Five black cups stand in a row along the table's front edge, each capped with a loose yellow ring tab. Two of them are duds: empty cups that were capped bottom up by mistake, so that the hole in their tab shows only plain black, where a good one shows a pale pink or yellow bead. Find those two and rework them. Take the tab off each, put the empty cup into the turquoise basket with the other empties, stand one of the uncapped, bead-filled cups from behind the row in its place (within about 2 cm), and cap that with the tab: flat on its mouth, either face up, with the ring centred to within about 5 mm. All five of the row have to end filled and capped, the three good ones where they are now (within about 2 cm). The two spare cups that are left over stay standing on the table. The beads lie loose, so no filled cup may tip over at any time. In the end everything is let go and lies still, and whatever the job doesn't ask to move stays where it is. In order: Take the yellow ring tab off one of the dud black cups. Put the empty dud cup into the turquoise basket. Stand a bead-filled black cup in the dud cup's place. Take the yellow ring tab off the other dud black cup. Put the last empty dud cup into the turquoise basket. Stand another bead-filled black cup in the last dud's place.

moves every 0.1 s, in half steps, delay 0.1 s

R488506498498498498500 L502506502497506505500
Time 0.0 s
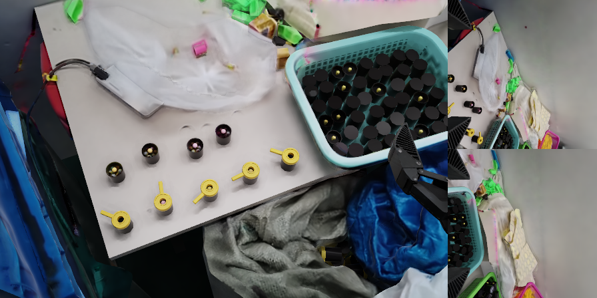C566 R570633323498530595600501502108e570658199 L426633292538530588592498461108e405587154

R475514496498496498500 L507510503495512509500
R446530493493486495495e533490480 L511518506487528520500
R423548489489480494495e548486482 L513528508481542532500e409448572
R411558487484472490490 L512526508480552540500e400440594
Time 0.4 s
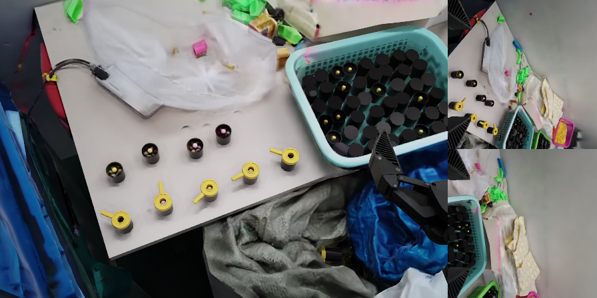C566 R562636323493533594600499508106e573657198 L428636292547540579585504447108e397584161

R400562484482466487492 L511528506477556542500
R402556486481464485488 L508524509477558544494
R403552488482460487491 L510522511477558542494
R407548489482460487488e552474570 L508522513477556542492
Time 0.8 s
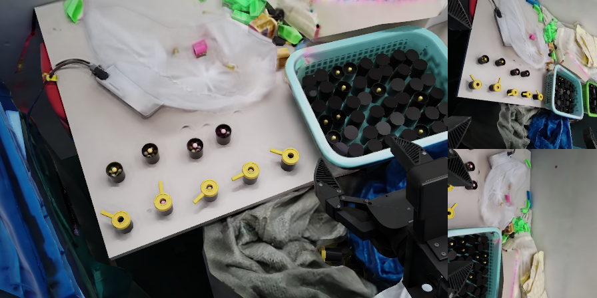C566 R542649319474546585594494532094e582654202 L431643293557568546553513416107e378575183

R411550489479460485491e548470583 L510520512477558542495
R414548492481460483487 L513522514479558542494
R412546492481460483491 L515526516478556540500
R409548489481460485487 L533554525484540527487
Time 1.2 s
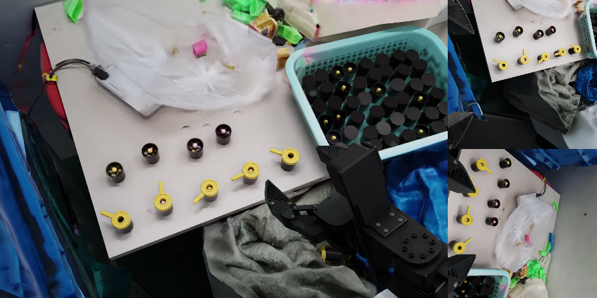C566 R523660316457561566580492559080e590648218 L432649294543590509509506401099e369575212

R409548491481460485491e513452601 L548580535490524516488
R409552489481462485488e503446603 L556604531493512507478
R412550492483464485491 L563614536496504501483
R405552490484466487489 L556622533496500501478
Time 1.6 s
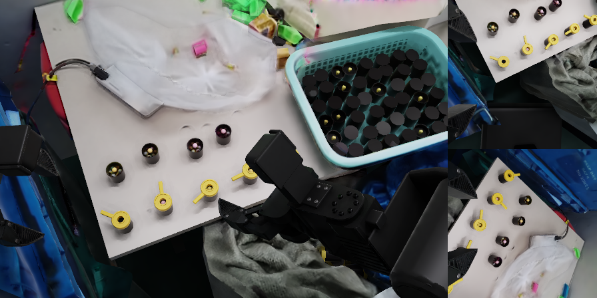C566 R504671313448574542559496580067e590640237 L442666302534594499493501400081e370586238

R401552490486468488493 L554622532498500500485
R411546489490476489494 L538608520498500498487
R426540492495484493500e456476550 L524596510496500499493
R444528493498492498500e473484531 L507568505
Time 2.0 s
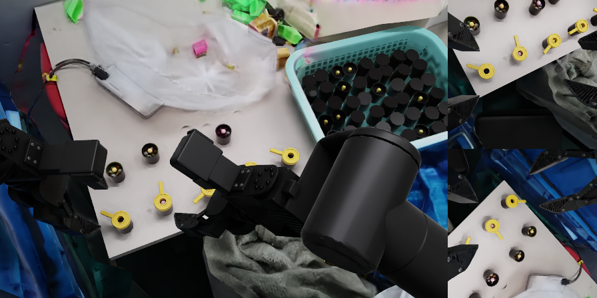C566 R485681311447581525542500591058e581635252 L451688309534594498493501400061e375599252

R471520499 L504544497
R485508496 L498520500
R493502497 L500506498
hold
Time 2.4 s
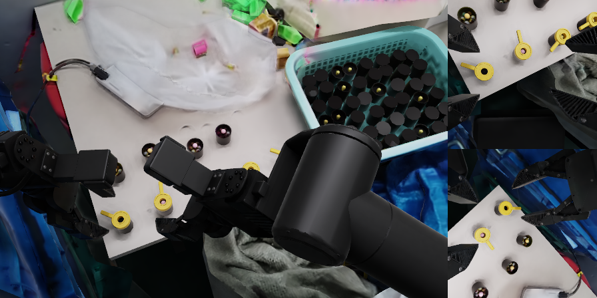C566 R479685310447582523540500591057e577633255 L452696309534594497493499400059e378603254

hold
L507508503
L515516504
L516530501
L510538500
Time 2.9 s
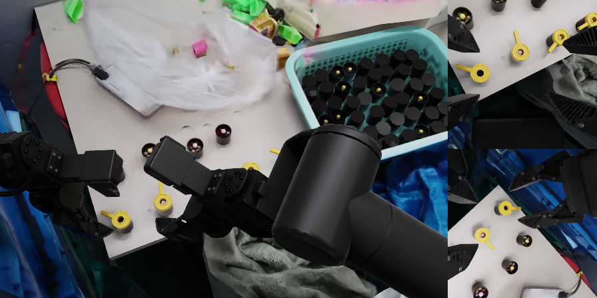C566 R479685310447582523540500591057e578633255 L454698310534594497493500400059e379604255

Re508480513 L504540499
Re511476516 L500538498
R509500507 L500528498
L500518498
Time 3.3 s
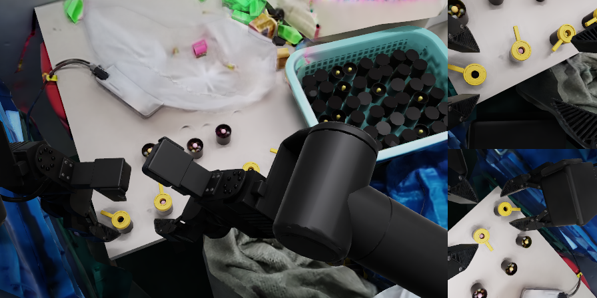C566 R479685310447582523540500592057e579631256 L455705310534594497493500400059e381607257

L500506500500500500460
L500500498500500500460
Re511478514 L500498500500500500463
Re511476514 L500498500500500500481
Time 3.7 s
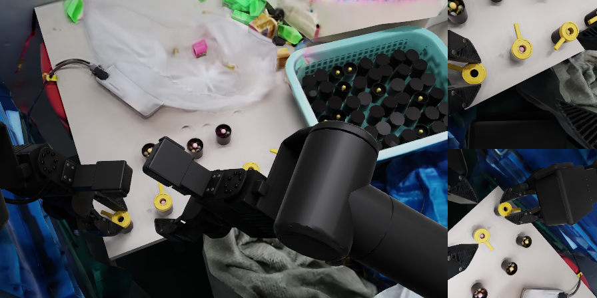C566 R478685310447582523540500592057e579630257 L455707310534594497493499400032e381608257

R505502505 L500484500500500500482
L500472500500500500482
L492450515
L485434529
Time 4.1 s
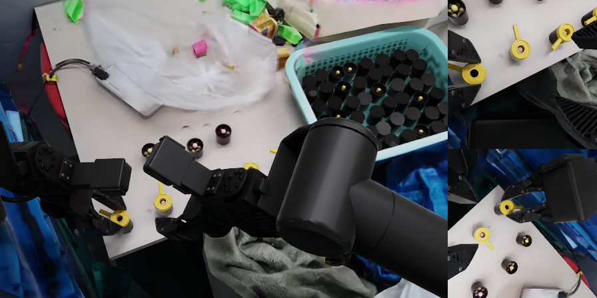C566 R479685310447582523540500592057e580628258 L455703310534594496493499400032e380606257

R486508498e494488513 L468430564
R474516500e484492513 L456436586
R445536497 L452450591
R416550496 L461462580
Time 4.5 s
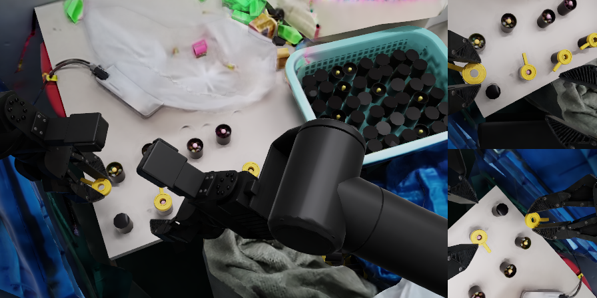C566 R475687311448582524541500591057e577628260 L448691322534594496492498400032e380602258

R411556487 L474476551
R419554487 L483484533
R444538491 L492494515
R462524490 L497498507
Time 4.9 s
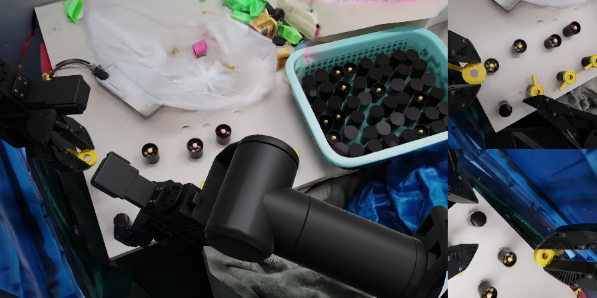C566 R459697310447582524541500591057e564631261 L443686331534594497493499400032e381601261

R483512497
R493504495
hold
hold
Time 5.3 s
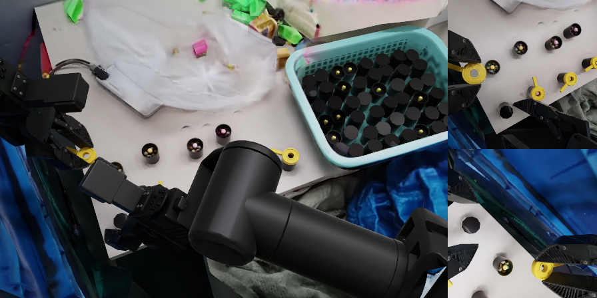C566 R456699310447582523540500591057e560632261 L442686331534594497493499400032e381601261

R490510500
R482522499
R483534497
R487542496
R495544497
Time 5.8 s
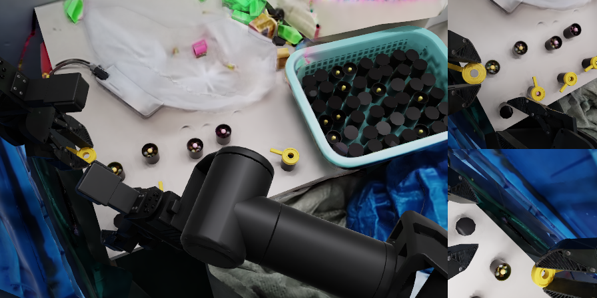C566 R454704310447582524541500591057e558633260 L442686331534594497493499400032e381601261

R497542494
R499530496
R499520496
R497506496500500500460
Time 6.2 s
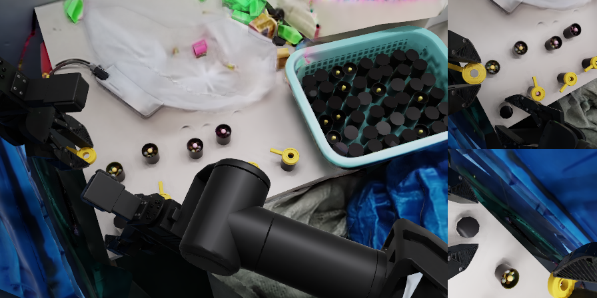C566 R453711310447582523541500591057e557634259 L442686331534594497493499400032e381601261

R497500496500500500460
R495498497500500500466e499490508
R495496497500500500483e500488510
R500482502500500498483
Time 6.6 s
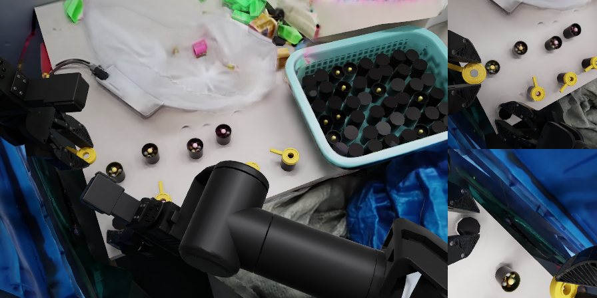C566 R453711309447582523541500591030e557634259 L442686331534594497493499400032e381601261

R500470502500500500483
R506444509
R517428515
R554432542502508500490
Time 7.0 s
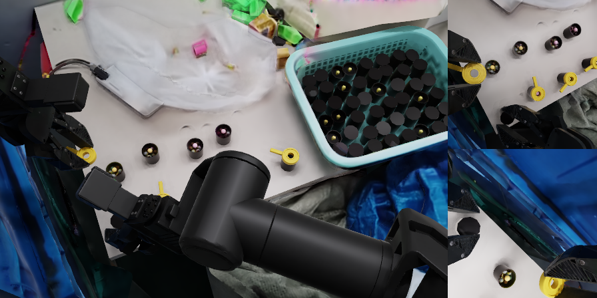C566 R454704309448582522540501591030e559632261 L442686331534594497493499400032e381601261

R581442558502512502490
R605464570502516500490
R609472571502516500490
R611480567500518500490
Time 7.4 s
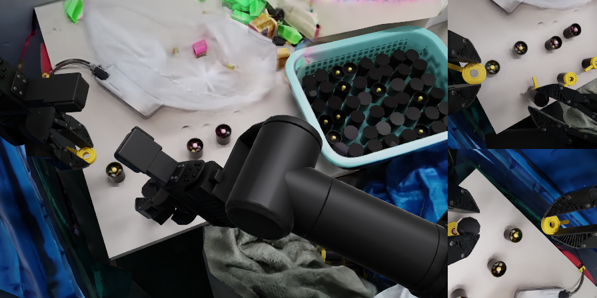C566 R471695320450582527548500588030e570627263 L442686331534594497493499400032e381601261

R611480569500520500490
R609480569502522500490
R607480569502522500490
R609482567500522500490
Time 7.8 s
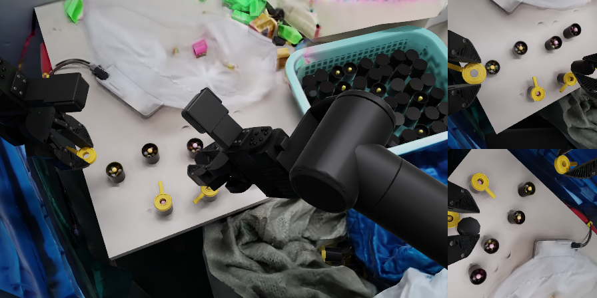C566 R493691333454582534560500580030e582623261 L442686331534594497493499400032e381601261

R609480569500522502490
R611480569502524502490e531490489
R611482569502524500490e523490492
R608484565500522500490
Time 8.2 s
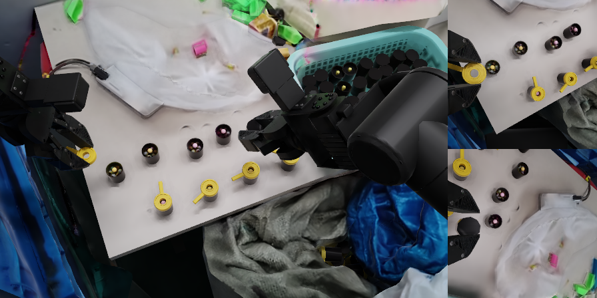C566 R515688347460582541572500570030e589620259 L442686331534594497493499400032e381601261

R612486566500520500490
R613480572502520500490
R615484570500520498490
R602502564500516500490
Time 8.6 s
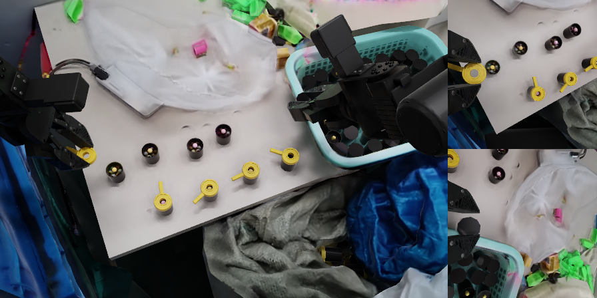C566 R538686360466582546581501559030e592616259 L442686331534594497493499400032e381601261

R593518559502512500490
R561548534500508498490
R530564519500506498490e472526505
R505562505e474530500
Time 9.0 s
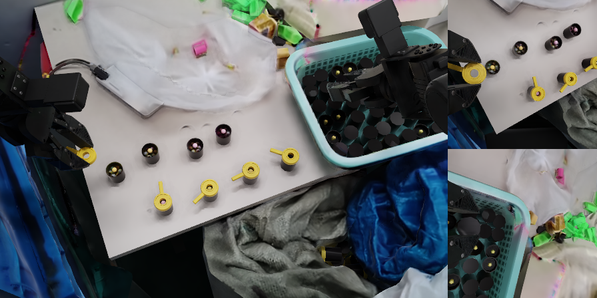C566 R555691371471582549585499552030e591614261 L442686331534594497493499400032e381601261

R495554497
R498532498
R498520498
R498510498
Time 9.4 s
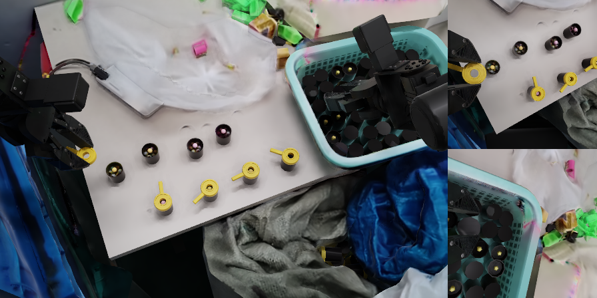C566 R555700371471582549586500552030e587618261 L442686331534594497493499400032e381601261

R496504499
R496502501
hold
hold
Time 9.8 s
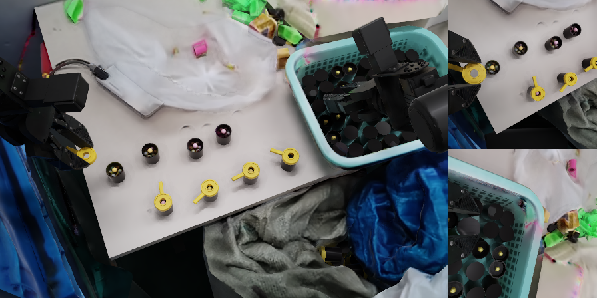C566 R555701371471582549586500552030e586619261 L442686331534594497493499400032e381601261

hold
hold
R498498500500500502521
R500498500500500502521
R500496500500500500516
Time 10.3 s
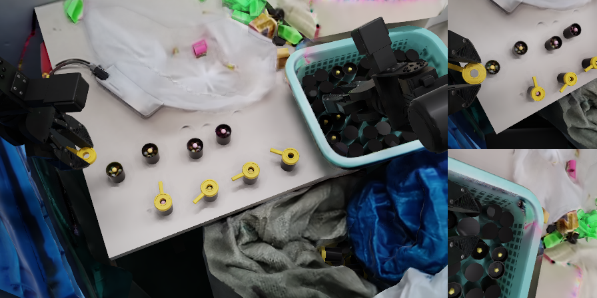C566 R554701371470582549585500552038e586619261 L442686331534594497493499400032e381601261

R502496500500500500506
R502480500
R502466500
R494440501
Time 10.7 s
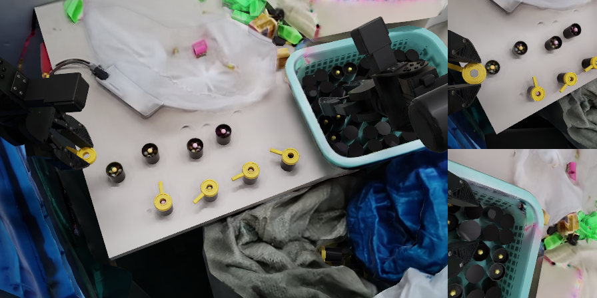C566 R554699370470582548585500552049e587618261 L442686331534594497493499400032e381601261

R486426500
R446438491505496503500
R413460478507494505500
R384492463507490507500
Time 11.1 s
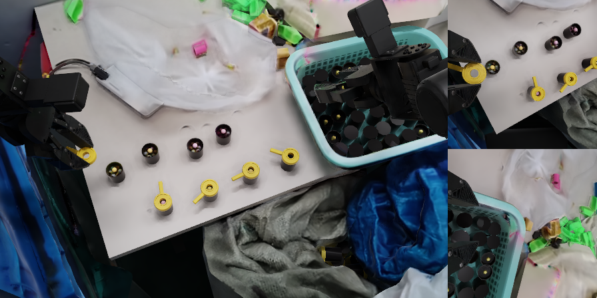C566 R547687369469581550585500553049e590616261 L442686331534594497493499400032e381601261

R373512456507488507500
R366522453508486509500
R367522455508486511500e462558480
R371524455508486509500e458556481
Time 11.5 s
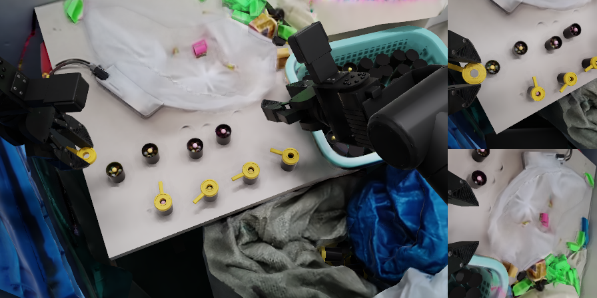C566 R522689361462576552581500559049e586624258 L442686331534594497493499400032e381601261

R368522453508486511500
R371522457510486511505
R373524454510488509505
R370524453507488507505
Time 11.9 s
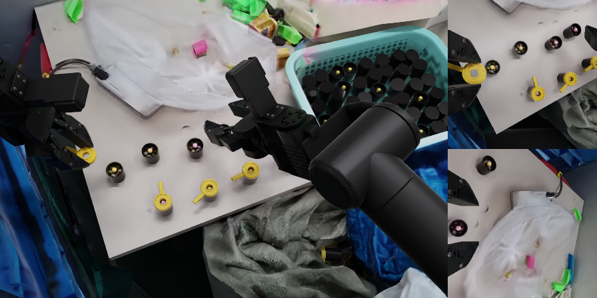C566 R496693353452569554575500566052e577633255 L442686331534594497493499400032e381601261

R370524453505488507500
R390520462505492505500
R409520467503494504500
R439514478
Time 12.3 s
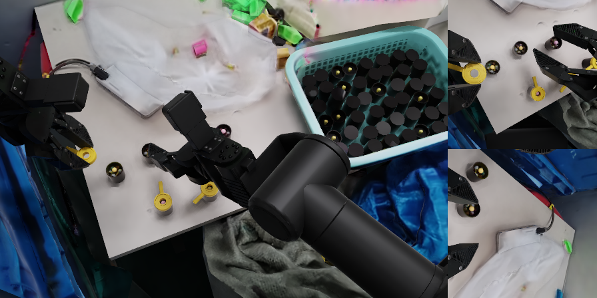C566 R472697345446565554570500571055e566639253 L442686331534594497493499400032e381601261

R463508486
R485504496
R493502497
hold
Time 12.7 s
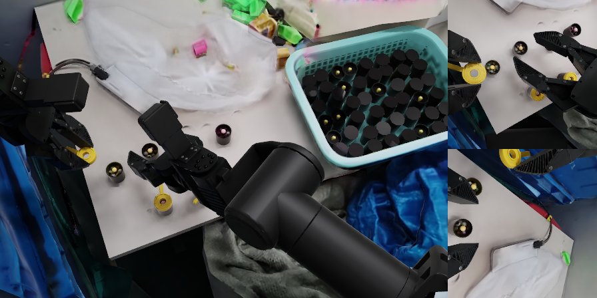C566 R465698343445564553569500572055e561640253 L442686331534594497493499400032e381601261

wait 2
R495510505
R490520512
R489534510
R491540508
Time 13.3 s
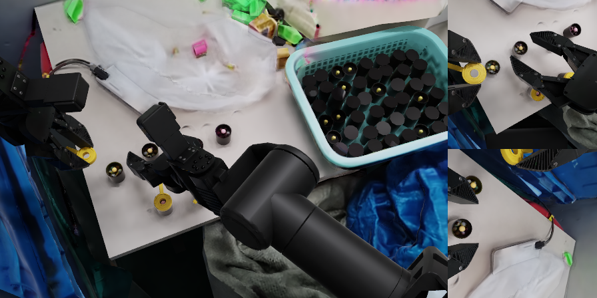C566 R464701344445564553569500572055e559640253 L442686331534594497493499400032e381601261

R496542503
R498540498e491496506
R502530498e497494507
R504518501
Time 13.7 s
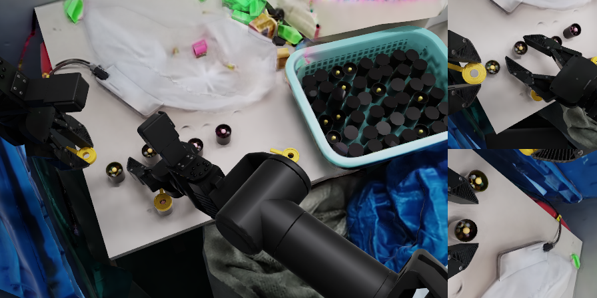C566 R463709345445564553570501572055e556640254 L442686331534594497493499400032e381601261

R501502504500500500460
R498496502500500500460
R498494502500500500467
R498494502500500500485
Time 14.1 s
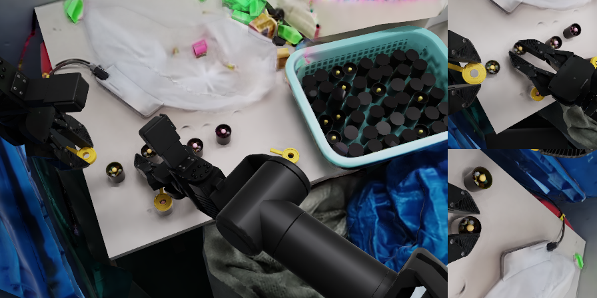C566 R464711345445565553570500572027e556640254 L442686331534594497493499400032e381601261

R498478502500500500486e514486514
R498462502500500500486e521482517
R498444488504500499486
R493438471502504500490
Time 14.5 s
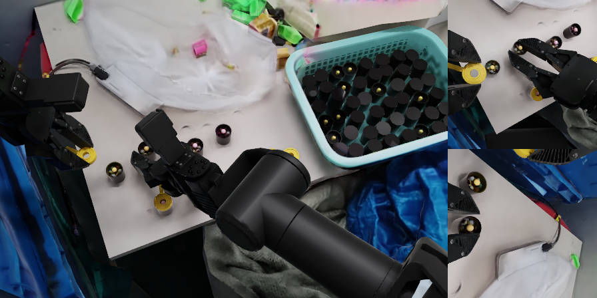C566 R463706344445565553570500572027e558638255 L442686331534594497493499400032e381601261

R478454431500510502490
R469472402500514502490
R463500378496512503490
R464508380496514503490
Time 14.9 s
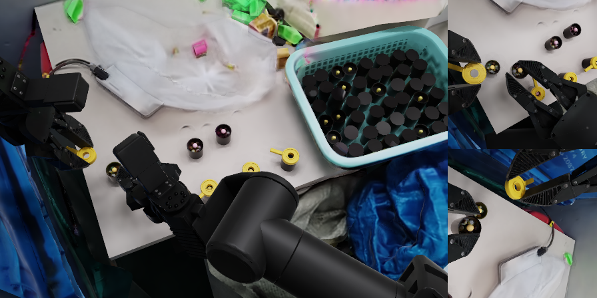C566 R459697330451564559576498565027e560643249 L442686331534594497493499400032e381601261

R471532399496512503490
R469548414496506503490
R486552454e492514477
R493550481e497502494
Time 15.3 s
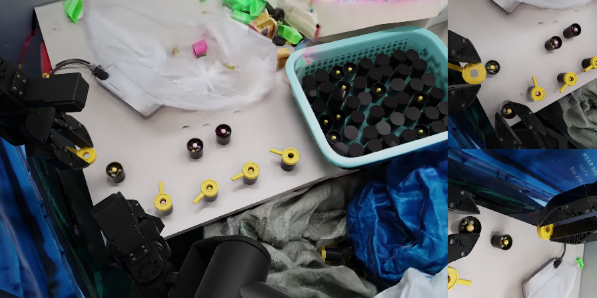C566 R454704312455564562581500559027e558651238 L442686331534594497493499400032e381601261

R502534500
R502520502
R498506500
hold
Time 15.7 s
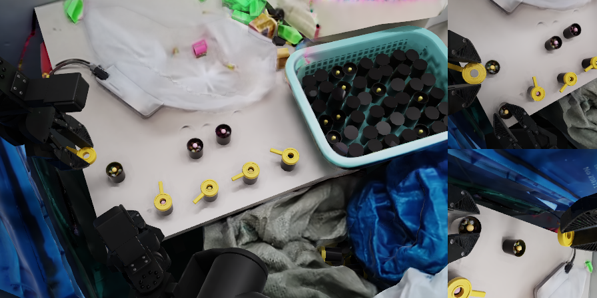C566 R454710311455565562581500559027e557651238 L442686331534594497493499400032e381601261

hold
hold
hold
R498500500500500500524
R500500500500500500524
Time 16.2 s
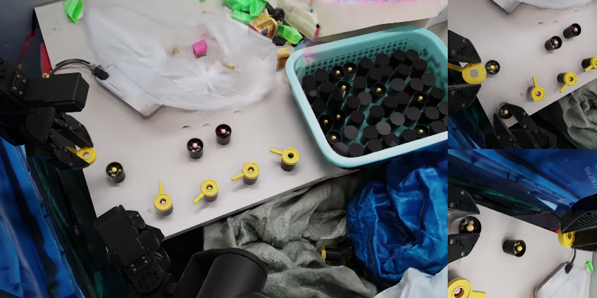C566 R454710311455565562581500559029e557651238 L442686331534594497493499400032e381601261

R500496500500500500519
R500494500500500500507
R502482502
R502470502
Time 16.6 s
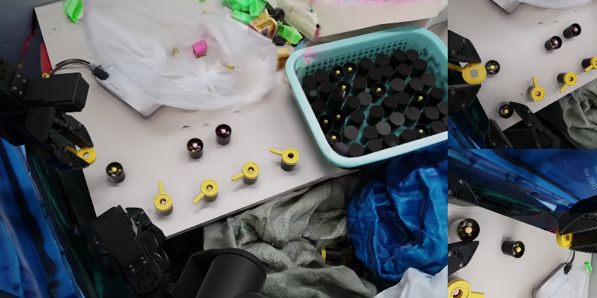C566 R453709310455565562581500559049e558651238 L442686331534594497493499400032e381601261

R519448505e526488520
R534436507e538484522
R575440514497508496500
R607450510491514495500
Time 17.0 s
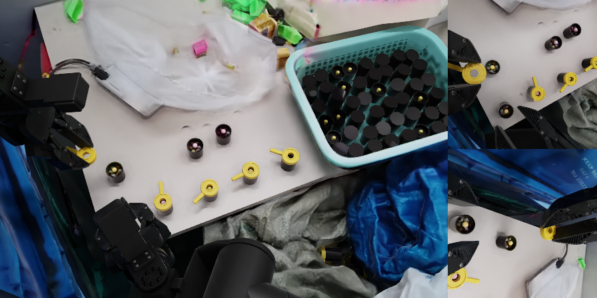C566 R458699310456566561581501558049e563649240 L442686331534594497493499400032e381601261

R624462514489520494500
R626472511487522494500
R623478508485522494500
R627480509485524492500
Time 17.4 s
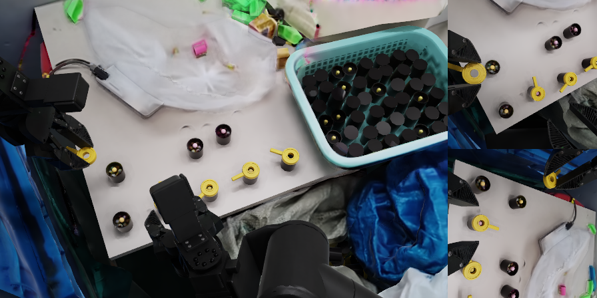C566 R482692311467573560589502546049e575647238 L442686331534594497493499400032e381601261

R627478509485524492500 L504506487
R625478509485524492500 L506514477
R626478511485522492500e538488486 L511532443
R625478509487520492500e542484487 L514548416
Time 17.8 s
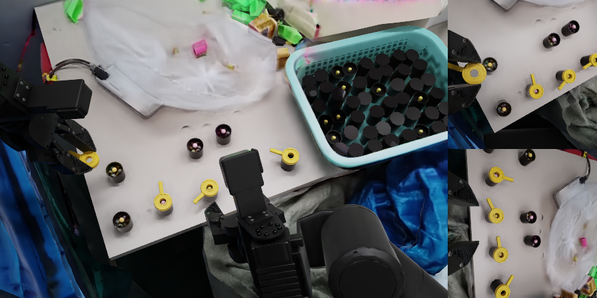C566 R508688312481582554595502531049e585645235 L444688329535594498493501400032e380601260

R611480508489518496500 L515552408
R595484509493512495500 L514548415
R564488508497506496500 L510532439
R541490505500504498500 L505522459
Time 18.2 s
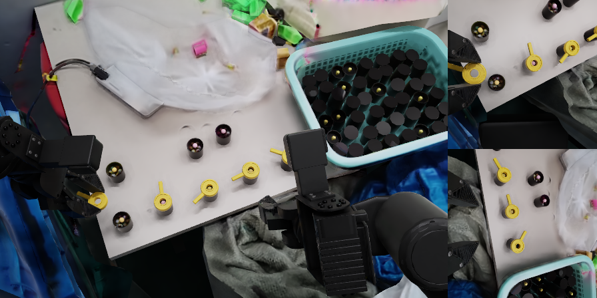C566 R528685313489586549598501520049e593641233 L447697313534594498493500400032e377601254

R518494501 L501510484
R508496501e511488504 L498506490
Re509490507
hold
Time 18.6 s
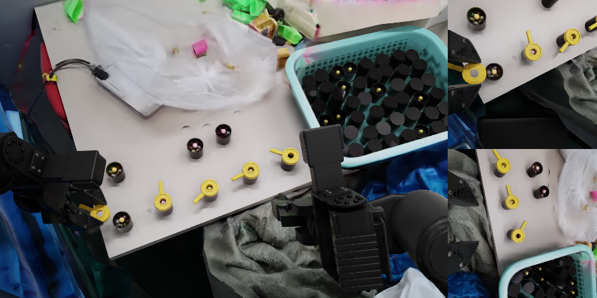C566 R532685313490587549598500519049e596639232 L448698310534594497493500400032e377601253

hold
hold
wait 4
L512502502
L525506502
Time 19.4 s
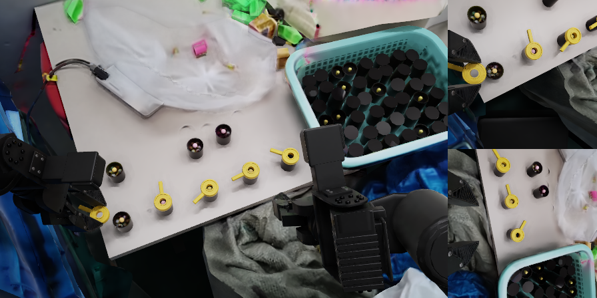C566 R532684313490586549598500519049e597639232 L448699309534594497493499400032e377601253

L537512502
L537518504
L525528502
L510534500
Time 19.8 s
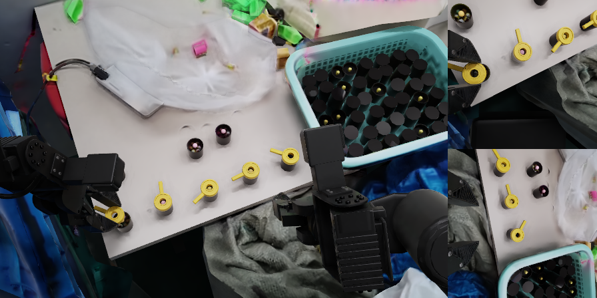C566 R532684313490586549598500519049e597639232 L454702310535594497493500400032e379604256

L502528500
L500516500
L500508502
hold
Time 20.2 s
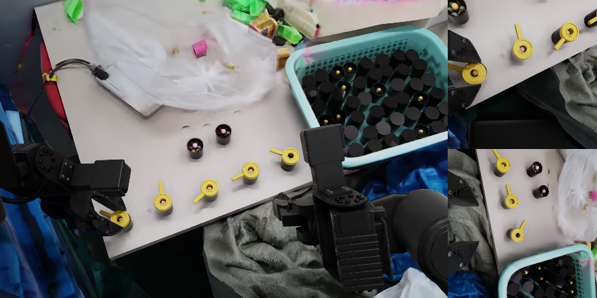C566 R532684313490586549598500519049e597639232 L455706310534594497493499400032e381606258

hold
hold
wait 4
L500498500502500502515
L500498500500500502515
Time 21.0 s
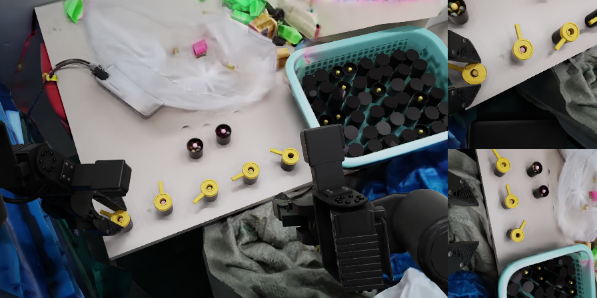C566 R532684313490586549598500519049e597639232 L455707310534594497493500400032e381607258

L500496498500500500512
L498494502500500500506
L500482500
L502470500
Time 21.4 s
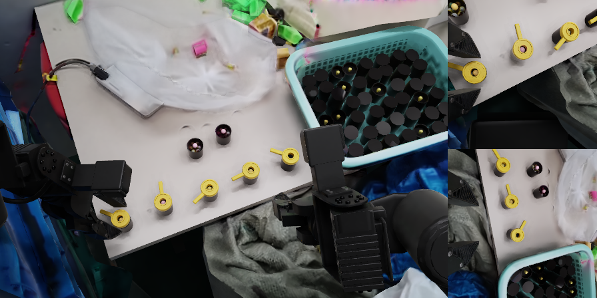C566 R532684313490586549598500519049e597639232 L455706310534594497493499400045e381607258

L522466511
L544466521502498498500
L583472533
L603482544502498498500
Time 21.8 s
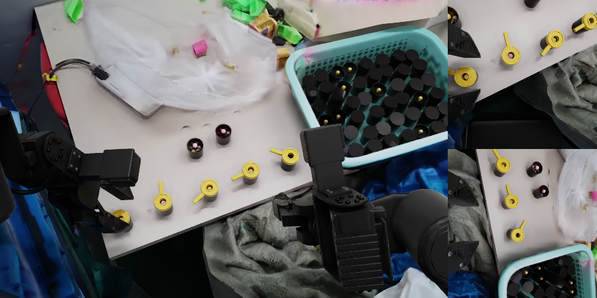C566 R532684313490586549598500519049e597639232 L461700312534594497494499400046e384607261

L618490549501496496500
L618494551501496496500
L618496551501496494506
L618496551501494494506
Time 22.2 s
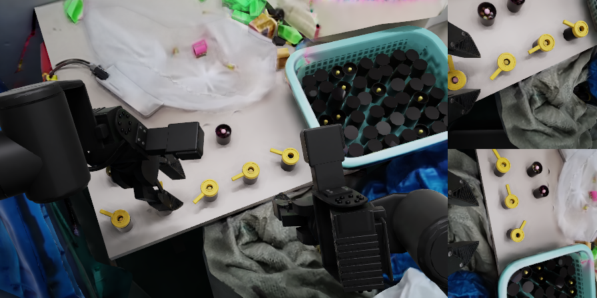C566 R532684313490586549598500519049e597639232 L485699322537593498496500400046e400613275

L614498550499494496506
L618496549499496496500
L614496550501496496500
L611496548501494496500
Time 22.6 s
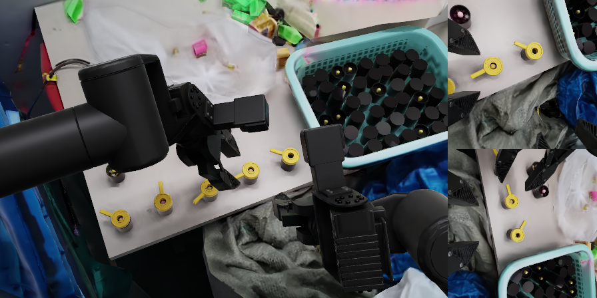C566 R532684313490586549598500519049e597639232 L509699332540591499499499400052e421618284

L594498541
L579496535
L547498525
L527498516
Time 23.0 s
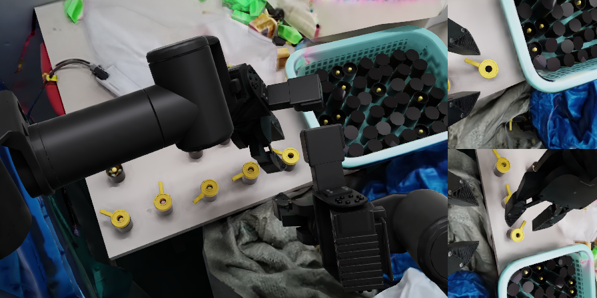C566 R532684313490586549598500519049e597639232 L528699339542591500501500400052e440618288

L510500509
L501500504
hold
hold
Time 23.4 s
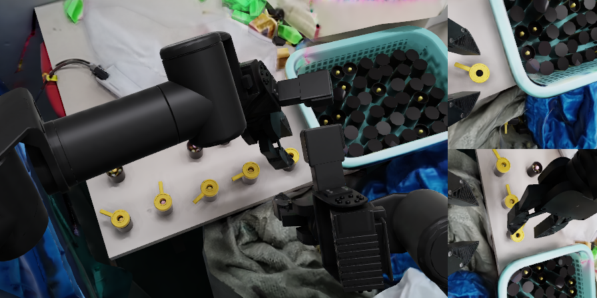C566 R532684313490586549598500519049e597639232 L530699341542591501502500400052e444617288

L504508501
L512518502
L512532498
L504540497
Re512486508 L498532498
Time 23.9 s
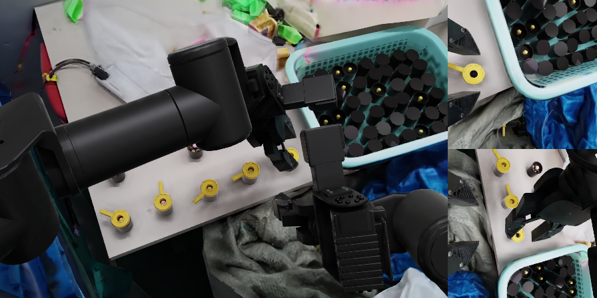C566 R532684313490586549598500519049e597638233 L532703341542591501501500400052e447618288

Re514484510 L498520498
L500506500500500500460
L498500500500500500460
L500498500500500500469
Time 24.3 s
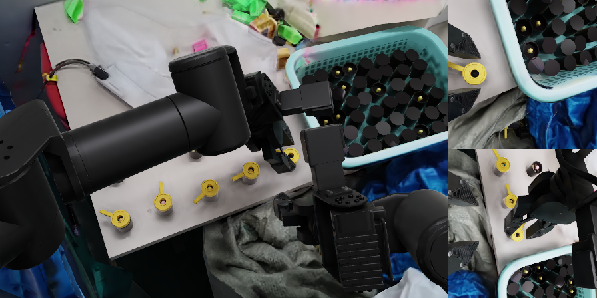C566 R532684313490586549598500519049e598637233 L532707341542591500501500400037e448620287

L500496500500500500482
Re512486508 L500484500500500500482
Re512484510 L500472500500500500482
L496450499
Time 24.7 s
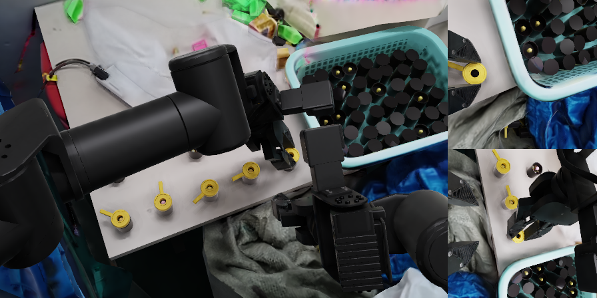C566 R532684313490587549598500519049e599636234 L532705341542591500501500400031e447619287

L489436498
R499506508500504500500 L456440491
R499512516500510500500 L426452480
R498520535500524500500 L394474475
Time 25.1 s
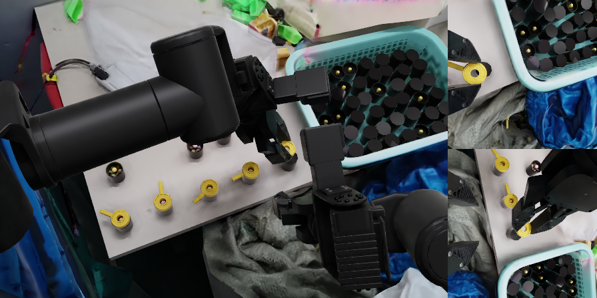C566 R532685314491586549599500517049e598636235 L525694339542591500501499400031e437615289

R495528545498534500500e462516527 L389486468
R492536550498546500500e444522530 L385498465
R497534557500554500500 L389502464e390478464
R489536555500552502500 L406502469e413476466
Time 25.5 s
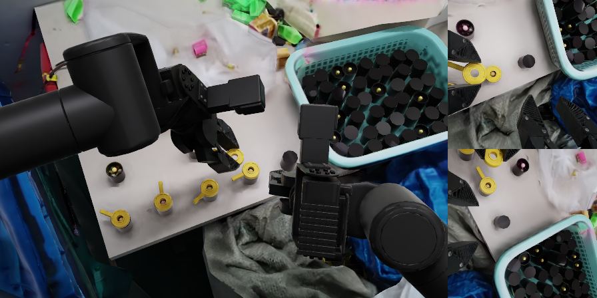C566 R533690325507586550599500488049e589640239 L502692333542591500501500400031e414613284

R493538554500552500500 L421502477
R492536548498542500500 L453500484
R491528544498530502500 L469502487
R496516537500516500500 L486500490
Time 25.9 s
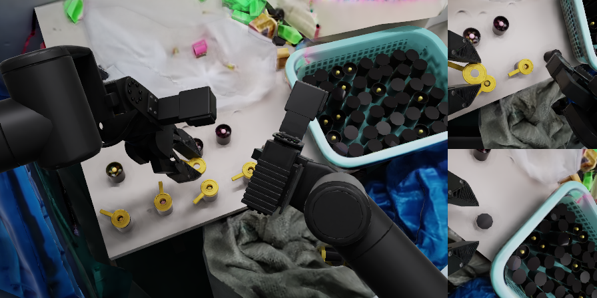C566 R531698335522587544590500456049e573644245 L488692329542591501502500400031e401609278

R499510531e495480529 L495500495
R501504518e507482519
R508498509
R507498505
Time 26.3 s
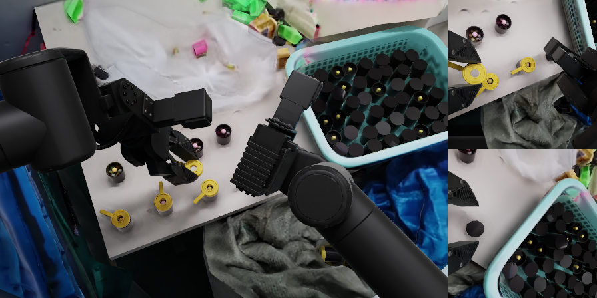C566 R530700339524587543588500452049e570642249 L487692328542591501502500400031e400609278

R505498505
R505498503
R503498504
R503500504
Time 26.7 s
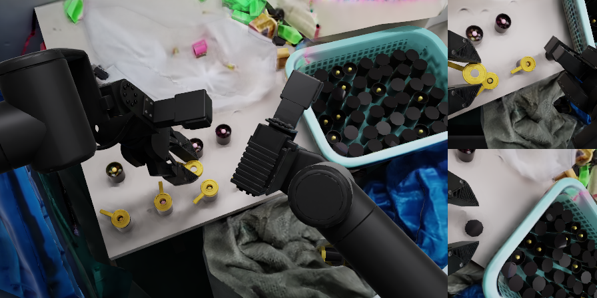C566 R531700339524587543588500452049e570642249 L487692328542591501501500400031e400609278

hold
hold
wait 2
R505510505500500500504
R508520513500500500504
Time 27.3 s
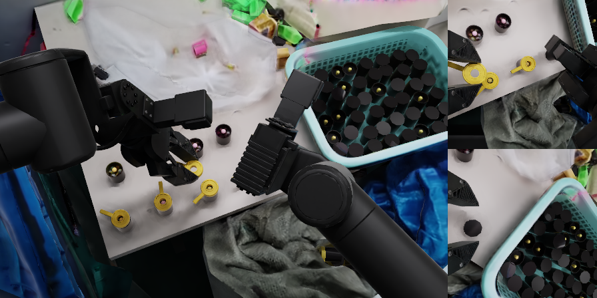C566 R531700340524587543588500452050e570641249 L487692328542591501501500400031e400609278

R508532511500500500505
R503540508
R498542500
R497540496e497496505
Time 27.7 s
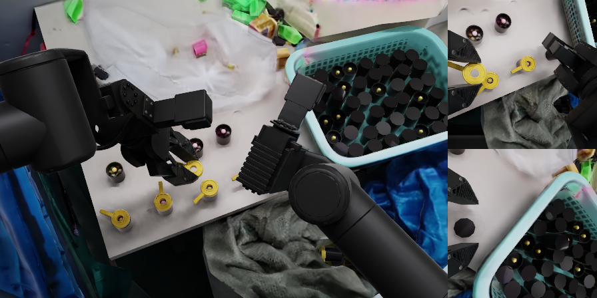C566 R533706343524587544587501452054e570641250 L487692328542591501501500400031e400609278

R495530497e501494508
R502516500
R502504502502500498460
R500500500500500498460
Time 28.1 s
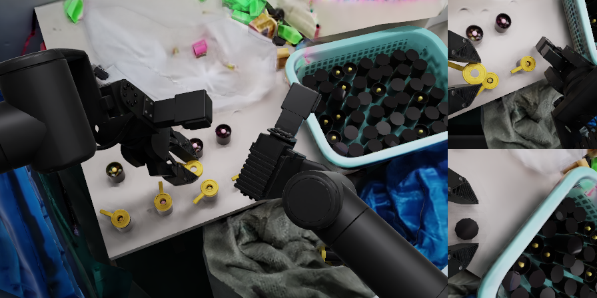C566 R532712342524587544588500452050e569641250 L487692328542591501501500400031e400609278

R498498498500500500467
R498496500500500500482
R498484498500500500482e514488510
R498472498500500500482e518484513
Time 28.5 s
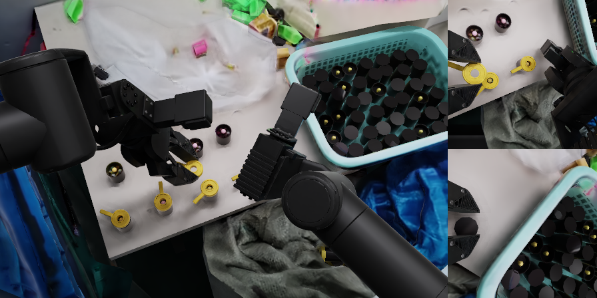C566 R532711342524587543587500451031e570640251 L487692328542591501501500400031e400609278

R501434506502496500490
R499406504500492500490
R504392510502486502490
R506394513504480501490
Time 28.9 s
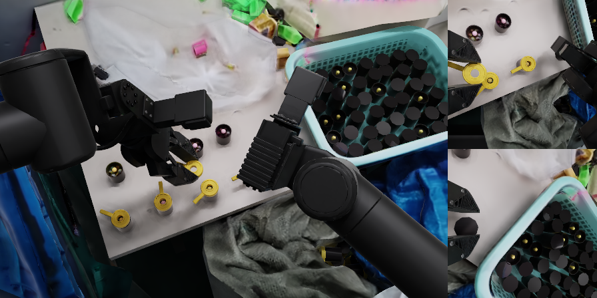C566 R532698341523587543589499455031e575636253 L487692328542591501501500400031e400609278

R535420527504478499490
R555442537502478500490
R587470548502476498490
R601490558502472500490
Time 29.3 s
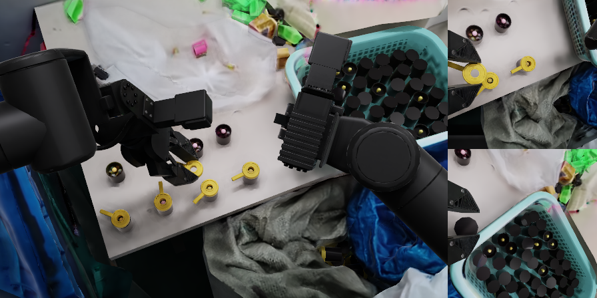C566 R539684346514587548596501472031e585628255 L487692328542591501501500400031e400609278

R611518556500474498490
R609532555501478496490
R575552534499486496490
R546566519500492498490
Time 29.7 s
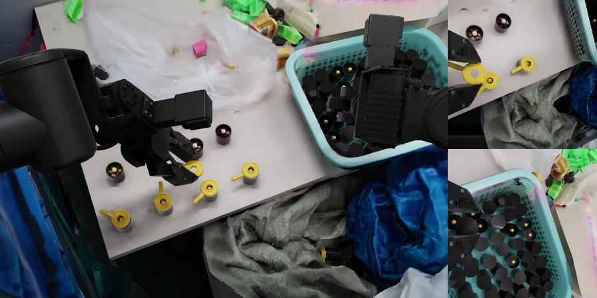C566 R559689358504586550599501490031e594619256 L487692328542591501501500400031e400609278

R515562504498494498490
R502552498
R493534497
R495524495
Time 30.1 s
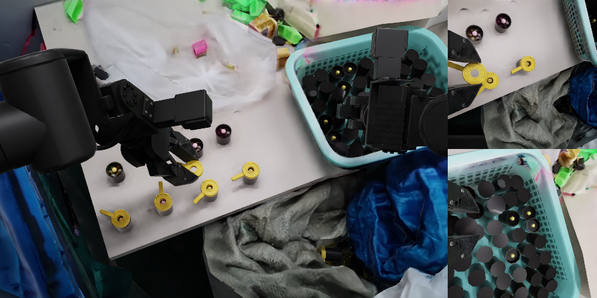C566 R563699360504586550600500493031e593619257 L487692328542591501501500400031e400609278

R498512498
R496508499
R494504499
R495504497
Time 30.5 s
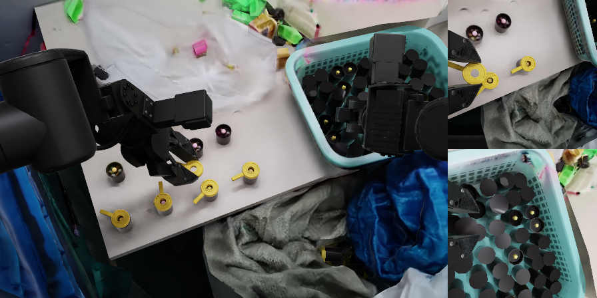C566 R563701360504587550600500493031e592620257 L487692328542591501501500400031e400609278

R495502497
R496502499
hold
hold
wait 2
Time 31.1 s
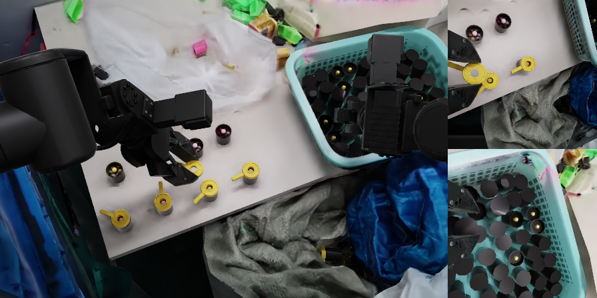C566 R563701359504587550600500493031e592620257 L487692328542591501501500400031e400609278

R500500500500500500520
R500500500500500500520
R500498498500500500516
R500496498500500500506
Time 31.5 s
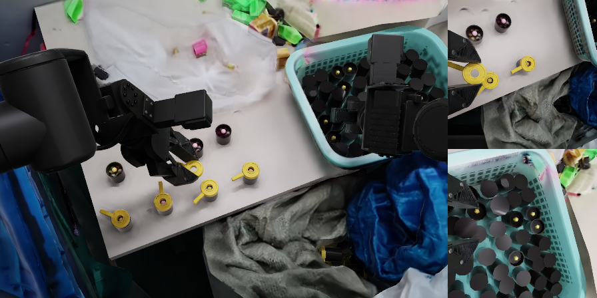C566 R563701359504587550600500493046e592620257 L487692328542591501501500400031e400609278

R500480500
R502468500
R492448503
R480434503502498502500
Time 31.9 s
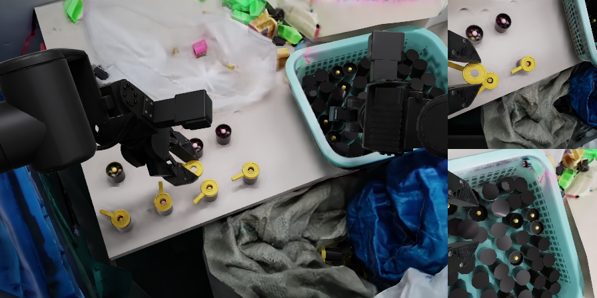C566 R562698358504587549600499493049e593619257 L487692328542591501501500400031e400609278

R444444503505480503500
R421460499507464503500
R410478495507454503500
R408488495509448503500
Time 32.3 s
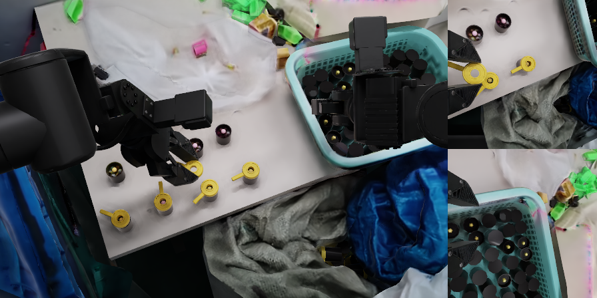C566 R549689358492586551599502512049e593617258 L487692328542591501501500400031e400609278

R414496494509446503500e491492510
R414498492507444503500e490492512
R414498492507444503500
R414498494509444503500
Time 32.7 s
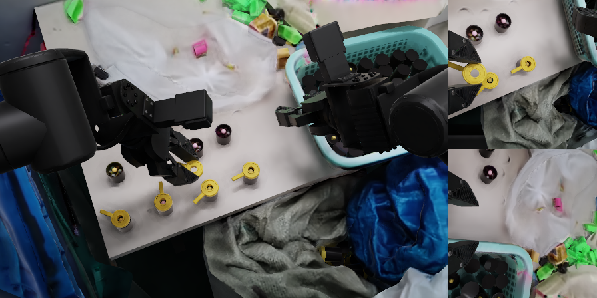C566 R530688357469582548586504550049e592614260 L487692328542591501501500400031e400609278

R414500494509446503500
R414504494507446503500
R418512495507452503500
R424518496506460501500
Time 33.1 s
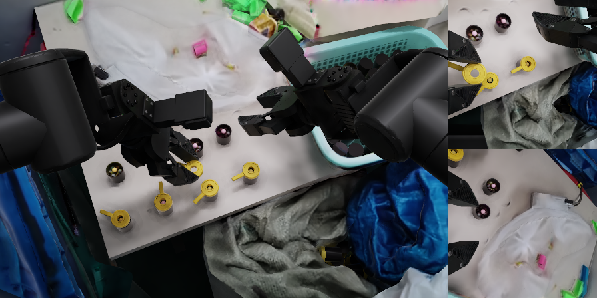C566 R511689355449578535559502581049e586612265 L487692328542591501501500400031e400609278

R446532495504470501500
R467540499504478501500e462524504
R492542499502490500500
R495536497
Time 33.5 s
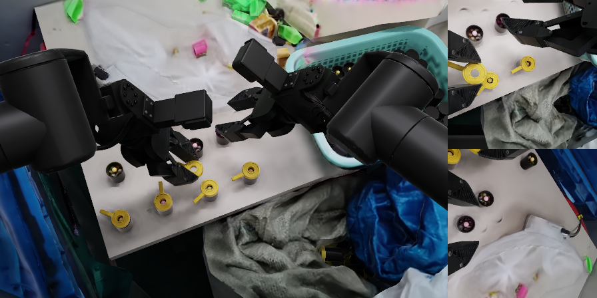C566 R501695355442577527541499591049e579614268 L487692328542591501501500400031e400609278

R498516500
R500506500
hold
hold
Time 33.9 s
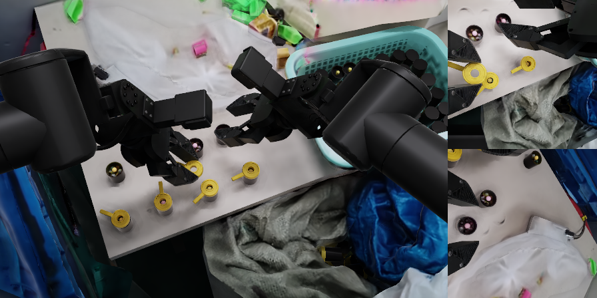C566 R501698355441577526541500591049e576616267 L487692328542591501501500400031e400609278

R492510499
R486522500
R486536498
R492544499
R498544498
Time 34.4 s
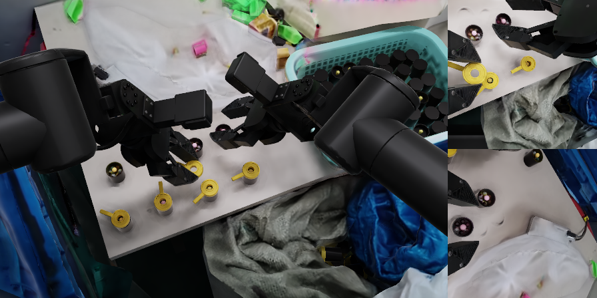C566 R498703355441576527541499591049e573618267 L487692328542591501501500400031e400609278

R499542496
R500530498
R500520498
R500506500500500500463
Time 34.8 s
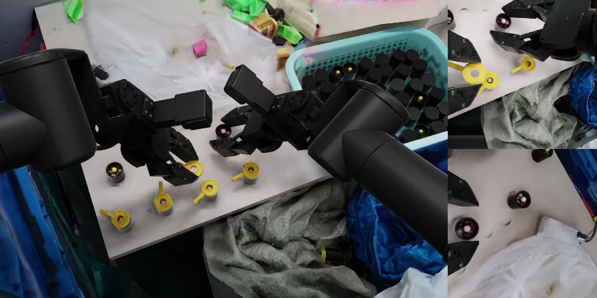C566 R498710355441576526541500591049e569621267 L487692328542591501501500400031e400609278

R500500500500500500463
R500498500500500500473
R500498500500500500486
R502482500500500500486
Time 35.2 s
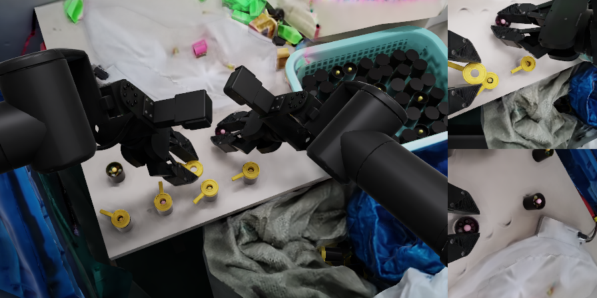C566 R498710355441576526541500591027e568621267 L487692328542591501501500400031e400609278

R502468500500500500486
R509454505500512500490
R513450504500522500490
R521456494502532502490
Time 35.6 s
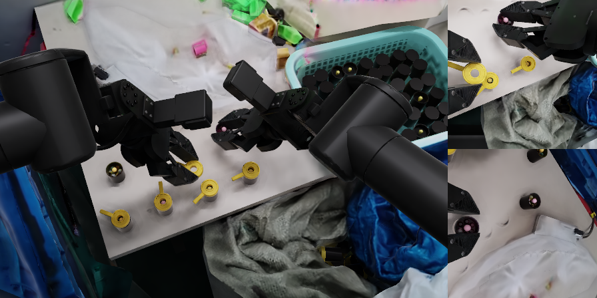C566 R499705354443577529546500589027e573620266 L487692328542591501501500400031e400609278

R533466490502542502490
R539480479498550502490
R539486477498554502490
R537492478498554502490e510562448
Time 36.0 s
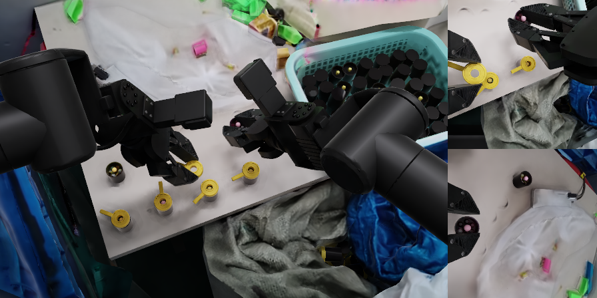C566 R506698353457577548573499568027e583623260 L487692328542591501501500400031e400609278

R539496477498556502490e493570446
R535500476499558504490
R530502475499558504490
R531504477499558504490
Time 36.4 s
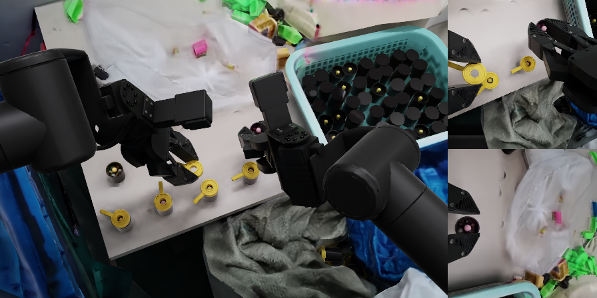C566 R517697350482576562595498531027e582635251 L487692328542591501501500400031e400609278

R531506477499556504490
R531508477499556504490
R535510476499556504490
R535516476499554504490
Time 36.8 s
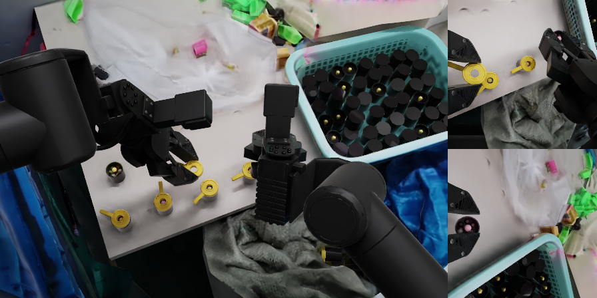C566 R525698346509576564599499488027e574645243 L487692328542591501501500400031e400609278

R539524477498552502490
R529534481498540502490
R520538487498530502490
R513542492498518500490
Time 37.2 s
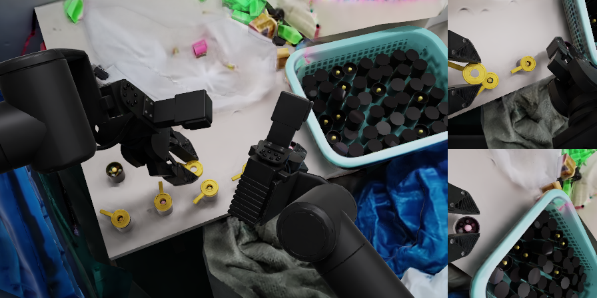C566 R532702342528576558590500456027e565649239 L487692328542591500501500400032e400609278

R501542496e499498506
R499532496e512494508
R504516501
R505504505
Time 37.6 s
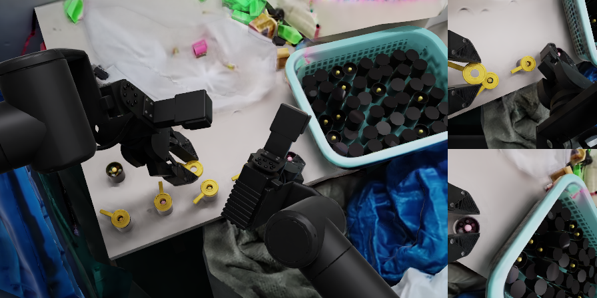C566 R532710341531577556587500451027e563650239 L487692328542591500501500400032e400609278

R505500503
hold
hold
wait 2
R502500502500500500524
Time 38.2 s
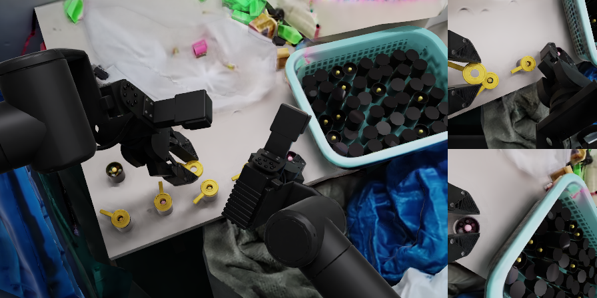C566 R533710341531577556587500451027e563649240 L487692328542591500501500400032e400609278

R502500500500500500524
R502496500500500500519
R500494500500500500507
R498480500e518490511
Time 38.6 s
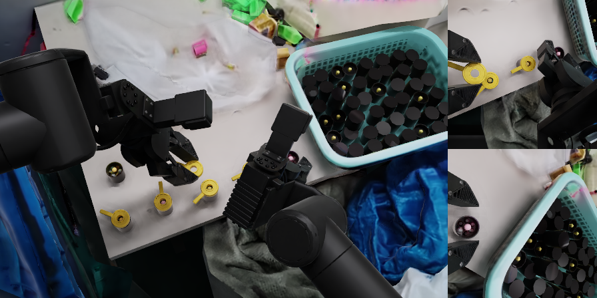C566 R533710341531577556587500451048e564649240 L487692328542591500501500400032e400609278

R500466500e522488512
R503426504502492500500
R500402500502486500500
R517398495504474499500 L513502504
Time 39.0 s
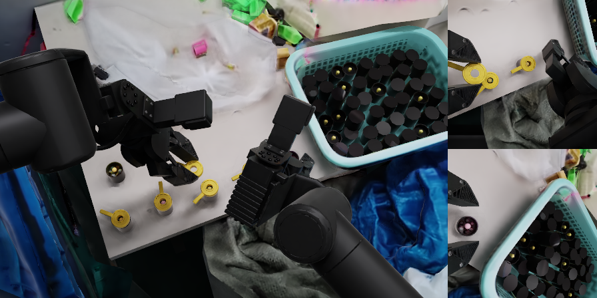C566 R533700340529577556589499454049e570647241 L487692328542591500501500400032e401609278

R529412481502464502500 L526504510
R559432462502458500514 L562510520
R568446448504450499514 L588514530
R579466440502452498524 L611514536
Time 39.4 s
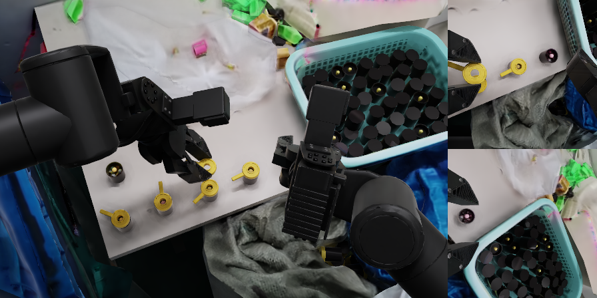C566 R539684335510577563598501482056e589640237 L496694330542591500501499400032e408611281

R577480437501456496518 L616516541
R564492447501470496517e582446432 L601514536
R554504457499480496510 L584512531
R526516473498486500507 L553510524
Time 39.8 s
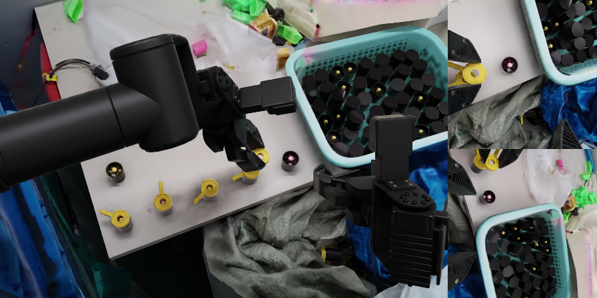C566 R552681324493576564599500510079e611628224 L518697337542591500501500400032e429615288

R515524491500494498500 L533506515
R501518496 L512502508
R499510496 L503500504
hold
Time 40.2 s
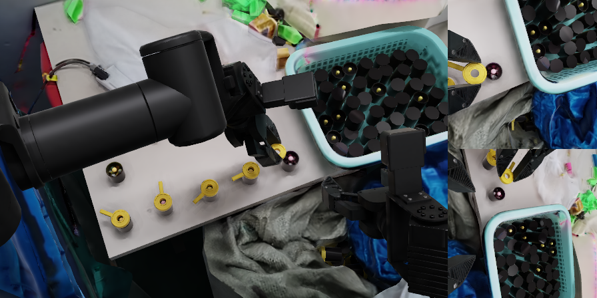C566 R555683322491577564599500515084e614626220 L524698339542591500502500400032e438615289

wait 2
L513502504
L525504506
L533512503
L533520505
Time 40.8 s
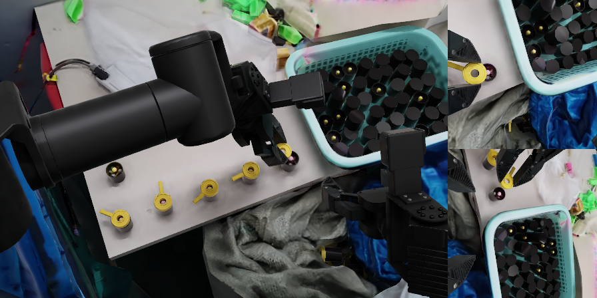C566 R555684321491577564599500515084e614626220 L528699340542591500501500400032e441616289

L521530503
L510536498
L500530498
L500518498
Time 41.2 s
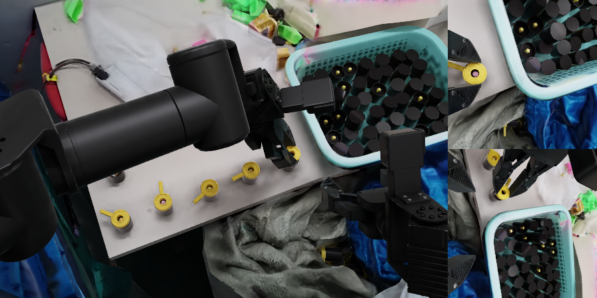C566 R554684321491577564599500515084e614626220 L532704340542591500501500400032e447617288

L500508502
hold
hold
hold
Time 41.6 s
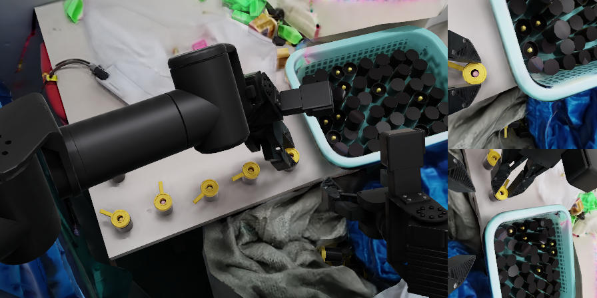C566 R554684321491577564599500515084e614626220 L532706341542591500502500400032e447618288

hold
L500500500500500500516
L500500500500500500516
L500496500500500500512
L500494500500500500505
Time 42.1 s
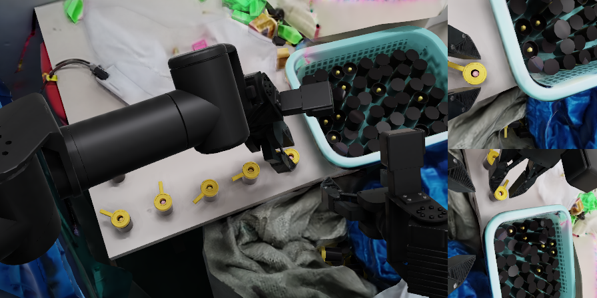C566 R554684321491577564599500515084e614626220 L532706340542591500501500400043e447618288

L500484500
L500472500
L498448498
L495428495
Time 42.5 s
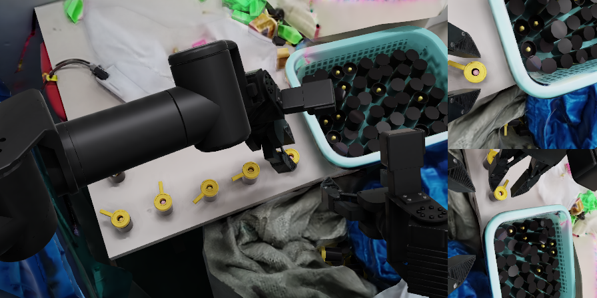C566 R554684321491577564599500515084e614626220 L531703340541591500501500400045e445617288

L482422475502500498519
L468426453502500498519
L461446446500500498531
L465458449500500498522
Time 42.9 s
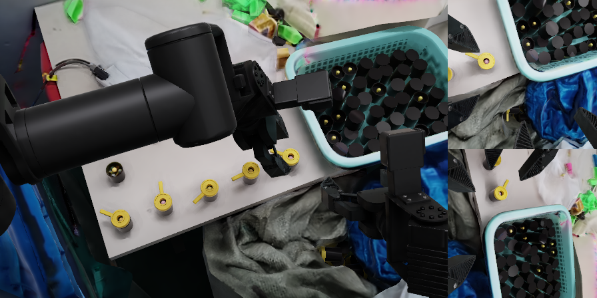C566 R554684321491577564599500515084e614626220 L526689333542591501502500400063e435613290

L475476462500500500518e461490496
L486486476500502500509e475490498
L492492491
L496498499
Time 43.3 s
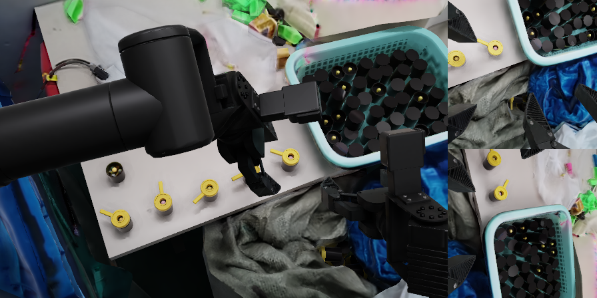C566 R554684321491577564599500515084e614626220 L522685326542591500502500400084e427612289

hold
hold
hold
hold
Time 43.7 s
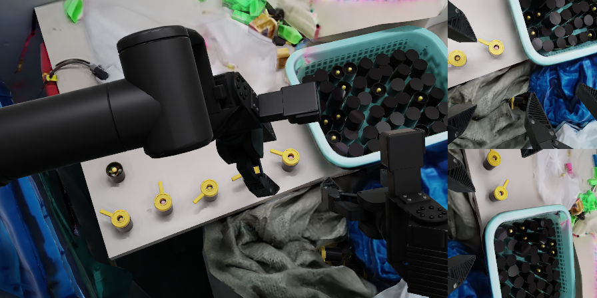C566 R554684321491577564599500515084e614626220 L522685326542591500502500400084e427611289

hold
hold
hold
hold
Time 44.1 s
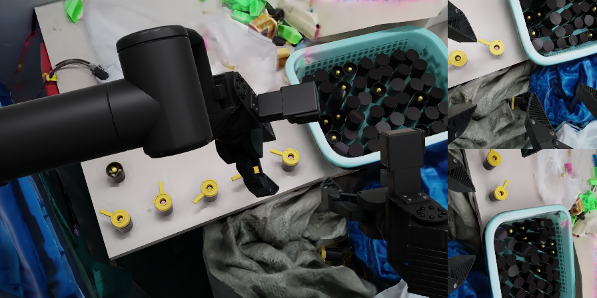C566 R554684321491577564599500515084e614626220 L521685326542591500502500400084e427611289

hold
hold
hold
hold
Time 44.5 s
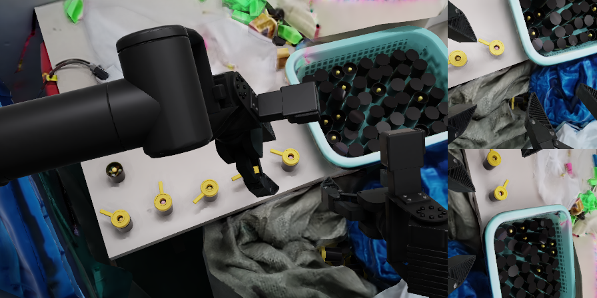C566 R554684321491577564599500515084e614626220 L521684326542591500502500400084e427611289

done
